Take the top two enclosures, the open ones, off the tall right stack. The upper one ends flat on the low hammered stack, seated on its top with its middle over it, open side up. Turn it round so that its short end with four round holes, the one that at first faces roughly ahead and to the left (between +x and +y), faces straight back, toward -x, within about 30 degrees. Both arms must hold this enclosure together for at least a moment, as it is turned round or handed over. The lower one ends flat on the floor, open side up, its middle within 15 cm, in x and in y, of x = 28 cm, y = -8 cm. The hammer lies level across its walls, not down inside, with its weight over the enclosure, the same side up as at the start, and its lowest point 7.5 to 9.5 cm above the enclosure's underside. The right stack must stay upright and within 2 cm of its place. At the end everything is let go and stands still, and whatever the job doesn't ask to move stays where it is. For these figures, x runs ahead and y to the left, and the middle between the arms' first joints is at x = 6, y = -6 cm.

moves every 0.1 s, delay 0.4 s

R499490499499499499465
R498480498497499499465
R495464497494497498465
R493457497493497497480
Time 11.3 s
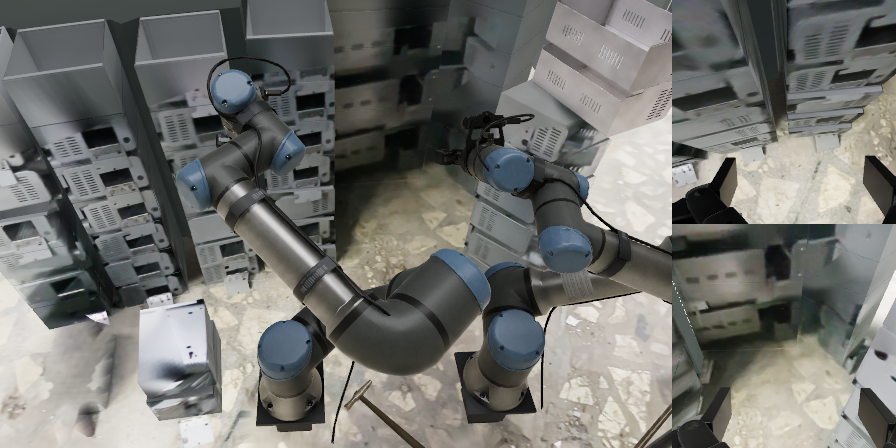C548 R574683476497554584600499505088 L453683469496587548600502504087

R488447497491495496495
R485445497489494496500
R481443497486491496500
R479444498485490496500
R485444498485487496500
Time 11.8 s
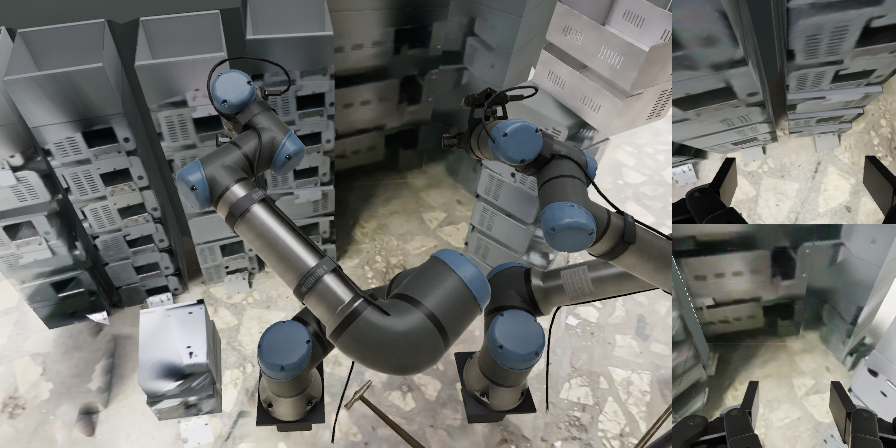C548 R572670475495560580600497508052 L453683469496587548600502504087

R493444498485486497500
R512446497488487498500
R525449496491489499500
R539454494495491499500
R543457493497493500500
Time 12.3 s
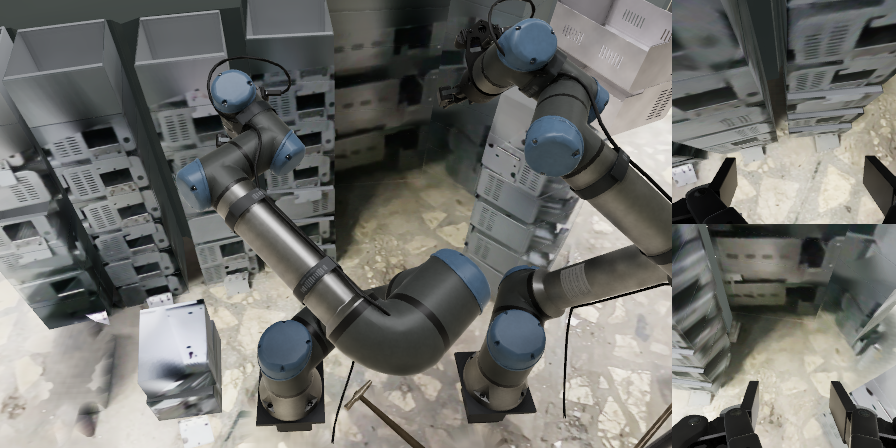C548 R565645474488576564597495524052 L453683469496587548600502504087

R546460493498495500500
R547461493499496501500
R548462493500496500500
R549463492500497501500
R549463492501497500500
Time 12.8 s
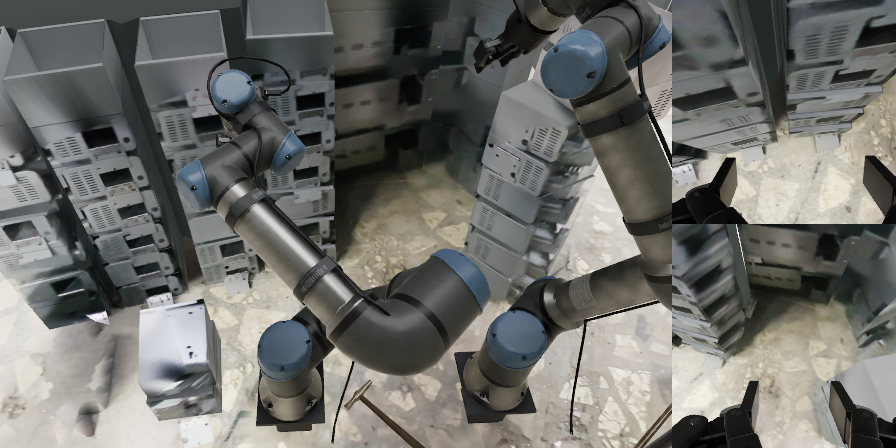C548 R578623471479583553592498539052 L453683469496587548600502504087

R549464493
R549464493501498501500
R550464493501498501500
R540471494
R531478496
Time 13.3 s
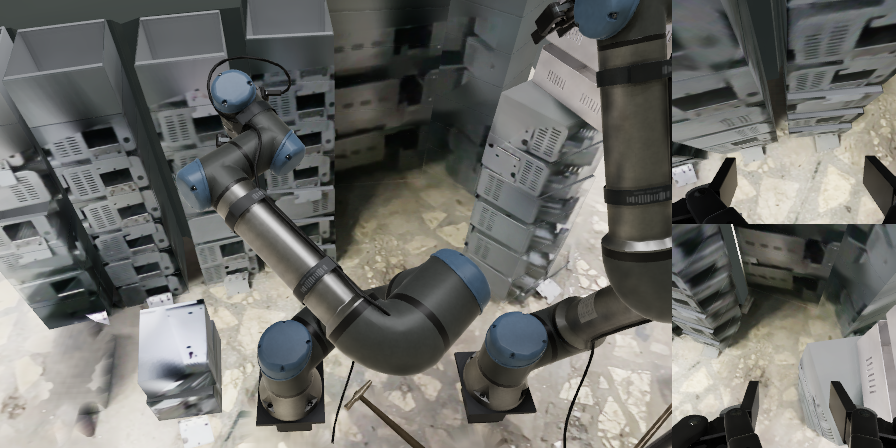C548 R600606466476582551590499544052 L453683469496587548600502504087

R514491499
R507496500
hold
hold
hold
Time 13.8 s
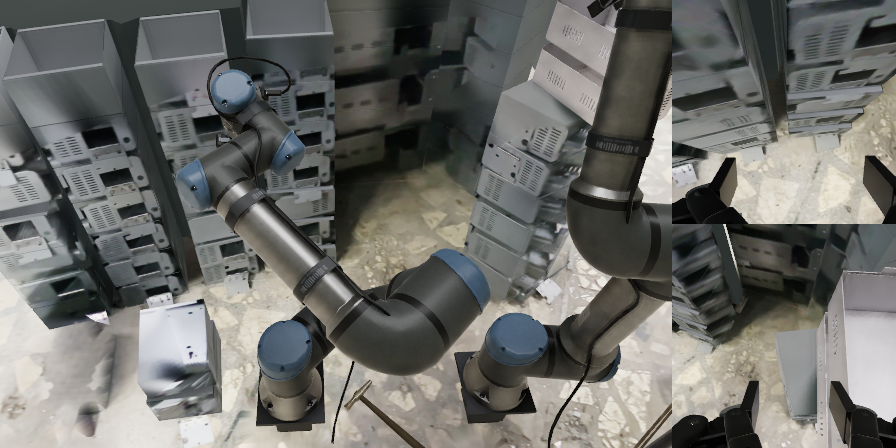C548 R618592463474582552589499546052 L453683469496587548600502504087

hold
R509503503500501501500
R527508508499503501500
R535510510499504501500
R524507507499503500500
R507502502
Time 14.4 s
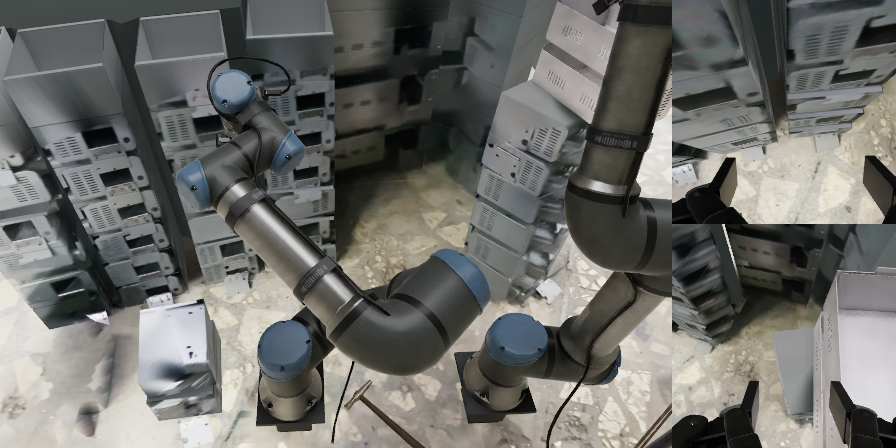C548 R619592463474582552589499546052 L453683469496587548600502504087

hold
hold
hold
hold
R500504504499500500500
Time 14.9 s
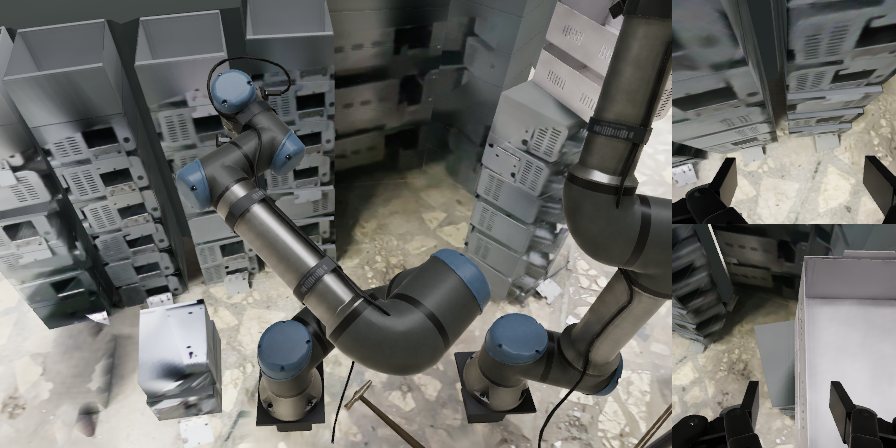C548 R628595465476582552591500542052 L453683469496587548600502504087

R499515513497501499500
R498530524495502498500
R496540529495502497500
R495540526495502497500
R495530518497502498500
R497514509
R499504502
hold
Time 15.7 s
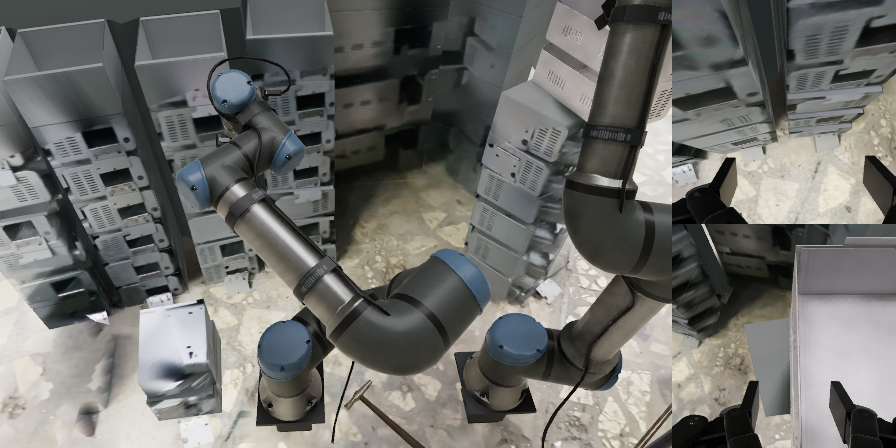C548 R628605474479585548591500540052 L453683469496587548600502504087

hold
hold
hold
R500499500500500500460
R500499500500500500460
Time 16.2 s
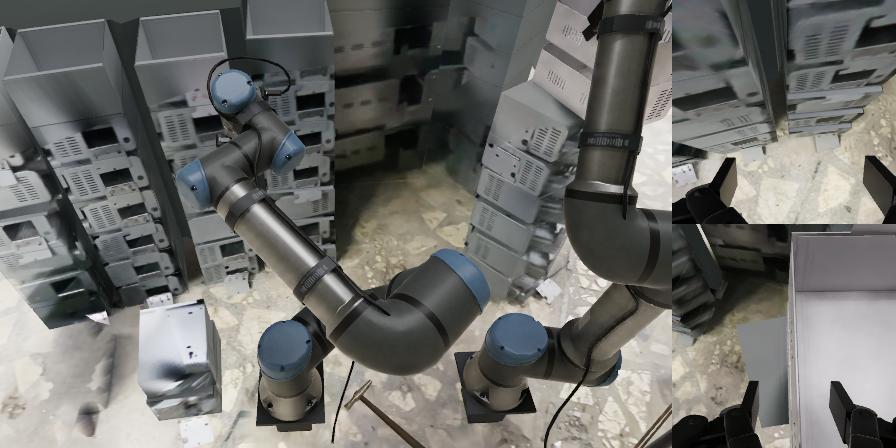C548 R627611477480587546592500539052 L453683469496587548600502504087

R500500500500500500460
R500501500500500500463
R500500500500500500478
R500499500500500500489
hold
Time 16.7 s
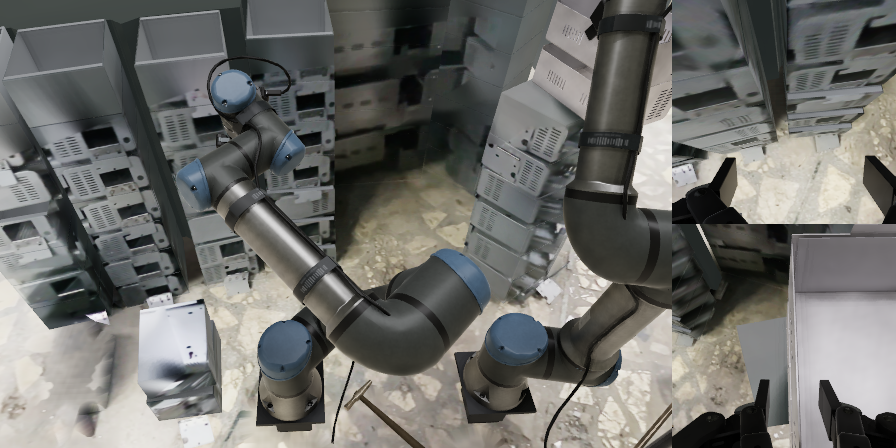C548 R627611477480586546592500539030 L453683469496587548600502504087

hold
hold
hold
hold
hold
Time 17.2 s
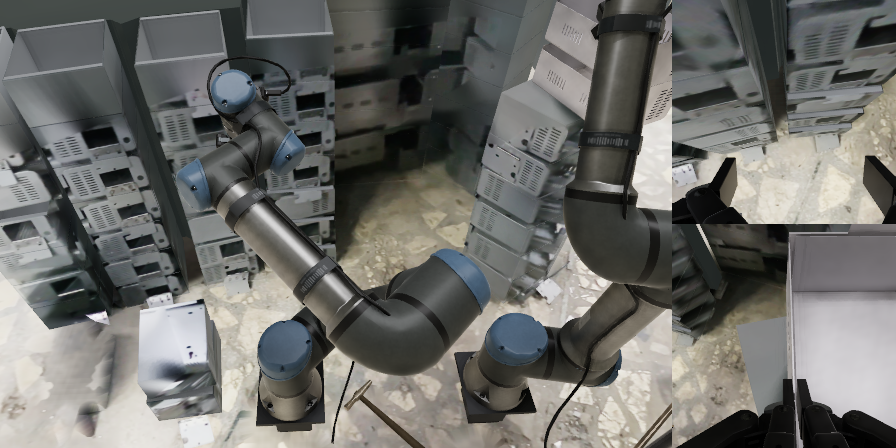C548 R627611477480587546592500539005 L453683469496587548600502504087

hold
R500494500
R500488500
R500479500501500498496
R501475500502500496495
R501482500502500496495
R501493500
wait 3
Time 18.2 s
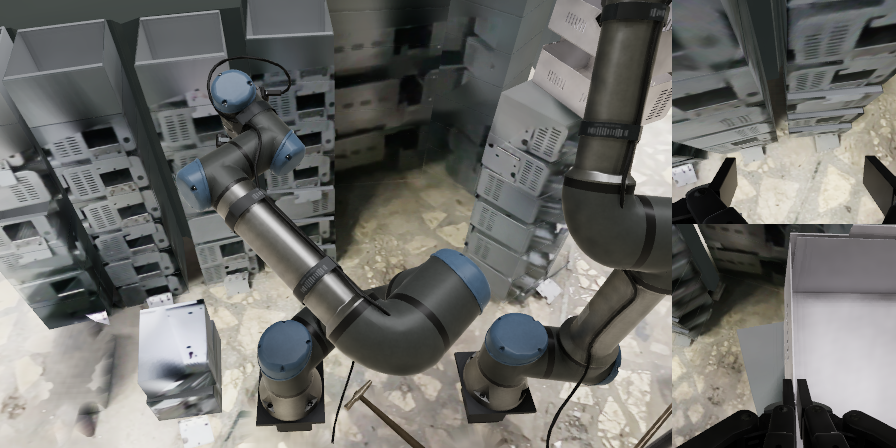C548 R627604477483586547592497539005 L453683469496587548600502504087

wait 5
R483500496500493500495
R443499483502476502495
R398499461505456505495
R378500438508444507496
R391500429509446508495
R428501442506461506495
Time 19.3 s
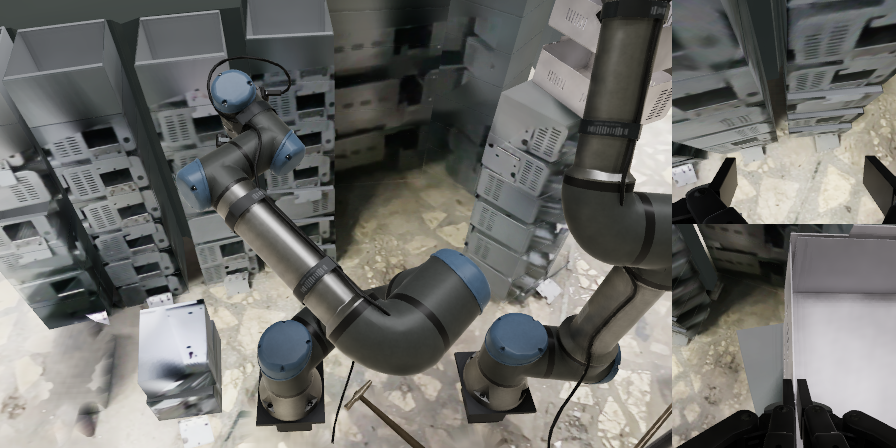C548 R624603476481586547590496544005 L453683469496587548600502504087

R468500470503481503495
R492500492501495500495
hold
hold
hold
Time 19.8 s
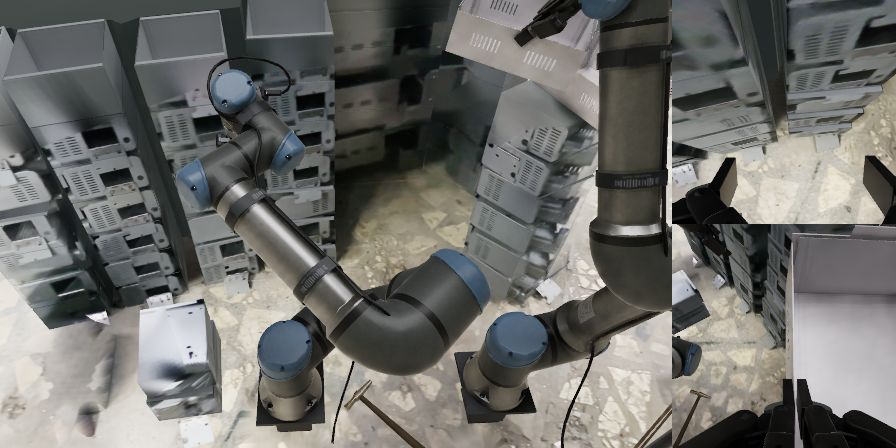C548 R580603454445579529541495591005 L453683469496587548600502504087

hold
R497503501500499500495
R489510504499496500495
R477523507499491499495
R464536509499486498495
R453549507500482497495
R444560502500479496495
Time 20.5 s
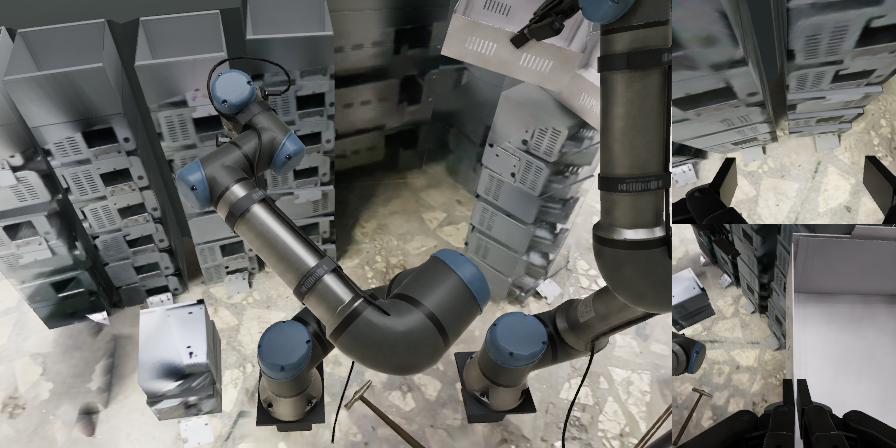C548 R579604453445579528538494592005 L453683469496587548600502504087

R438570495499476496495
R435579486499475496495
R436585477500474496495
R440589468500474496495
R448588462501475496495
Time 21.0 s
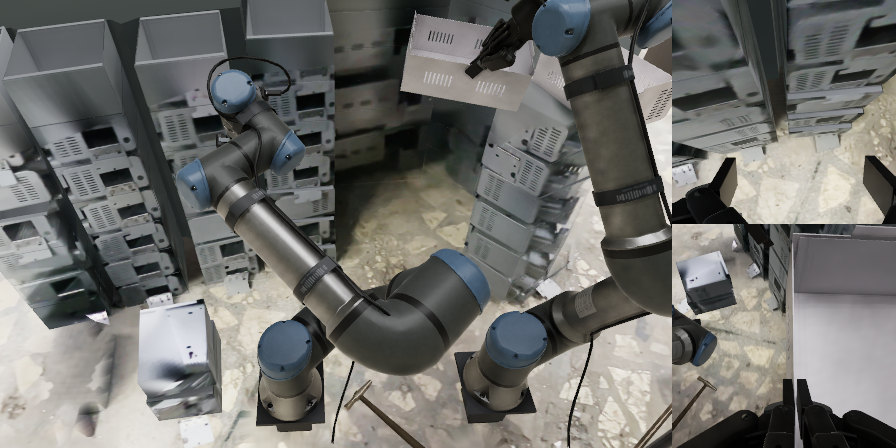C548 R560623456443581513514494599005 L453683469496587548600502504087

R457585459500477496496
R466577458501479497496
R475566462500482497496
R484550469501487498495
R492532481501492499495
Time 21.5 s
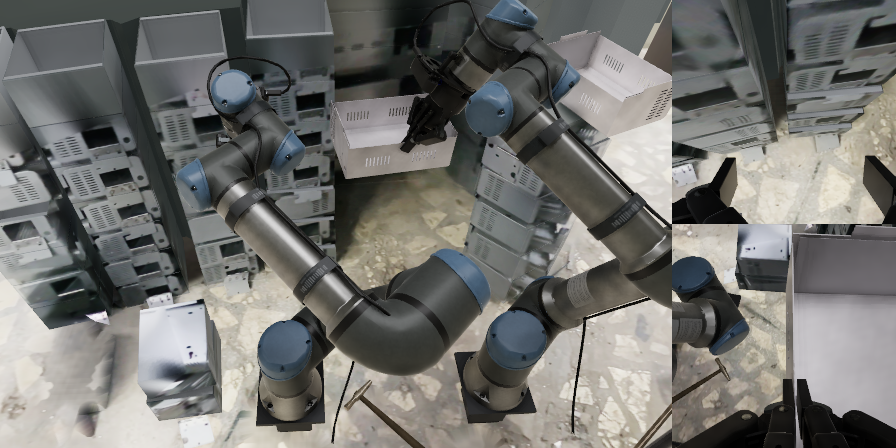C548 R533662445448585490475495597005 L453683469496587548600502504087

R497514492501496500495
R499503498
hold
hold
hold
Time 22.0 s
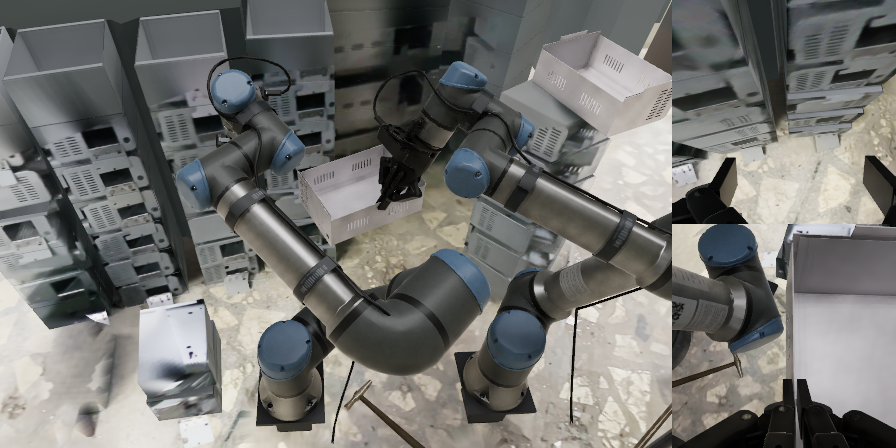C548 R524686432454587480454496589005 L453683469496587548600502504087

hold
L508496502499505500500
L528486505496516501500
L555473507492531502500
L576464505489543502500
L582462499489547502500
L573466493491543502500
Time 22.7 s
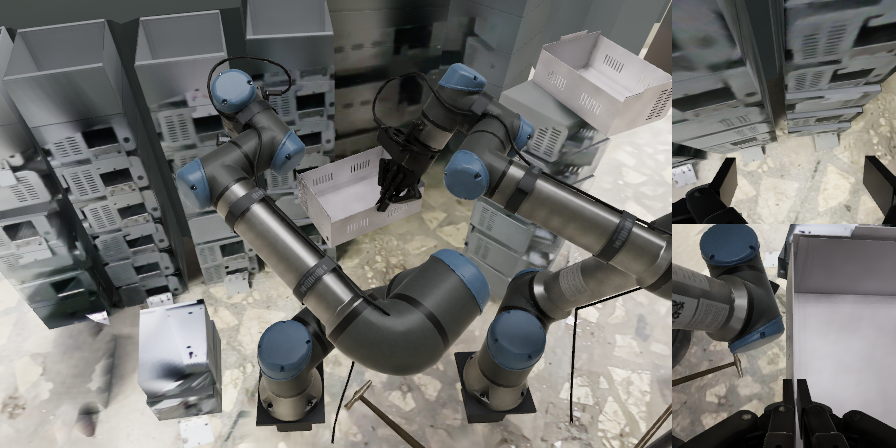C548 R523686432454586480453496588005 L454682469497588548600503501087

L551477492494529502500
L524489496497514501500
L506498499499503500500
hold
hold
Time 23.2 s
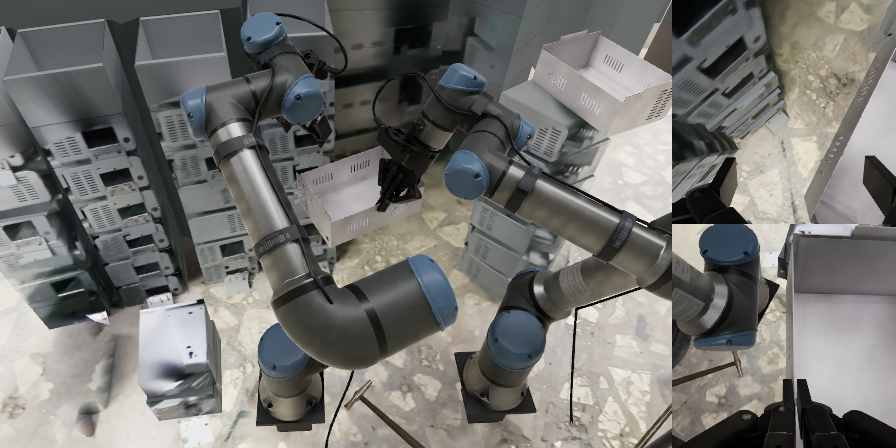C548 R523686432454587480453496588005 L485668468518594529582502442087

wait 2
L510513503499507500500
L532541508498523501500
L554566510498537501500
L553564505498535501500
L530535501499519500500
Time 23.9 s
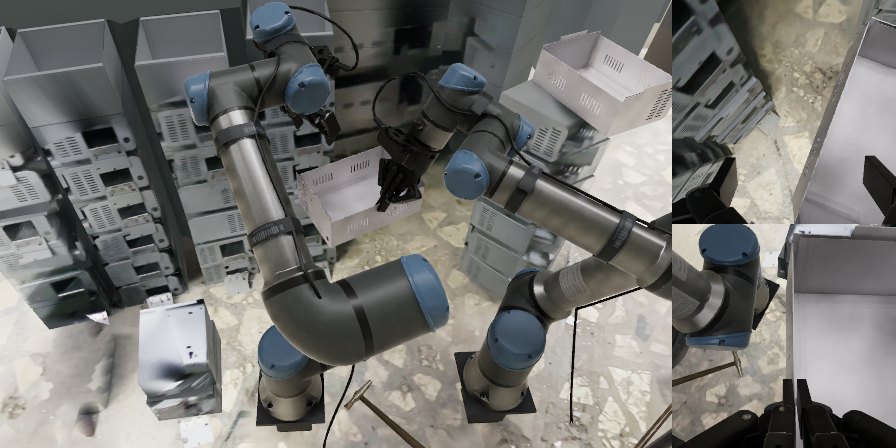C548 R523686432454587480453496588005 L489666467520594526577501436087

L509510500500506500500
hold
hold
hold
L498501500500500500460
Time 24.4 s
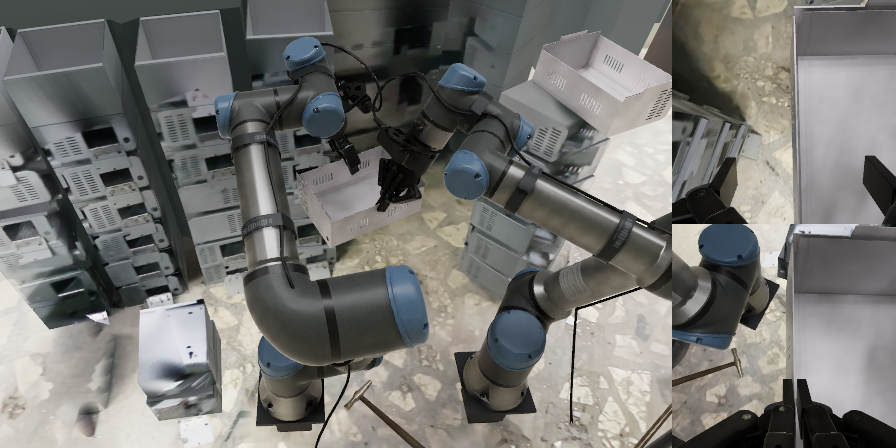C548 R523686432454587480453496588005 L506687469527595514547500412087

L498502500500500500460
L497503499500500500460
L498503499500500500460
L498502499500500500460
L499502500500500500460
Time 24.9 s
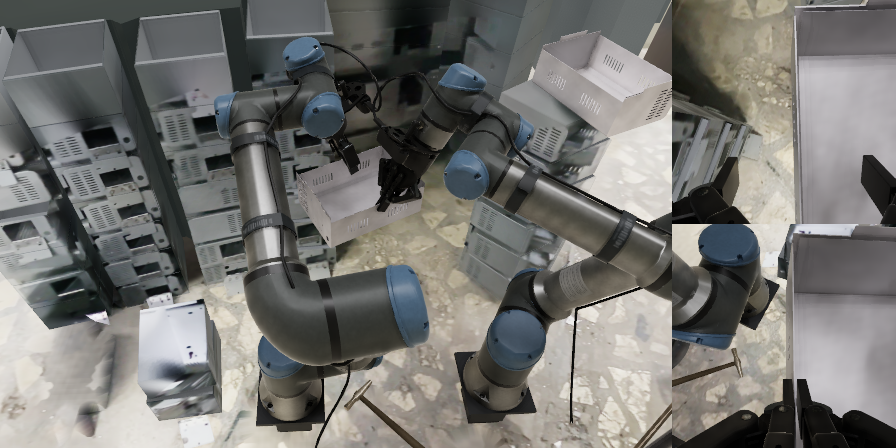C548 R523686432454587480453496588005 L506687469527595514547500412077

L499501500500500500473
L498502500500500500489
L497502500500500500495
L497503500500500500495
L497502500500500500495
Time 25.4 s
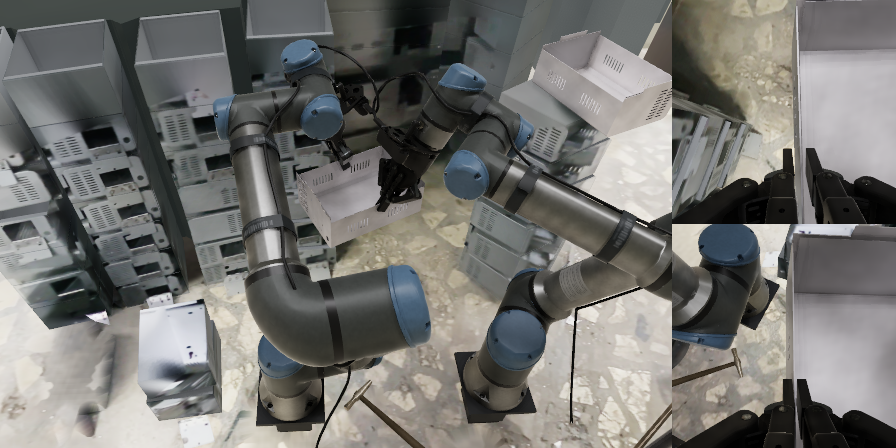C548 R523686432454587480453496588005 L505688469527595514547500412008

L497502500
L497502500
L497503500
L497502500
L498501500
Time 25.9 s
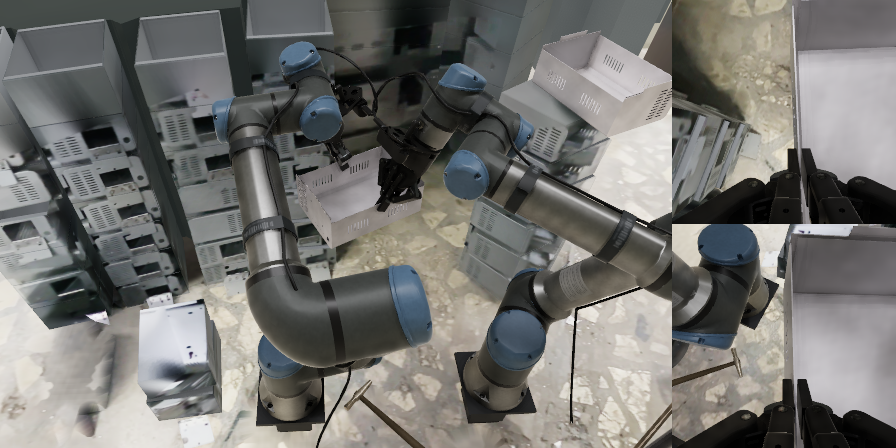C548 R523686432454587480453496588005 L505689468528595514547499411004

L498500501
hold
hold
hold
hold
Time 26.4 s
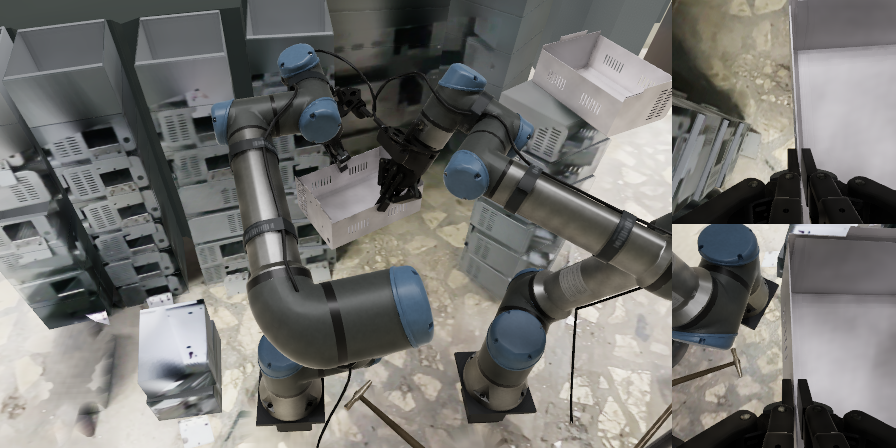C548 R523686432454587480453495588006 L504690468528595514547499411004

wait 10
R500500500499500500540
R500500500499500500540
R501500500499500500540
R501501500500500499537
R504492501500501499525
R507482503500502499514
R515468507499505500500
R520462510498507499500
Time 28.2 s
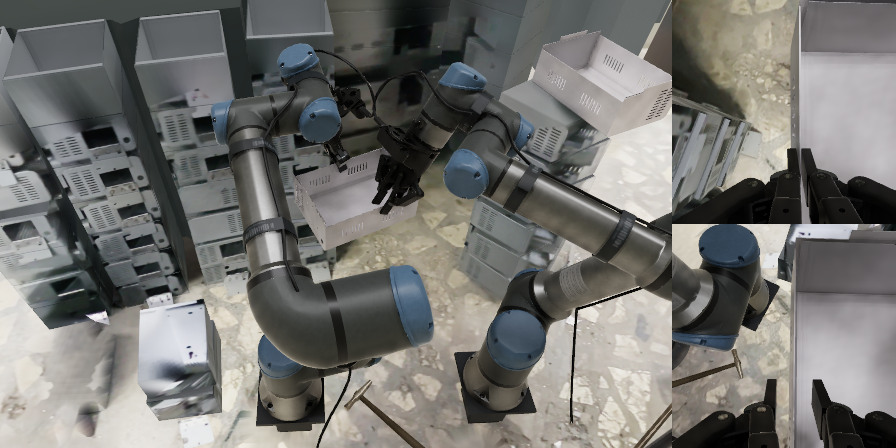C548 R523686432454586479453496588033 L504690468528595514547500412004

R530456514496512499500
R535455516496515498500
R541456518495519498500
R541458519495520497500
R542461520494521497500
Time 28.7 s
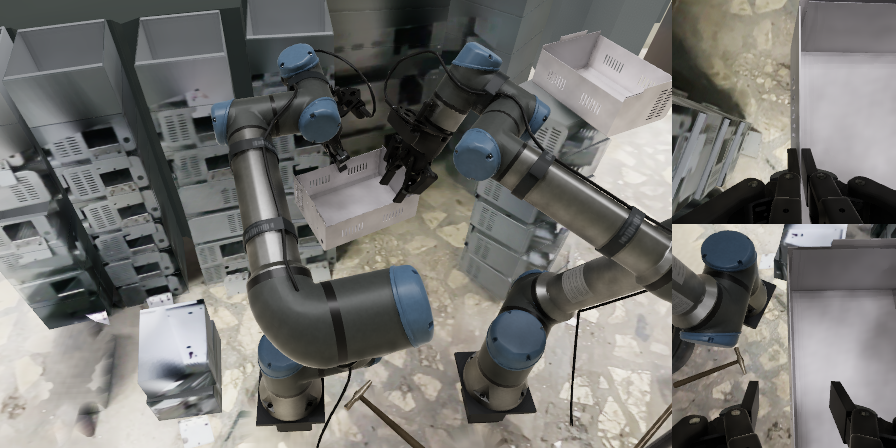C548 R529675434454587481459498591052 L504690468528595514547500412004

R541463519495520497500
R541465519495521498500
R541466519495521498500
R542466520494522498500
R542466519494521497500
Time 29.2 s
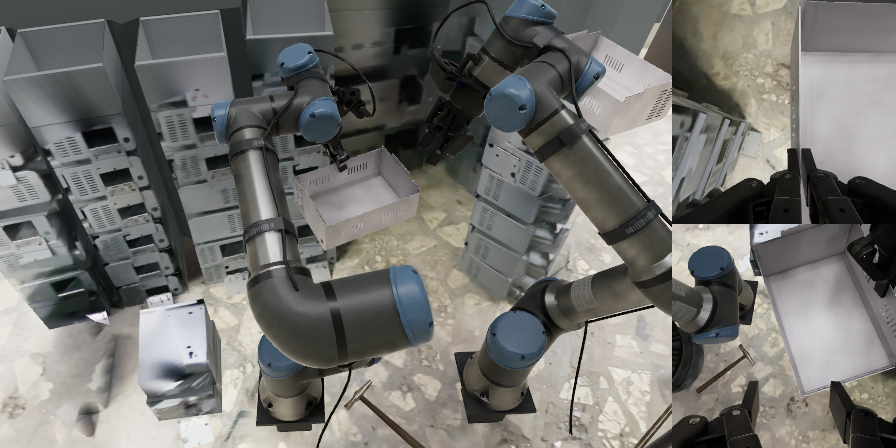C548 R547656441453587488487506599052 L503690468528595514547500412004

R542466519495521497500
R541466519495521497500
R542465519495521498500
R542464520494521498500
R536468517495517498500
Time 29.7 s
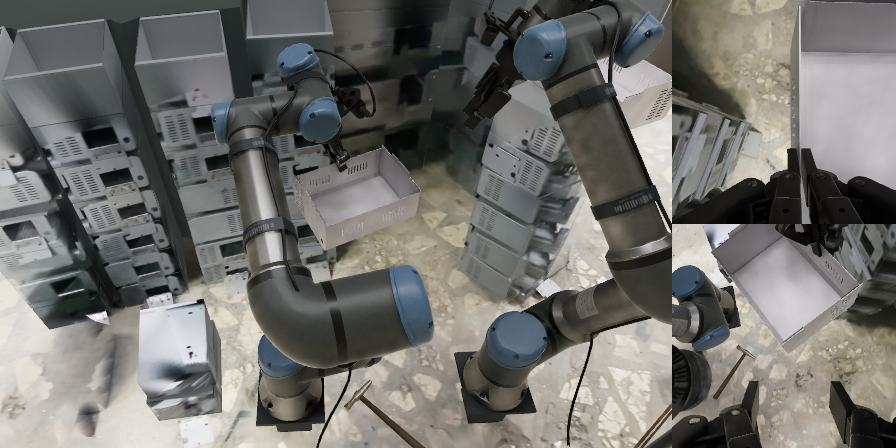C548 R566640449453588497520514597052 L504690468528595514547500412004

R529473514496514498500
R516486507498508499500
R508494504499504499500
hold
hold
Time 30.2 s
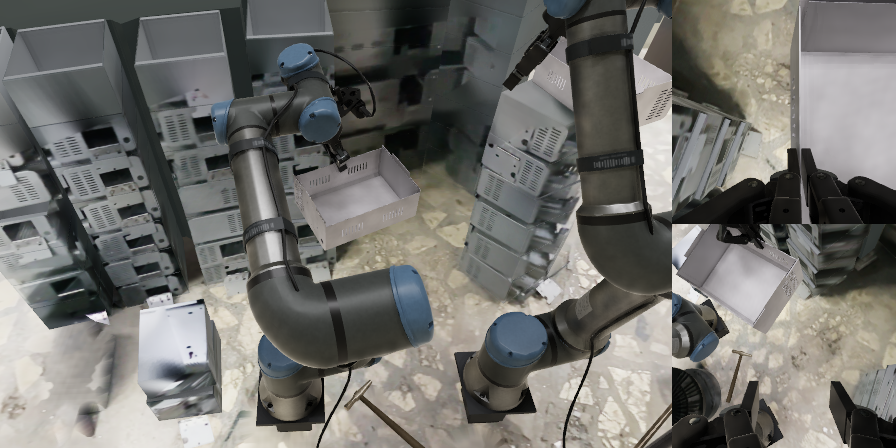C548 R584625457456590504548520585052 L504690468528595514547500412004

hold
hold
R523504512501510496500
R580511533502533486500
R637513543504554477500
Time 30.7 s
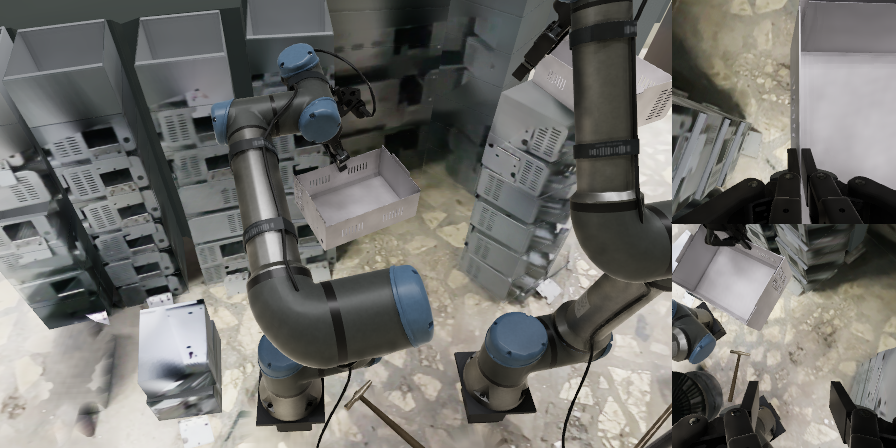C548 R588622458458590505553520583052 L504690468528595514547500412004

R607508529503541483500
R577502511502528488500
R528500503501510496500
R522500502501509497500
hold
hold
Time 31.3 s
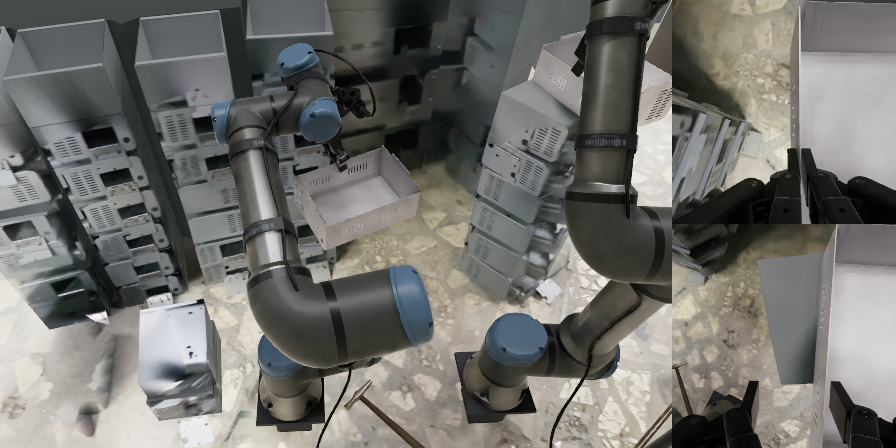C548 R624626468485596522588503547052 L504690468528595514547500412004

hold
hold
L496501500500498501495
L484504500500495501495
L467508499500489501495
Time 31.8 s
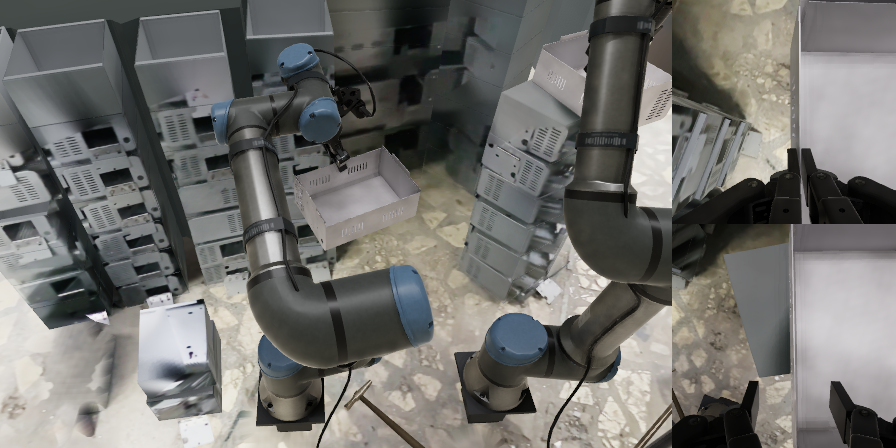C548 R630626468490597524592500539052 L503690468528595514547500412004

L450513497499484501495
L437517493499479501495
L427520487499475501495
L422522480499472501495
L421524473499471501495
L423526467498470501495
L429527461498470501495
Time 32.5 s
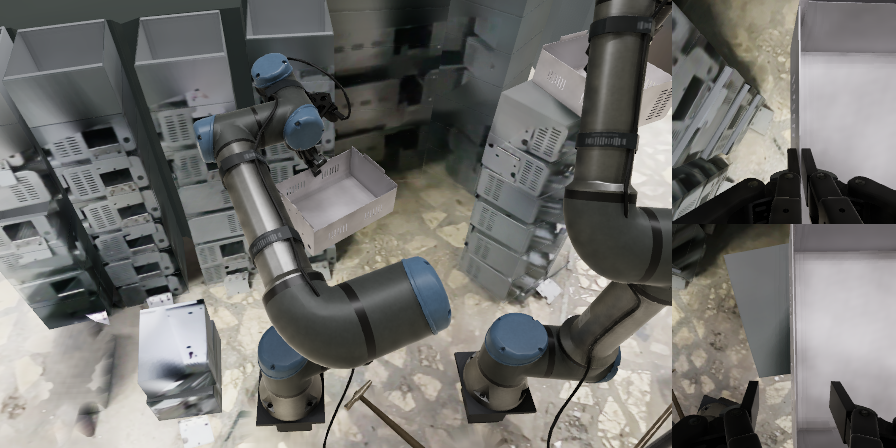C548 R630626468490597524592500539052 L484694468522596519565500424004

L436526459498471501495
L445525458498473501495
L454522460498476501495
L465519464499479500495
L475515472499484500495
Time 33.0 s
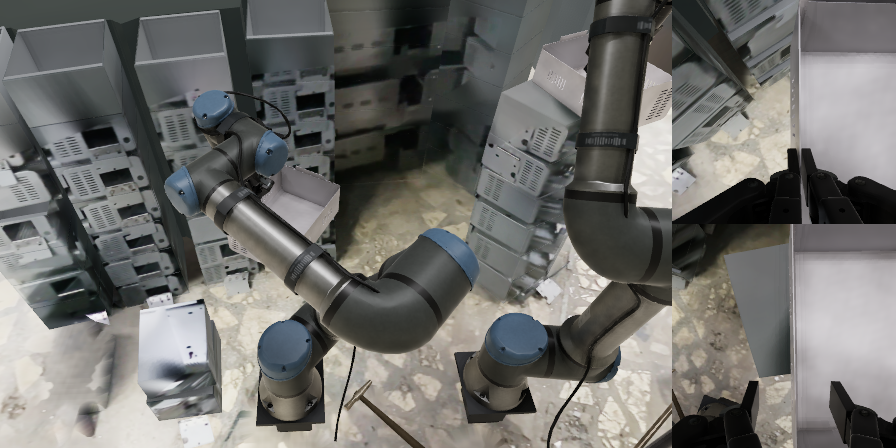C548 R630626468490597524592500539052 L450705456511596525592500461004

L485510482500490500495
L494505493499496500495
L499502498
hold
hold
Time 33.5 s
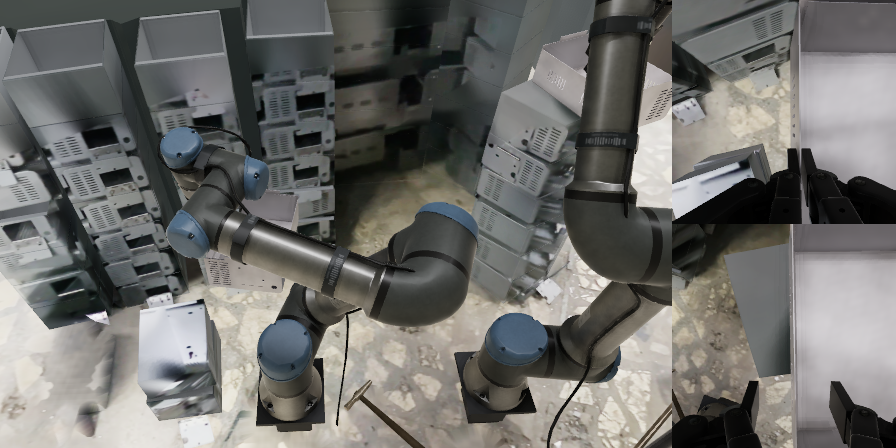C548 R630626468490597524592500539052 L432714441502597525600500493004

hold
L490504498
L464517492501499500495
L430535480502497500495
L405555462502496500495
L397567442503495500495
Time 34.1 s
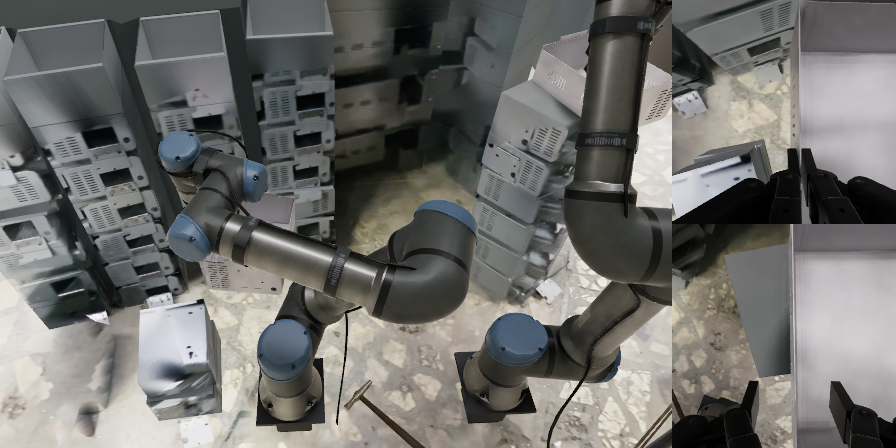C548 R630626468490597524592500539052 L430714440501597524600500495004

L404574427503495500495
L423572421504495501495
L447561430503496501495
L470541451502497501495
L488519478
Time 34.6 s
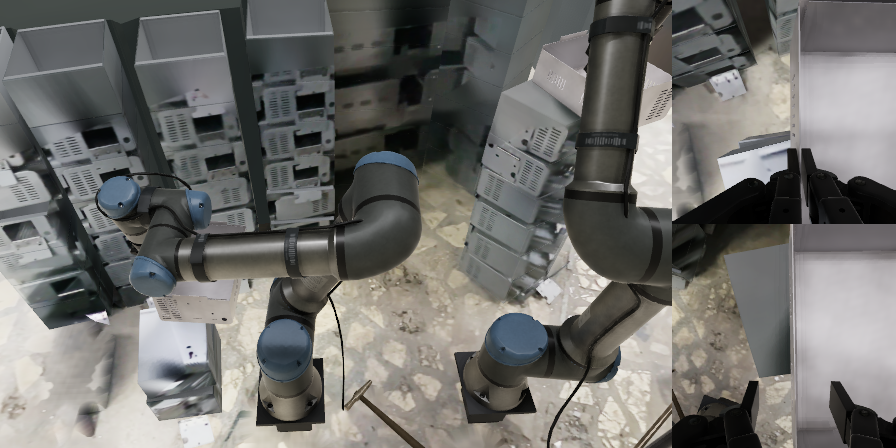C548 R630626468490597524592500539052 L395734426499596527600501500004

L498506495
L501502500
hold
hold
hold
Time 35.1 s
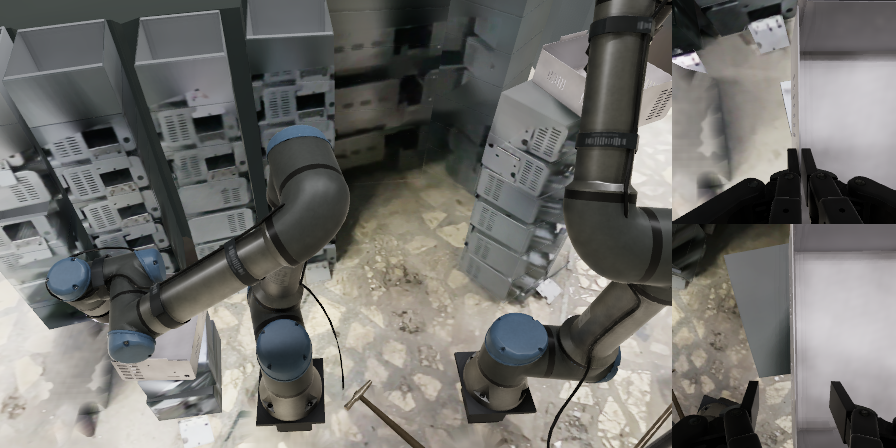C548 R630626468490597524592500539052 L376754403496595530600502505004

hold
L500500500500500500535
L500499500500500500535
L500499500500500500534
L500499500500500500521
L500492498500500500507
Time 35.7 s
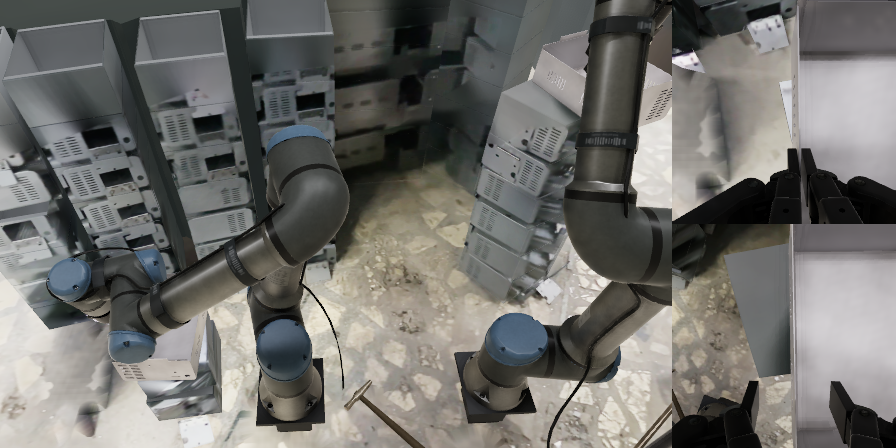C548 R630626468490597524592500539052 L376754403496595531600502505004

L501486496
L501472491
L501463488
L490450485496500500500
L481446484491500499500
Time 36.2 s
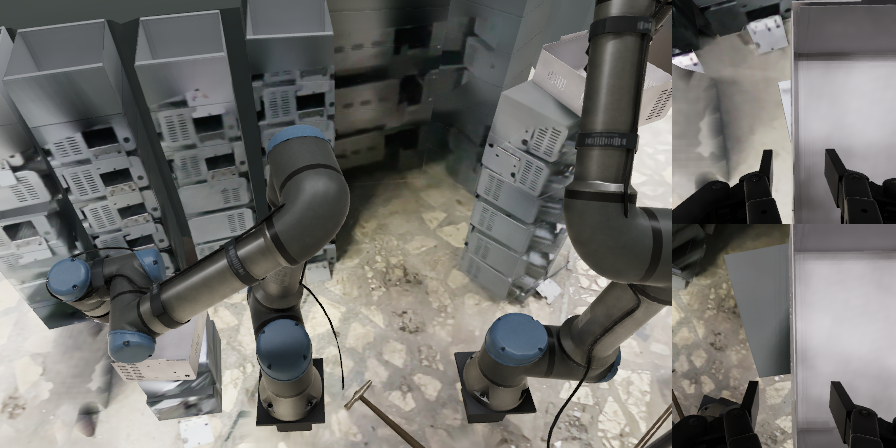C548 R630626468490597524592500539052 L376753403497595531600502505039

L465447486486500498500
L459453488483500497500
L453456491482500497500
L453456491481500497500
L470472494488500498500
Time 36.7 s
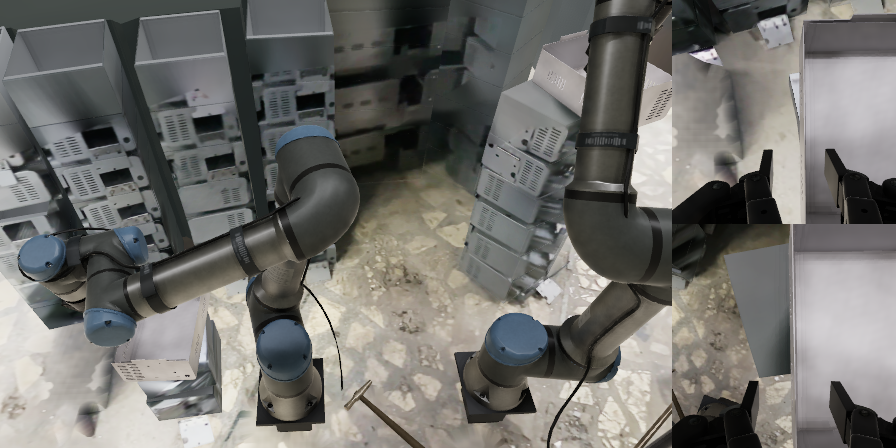C548 R630626468490597524592500539052 L372734397497597524600502505039

L487488498494500498500
hold
hold
hold
hold
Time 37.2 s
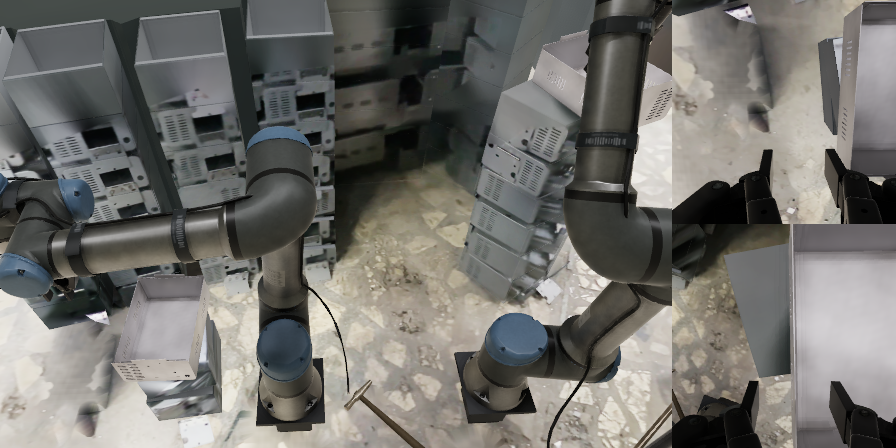C548 R630626468490597524592500539052 L354716394500600500600500505039

R498510507
R493531522
R488553533
R488551529
R493529514
R498507503
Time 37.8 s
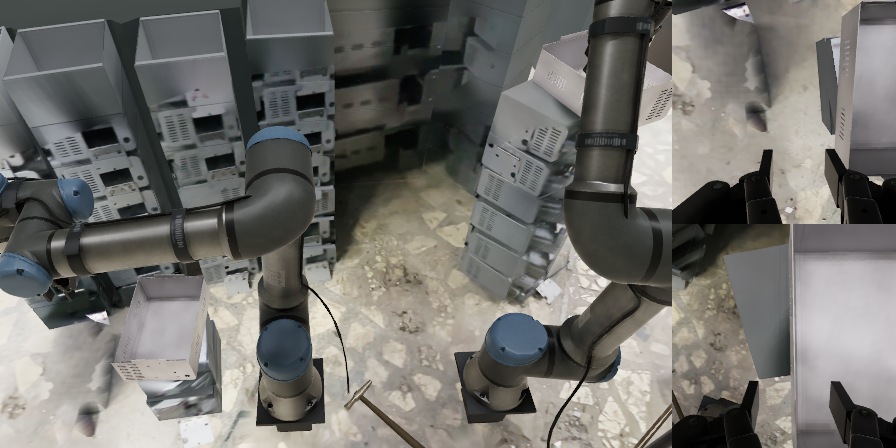C548 R630628470490597524592500539052 L354716394501600500600499505039

hold
hold
hold
R500500500500500500460
R500500500500500500460
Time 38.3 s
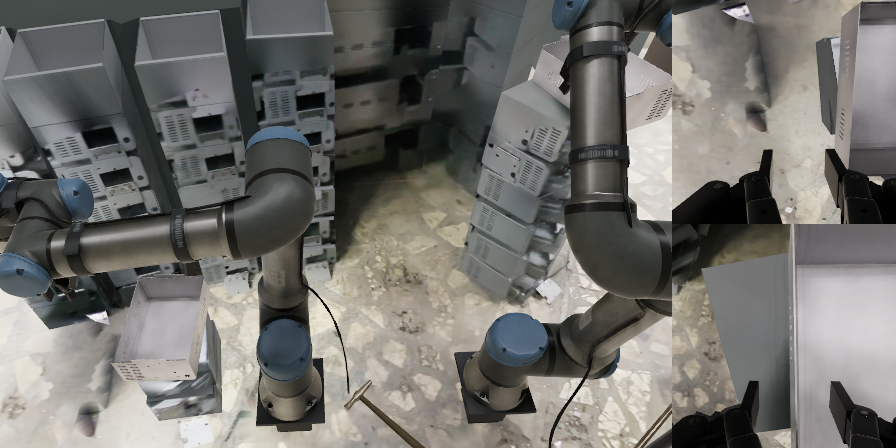C548 R627642478489597524592500539052 L354716394501600500600499505039

R500500500500500500460
R500500500500500500463
R500500500500500500477
R500500500500499500488
hold
hold
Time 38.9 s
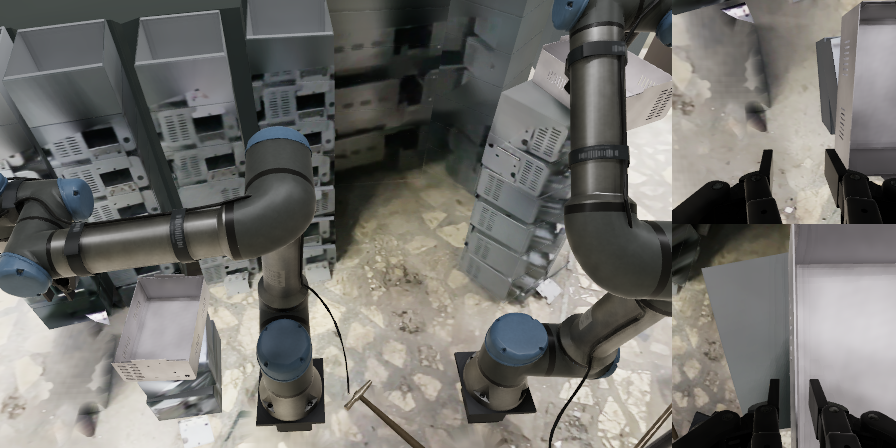C548 R627642478490597524592500539017 L354716394501600500600499505039

hold
hold
hold
hold
hold
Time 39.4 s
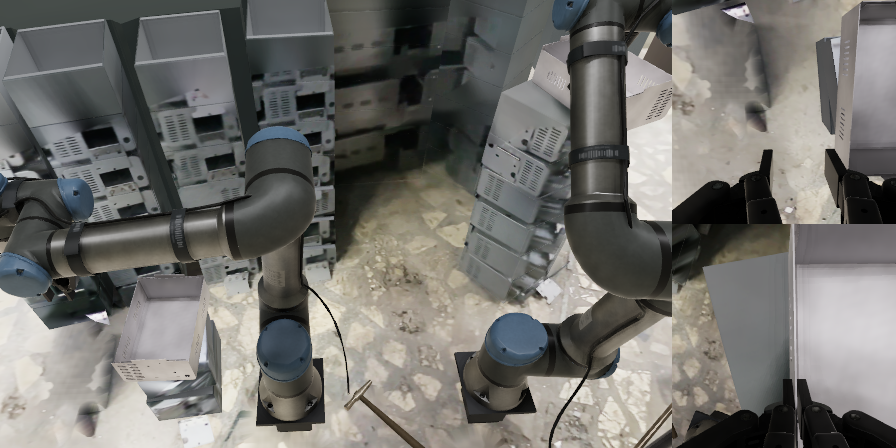C548 R627642478489597524592500540005 L354716394501600500600499505039

R500494500
R500488500
R500477500501500498496
R500471500502500495495
R500478501502500496495
R500491500
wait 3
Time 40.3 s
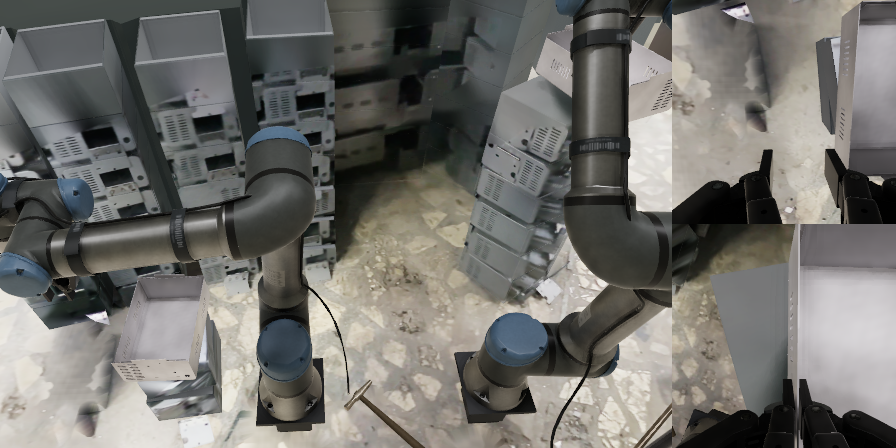C548 R627634478492596525592497540005 L354716394501600500600499505039

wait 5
R497500501
R486499502499499499495
R470499503499498499495
R453498502499497499495
R441498500500496499495
R432497496500495498495
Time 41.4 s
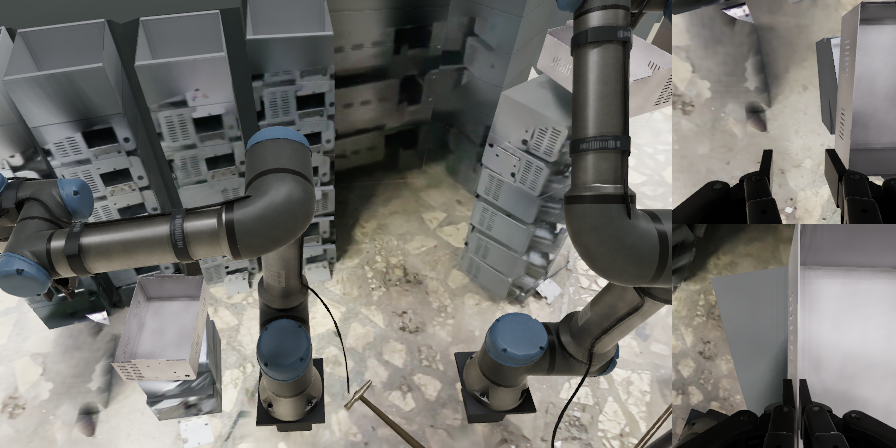C548 R626633478493596525592496540005 L354716394501600500600499505039

R428497491501494498495
R426497486501493499495
R427497481502493499495
R430497477502494499495
R437496475502494500496
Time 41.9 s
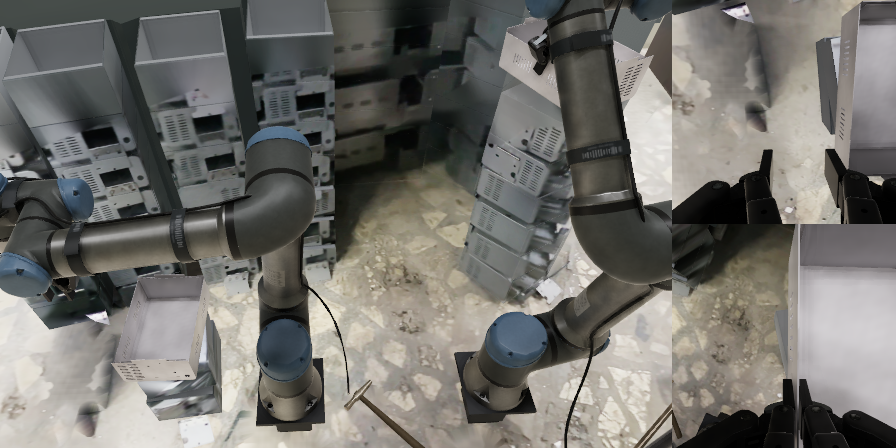C548 R603632479494597525589494546005 L354716394501600500600499505039

R445496475502495501495
R456497477502495501495
R467498481502497500496
R480499488
R491500495
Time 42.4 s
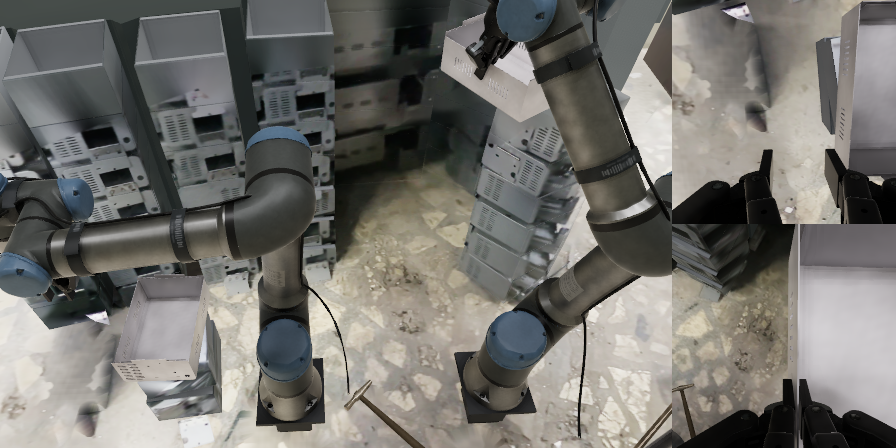C548 R571630472492596527584492554005 L354716394501600500600499505039

hold
hold
hold
hold
R497503502
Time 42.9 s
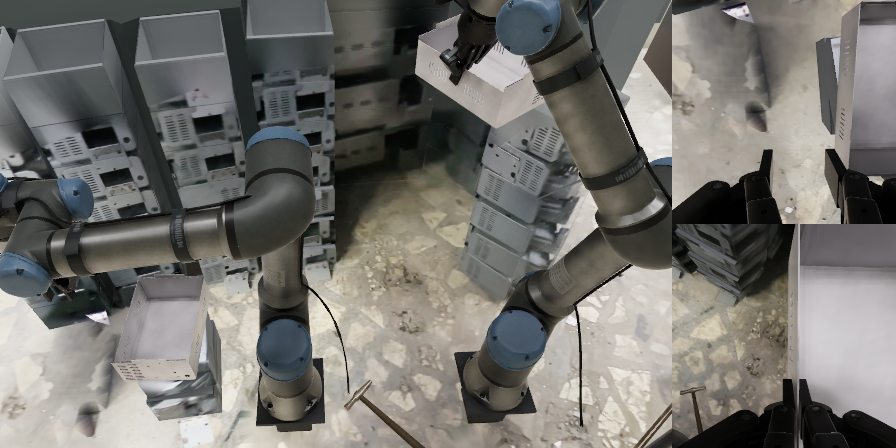C548 R560629466490595529582491557005 L354716394501600500600499505039

R488512507500502501495
R475525515500504501495
R462541521499506501495
R453554526499508501495
R447570527499510502495
R445583526499512502495
R447596522499513502495
R452606518498513502495
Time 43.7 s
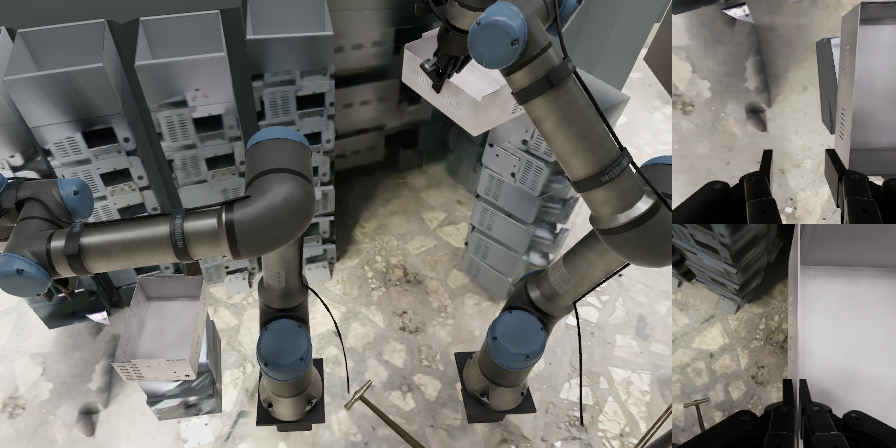C548 R550640472491595529585492553005 L354716394501600500600499505039

R460613512499514503495
R469616505499514503496
R480615497499514503496
R491610492499513502495
R501603487499512502496
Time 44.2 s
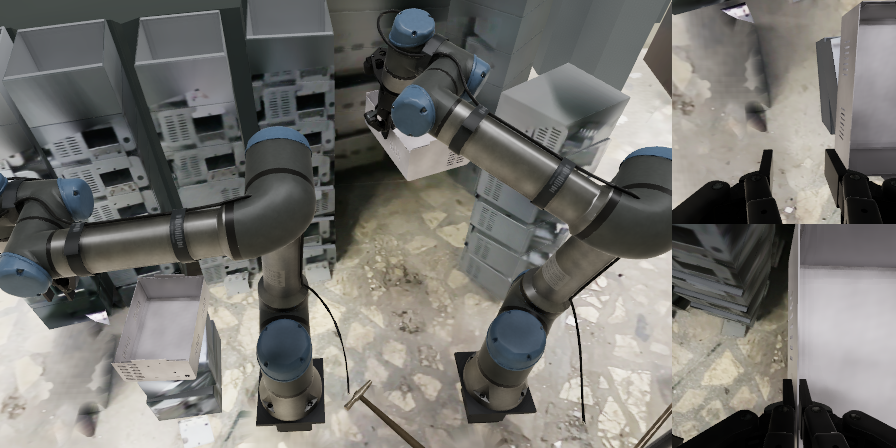C548 R528680483493596528593496536005 L354716394501600500600499505039

R507592485500511502496
R512579484499510502496
R514563485500508501495
R513546488500506501496
R509527492500503501496
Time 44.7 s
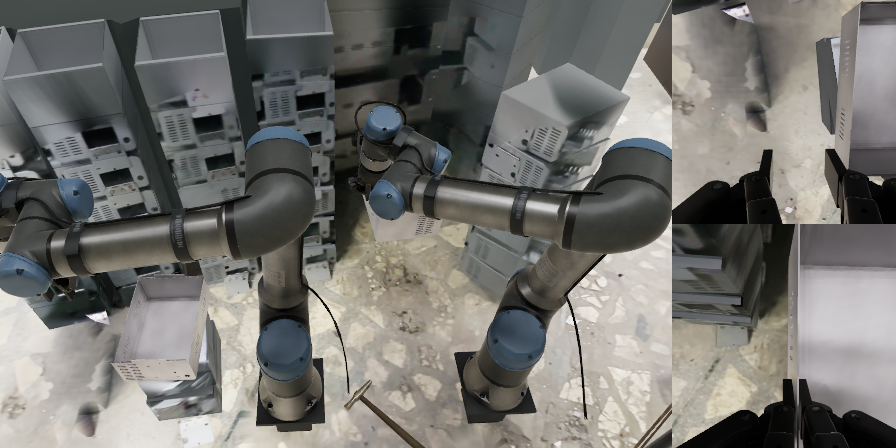C548 R522730481495596528599500516005 L354716394501600500600499505039

R504512497
R501503499
hold
hold
hold
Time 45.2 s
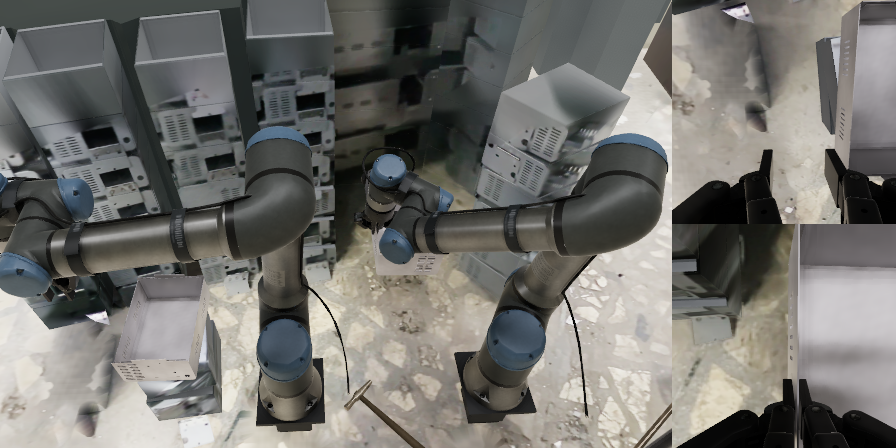C548 R527753475496596529600502506005 L354716394501600500600499505039

R497505498
R488520494
R476542486
R467562478499500500495
R465576469
R469584461498501500496
R478586455
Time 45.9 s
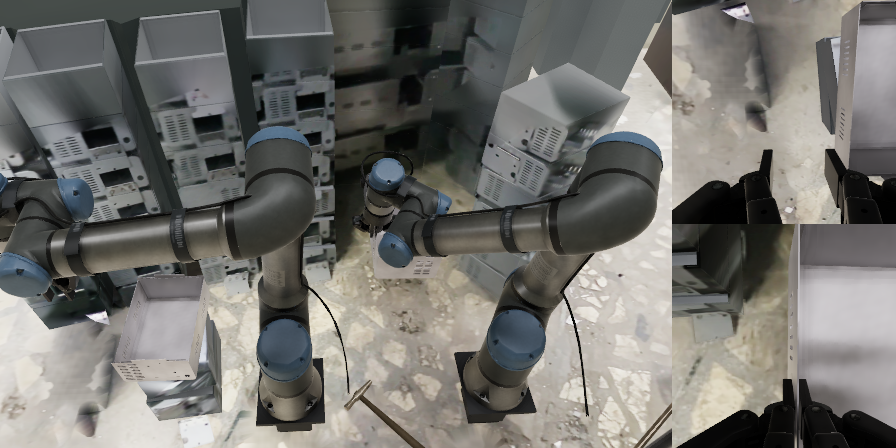C548 R524757474496596528600502506005 L354716394501600500600499505039

R487582454
R496573456
R502560461499500499496
R506544470
R505527481
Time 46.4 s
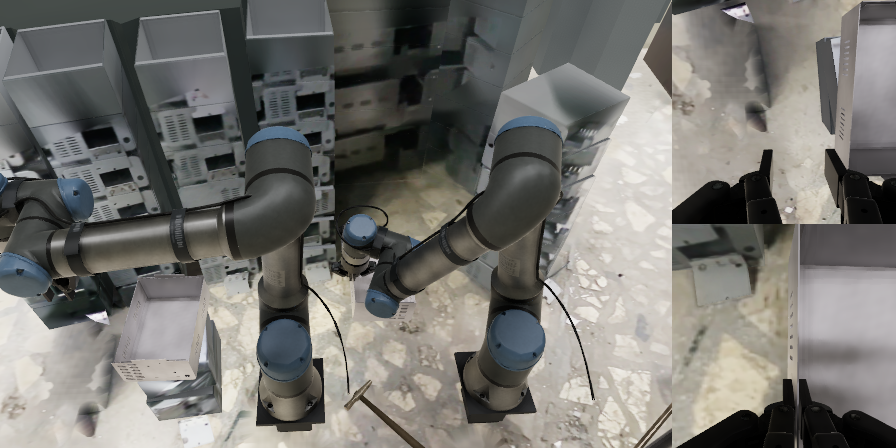C548 R511792459496596527600503505005 L354716394501600500600499505039

R503512491
R501503498
hold
hold
hold
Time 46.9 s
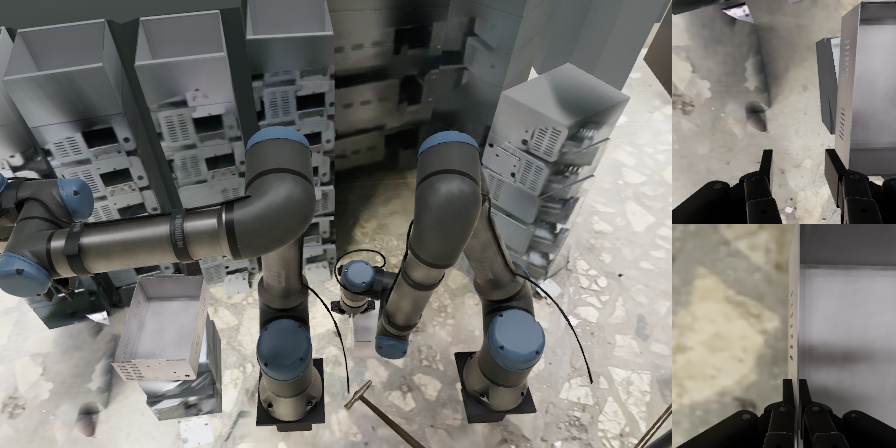C548 R511814445497597526600502505005 L354716394501600500600499505039

R500500500500500500538
R500500500500500500538
R500500500500500500538
R500499500500500500527
R501492498499499500515
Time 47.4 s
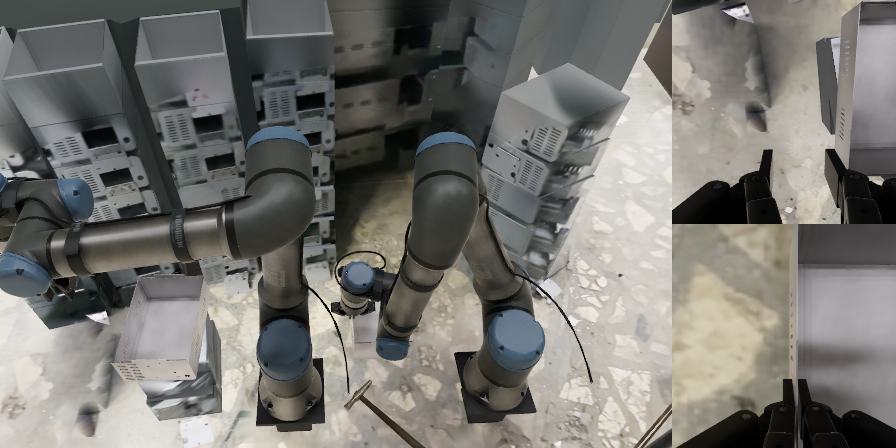C548 R511814445497597526600502505005 L354716394501600500600499505039

R501485496
R502475489495496498500
R502471485493493497500
R502468480490490497500
R503469480489489497500
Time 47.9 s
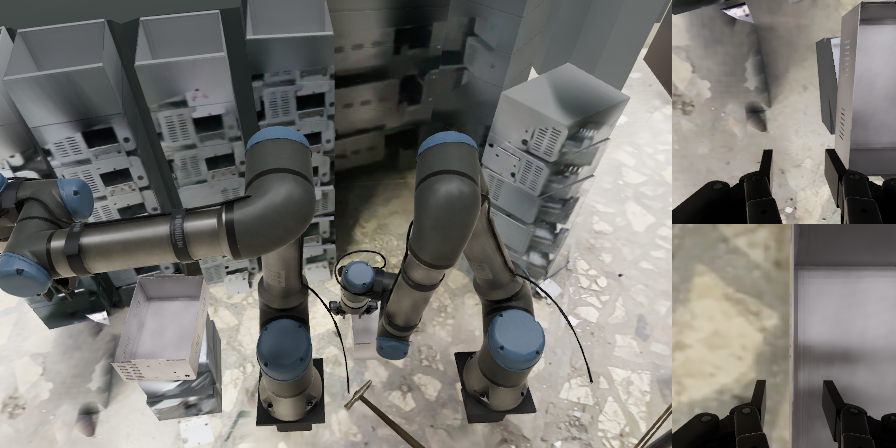C548 R511812444497597525600502505042 L354716394501600500600499505039

R504469478488489496500
R504469478488489496500
R503472479490491497500
R503475482492492498500
R501485490496496499500
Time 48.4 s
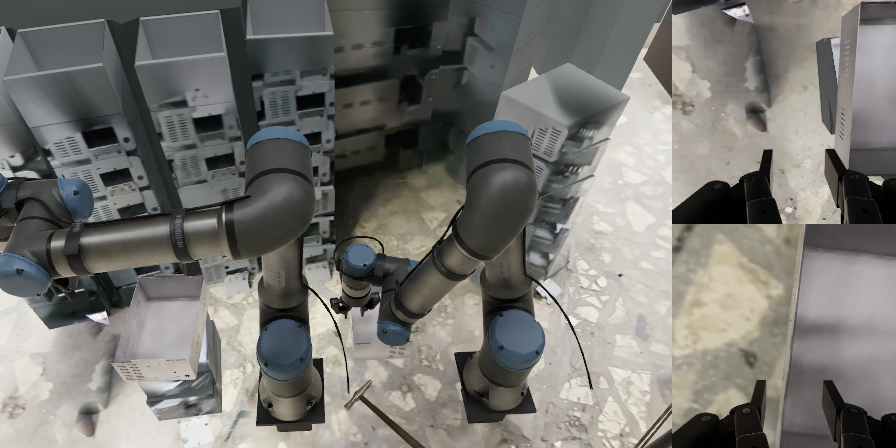C548 R512800437498599512598499518042 L354716394501600500600499505039

R500493496
hold
hold
hold
R501503487498496499500
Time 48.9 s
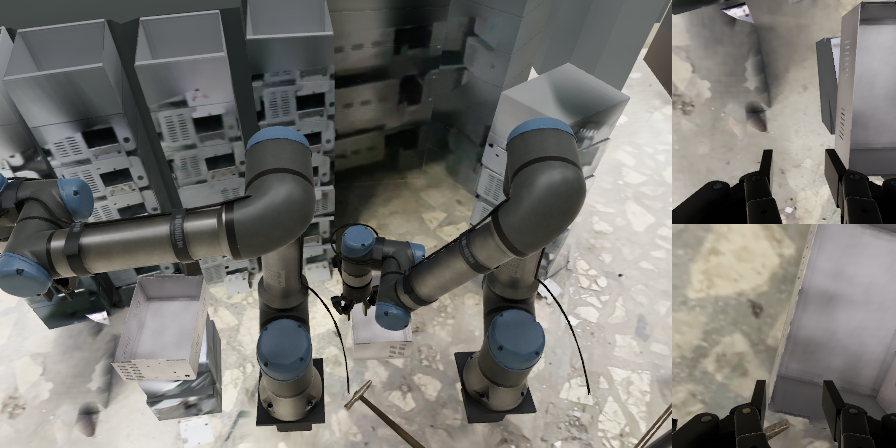C548 R513789430501600500596499529042 L354716394501600500600499505039

R507511456494488497500
R520519418489476495500
R536523394487469493500
R549521395486466492500
R552516414488470491500
R541510446492479493500
R521504476496491497500
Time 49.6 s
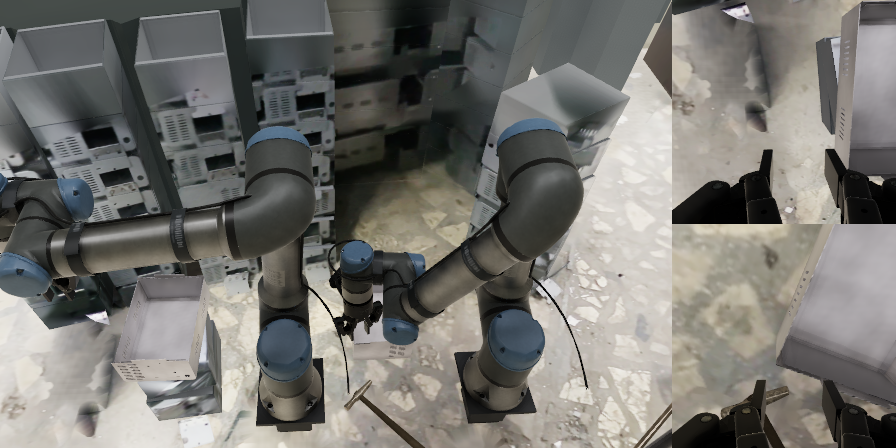C548 R517794411506599492589499546042 L354716394501600500600499505039

R506501494
hold
hold
hold
R499503499
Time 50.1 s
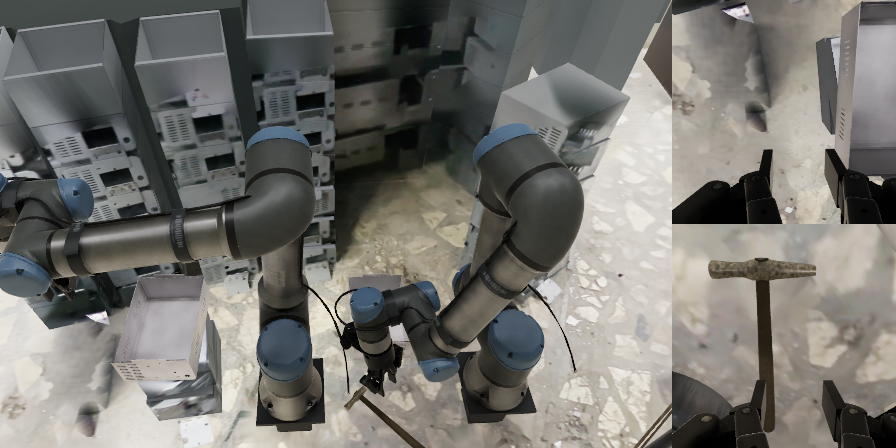C548 R532799382520596482568500573042 L354716394501600500600499505039

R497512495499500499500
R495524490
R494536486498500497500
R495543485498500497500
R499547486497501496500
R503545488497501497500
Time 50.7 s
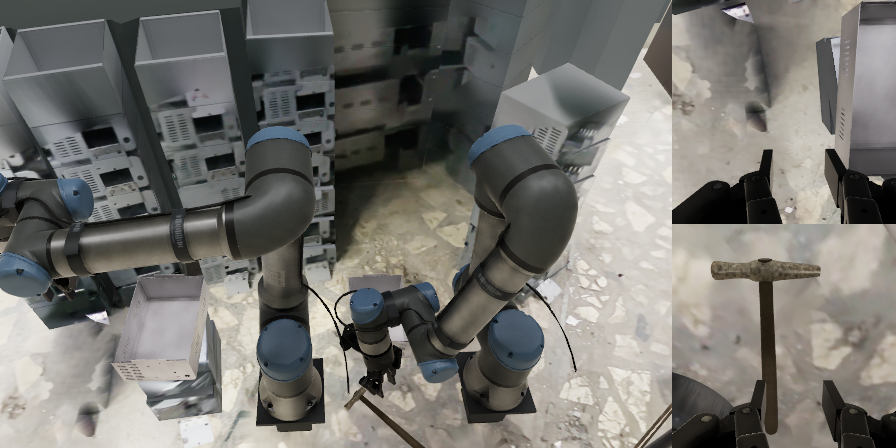C548 R532802381520596481568500573042 L354716394501600500600499505039

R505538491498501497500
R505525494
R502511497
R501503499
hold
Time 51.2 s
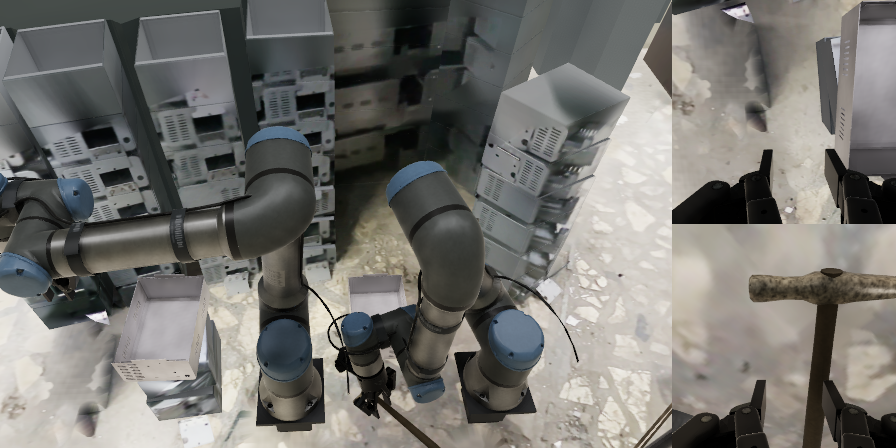C548 R530820375524594477569500573042 L354716394501600500600499505039

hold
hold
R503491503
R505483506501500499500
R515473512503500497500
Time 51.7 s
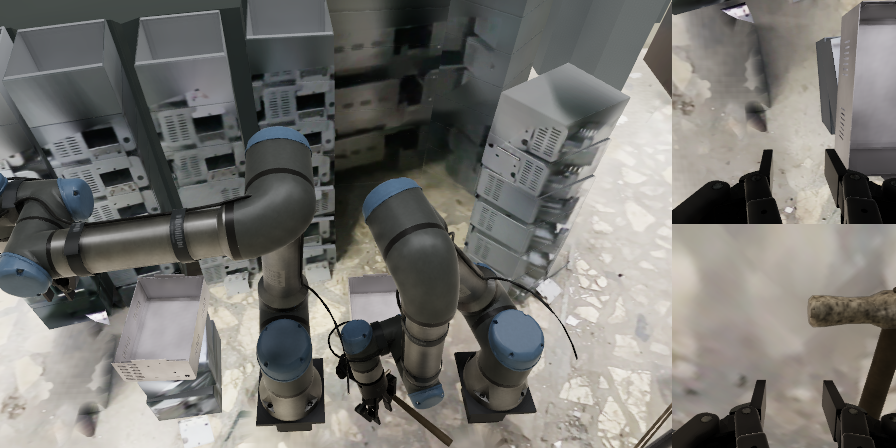C548 R531825374525594477569500572042 L354716394501600500600499505039

R523472517505500495500
R527472519505500495500
R524476517505500495500
R514486510503500497500
R506494504
hold
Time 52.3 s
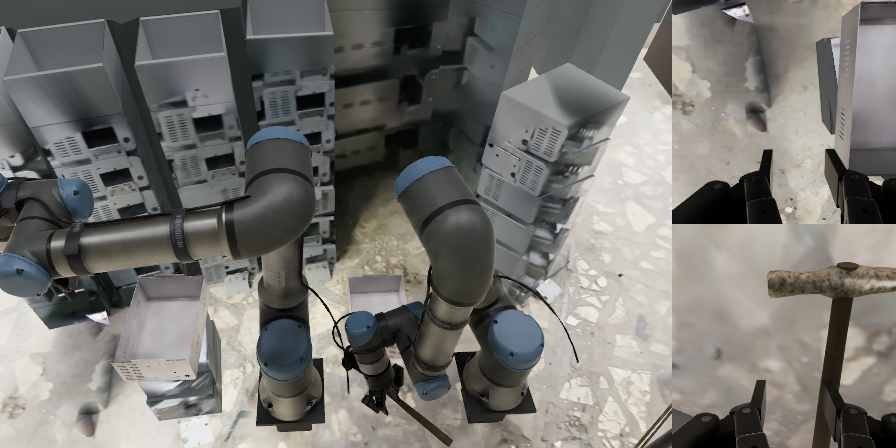C548 R537816378529594480569494572042 L354716394501600500600499505039

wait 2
R502508500504499498500
R506526500513498494500
R510542500522496491500
R510539501522496493500
R505521502512498497500
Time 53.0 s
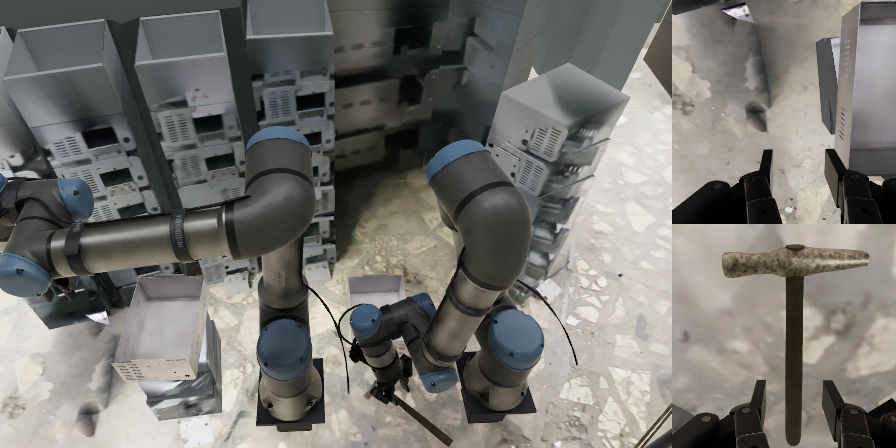C548 R542811381532593484568489572042 L354716394501600500600499505039

R501506501504500500500
hold
hold
hold
hold
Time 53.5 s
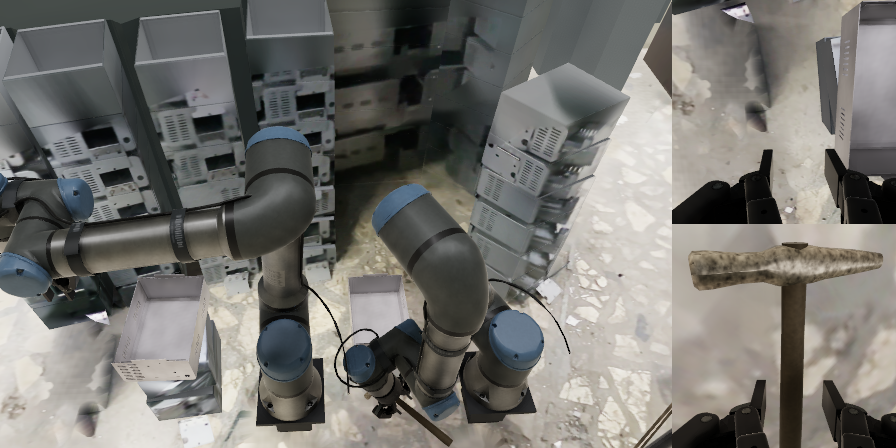C548 R545824381541591507564466569042 L354716394501600500600499505039

R500501501495499504500
R500501500489499508500
R501502501487499510500
R501502500489500509500
R501502501493500506500
R501501500496500503500
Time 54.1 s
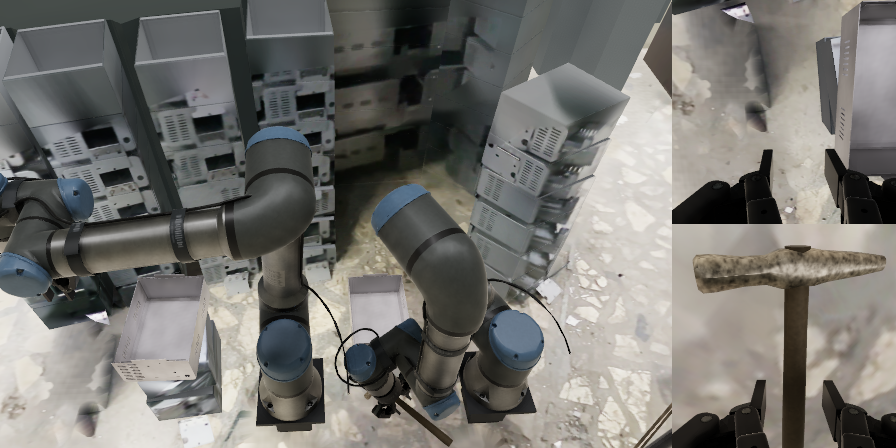C548 R545824381538592504564470570042 L354716394501600500600499505039

hold
hold
hold
hold
R501500500500500499460
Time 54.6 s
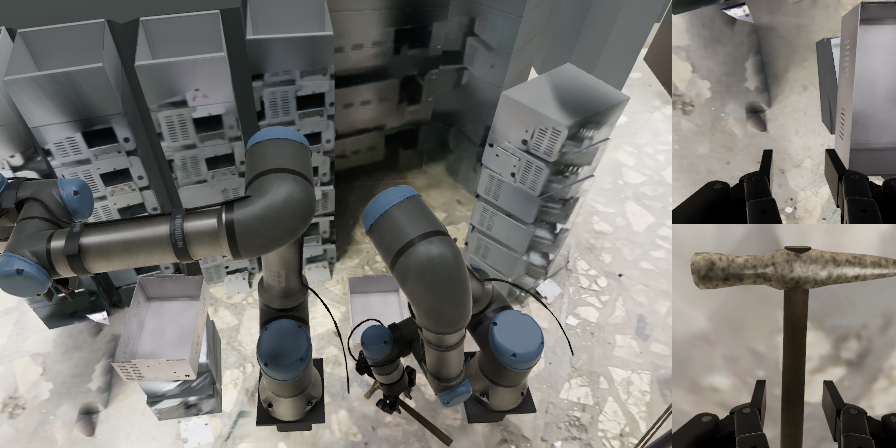C548 R545825382528596492567486573042 L354716394501600500600499505039

R501500500500500499460
R500500500500500500460
R499499500500500501473
R499499500500500500483
R500500500500500500483
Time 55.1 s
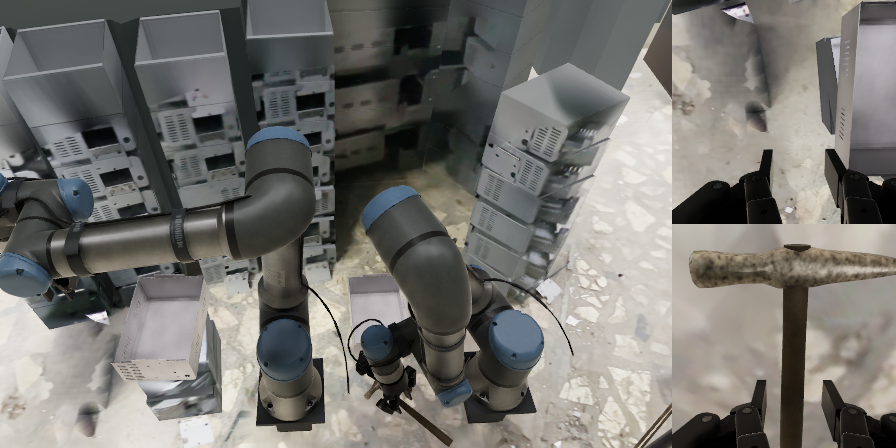C548 R546825382529595492566486573034 L354716394501600500600499505039

R500500500500500500483
hold
hold
hold
hold
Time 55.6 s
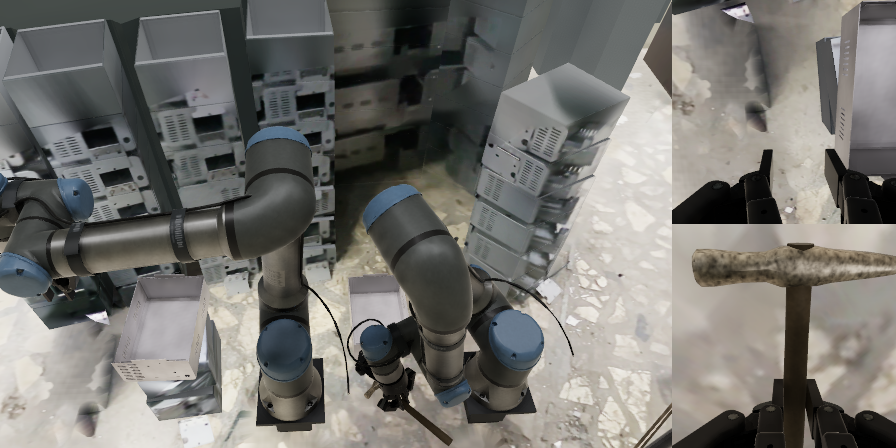C548 R545825382528596492566486573018 L354716394501600500600499505039

R498493500
R497485500500498500490
R494476501500493501490
R493473502500488501490
R492475503500483502490
R492478504500481501490
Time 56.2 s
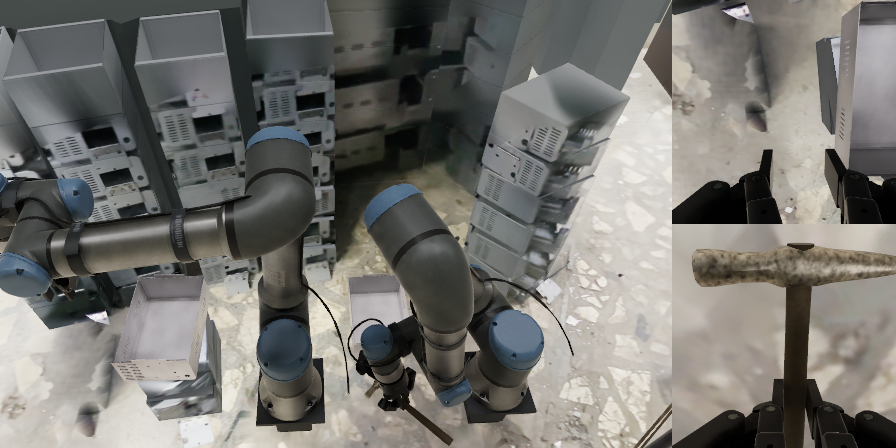C548 R545823382529596493566486574018 L354716394501600500600499505039

R493481506500480501490
R492482508500480501490
R493484510500480502490
R493484512500480502490
R493483515499480502490
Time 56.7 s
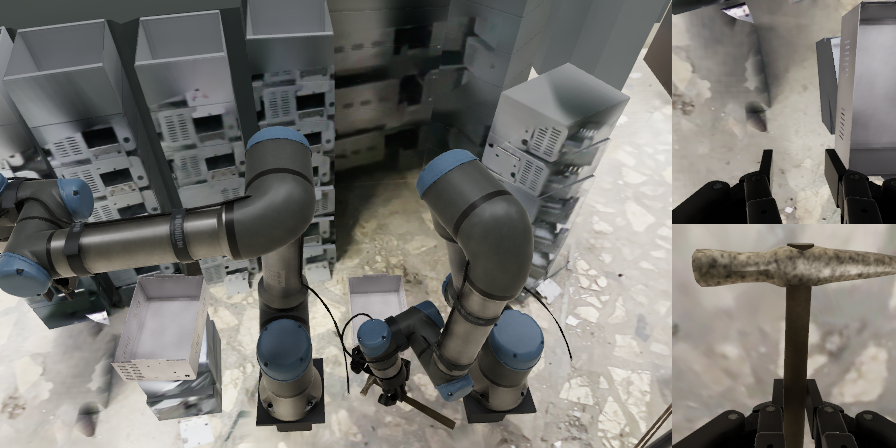C548 R542813383528596499549487586018 L354716394501600500600499505039

R493481518499479502490
R492478527499480502490
R491474533500480502490
R491470541500484501490
R492468544500487501490
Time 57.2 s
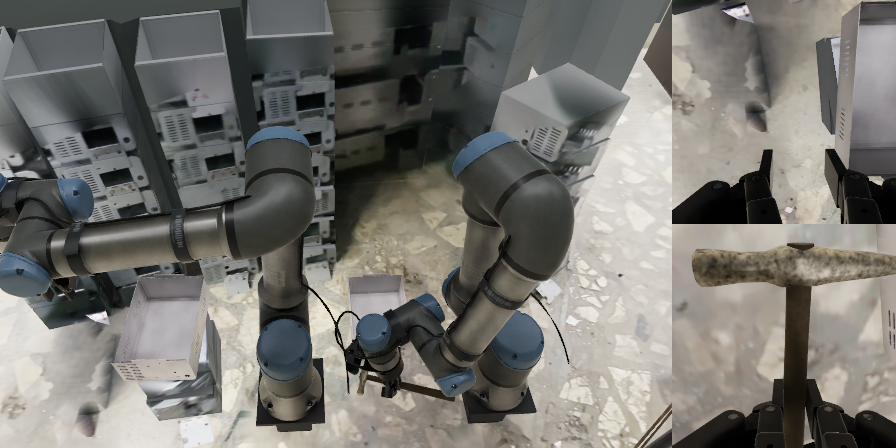C548 R539805388525597507521488597018 L354716394501600500600499505039

R494467548499494501490
R495467549
R496472541499501500490
R497477534499502500490
R499488518
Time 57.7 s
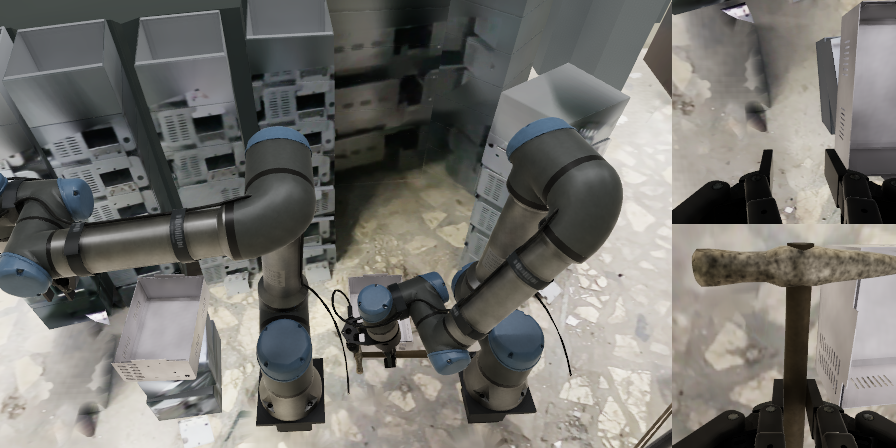C548 R536793405520597512495489599018 L354716394501600500600499505039

R500495508
hold
hold
hold
hold
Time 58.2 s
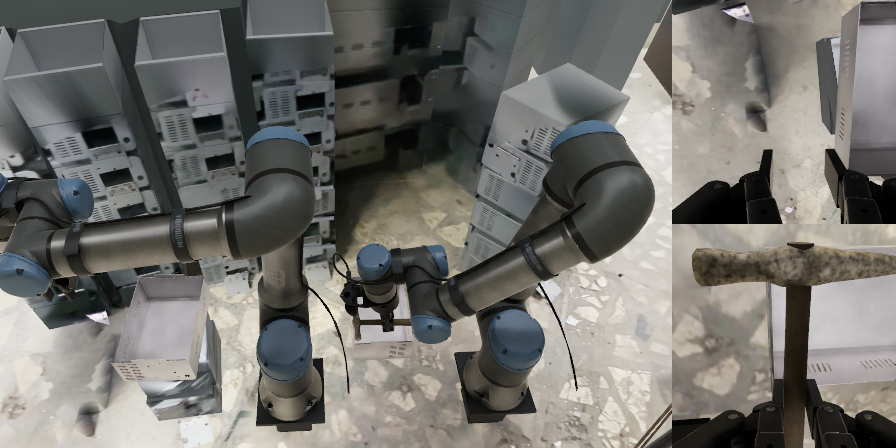C548 R536782420519598510496490599018 L354716394501600500600499505039

R496503505
R485512517501500500490
R474525535
R469538550503500500490
R473546557
R481546554503499499490
R490534539
R497517519
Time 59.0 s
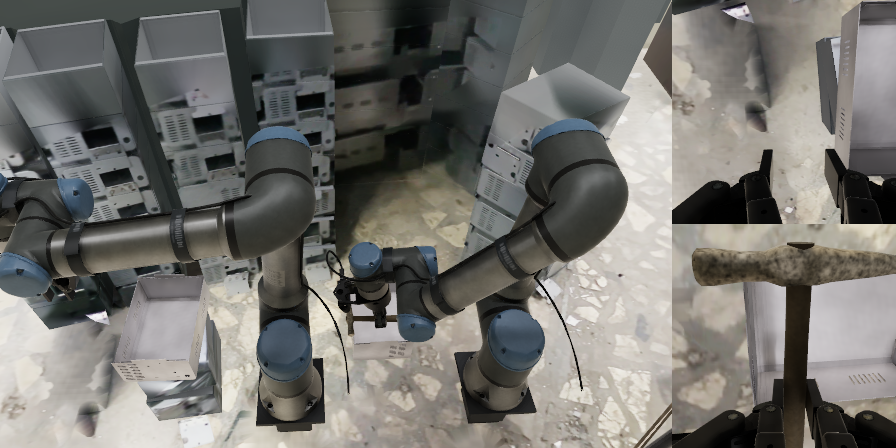C548 R530788428519597511496489599018 L354716394501600500600499505039

R499505505
hold
hold
hold
hold
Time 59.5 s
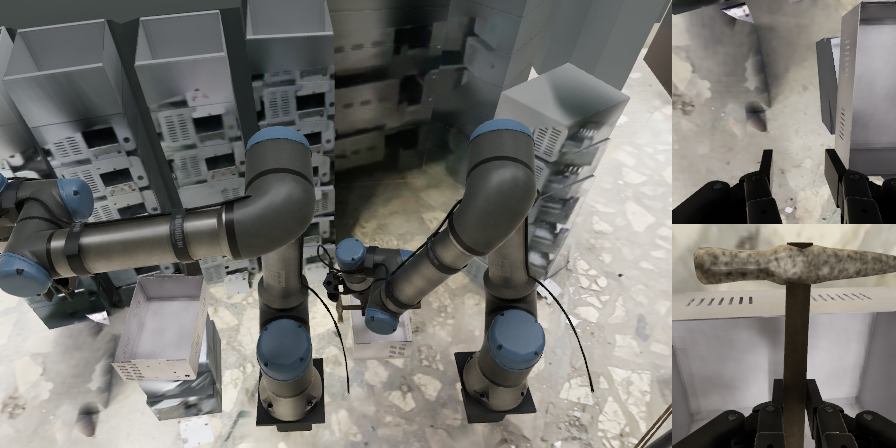C548 R524803445520597514495486599018 L354716394501600500600499505039

R500500500500500500526
R500499500500500500526
R500499500500500500526
R500499500500500500519
R500494500500500500507
R499488500
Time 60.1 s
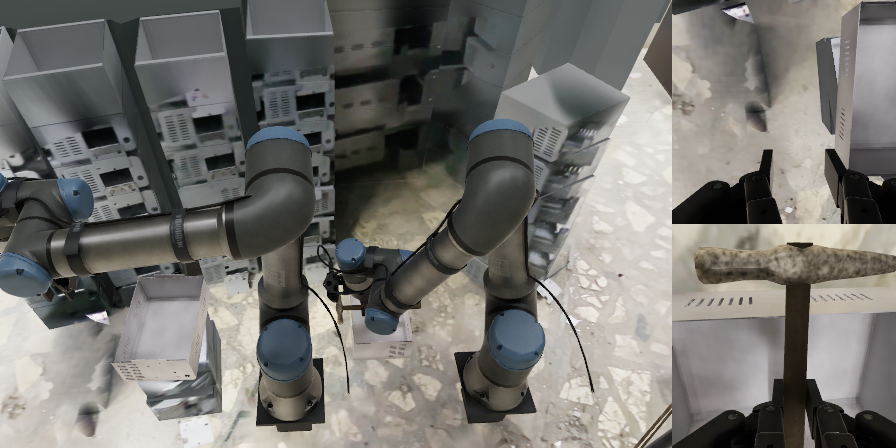C548 R524803445520597514495486599021 L354716394501600500600499505039

R499475499
R498467499
R499455499
R499449499
R500444499
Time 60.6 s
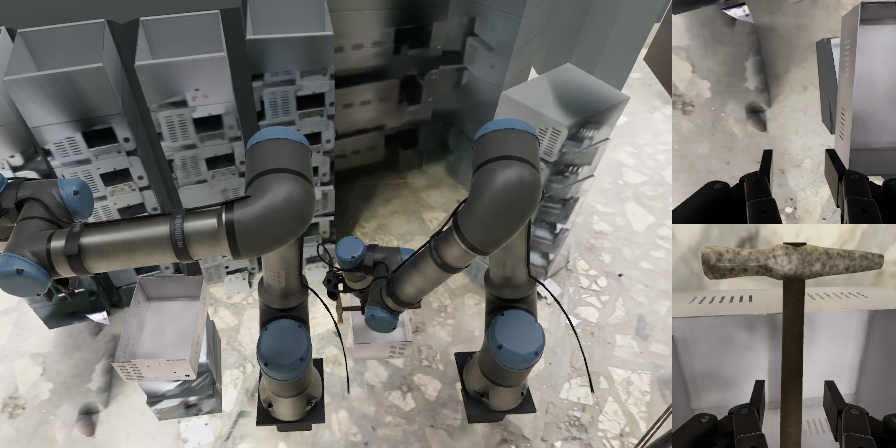C548 R524800445520597514495486599044 L354716394501600500600499505039

R499444499
R499464500
R499484500
hold
hold
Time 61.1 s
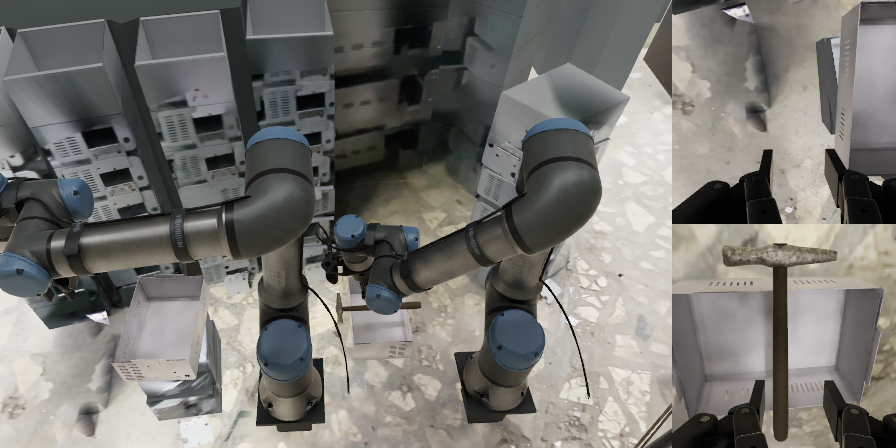C548 R524779445520597514495486599044 L354716394501600500600499505039

hold
hold
hold
hold
hold
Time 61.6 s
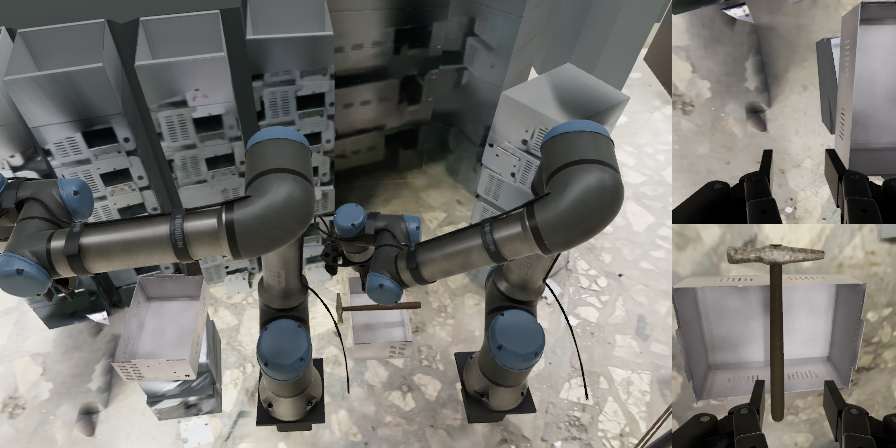C548 R523773445520597514495486599044 L354716394501600500600499505039

hold
hold
hold
hold
hold
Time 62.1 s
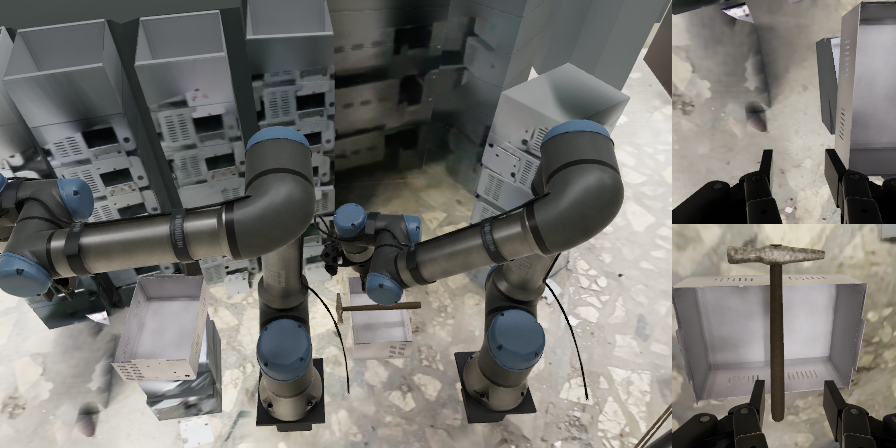C548 R523773445520597514495486599044 L354716394501600500600499505039

done
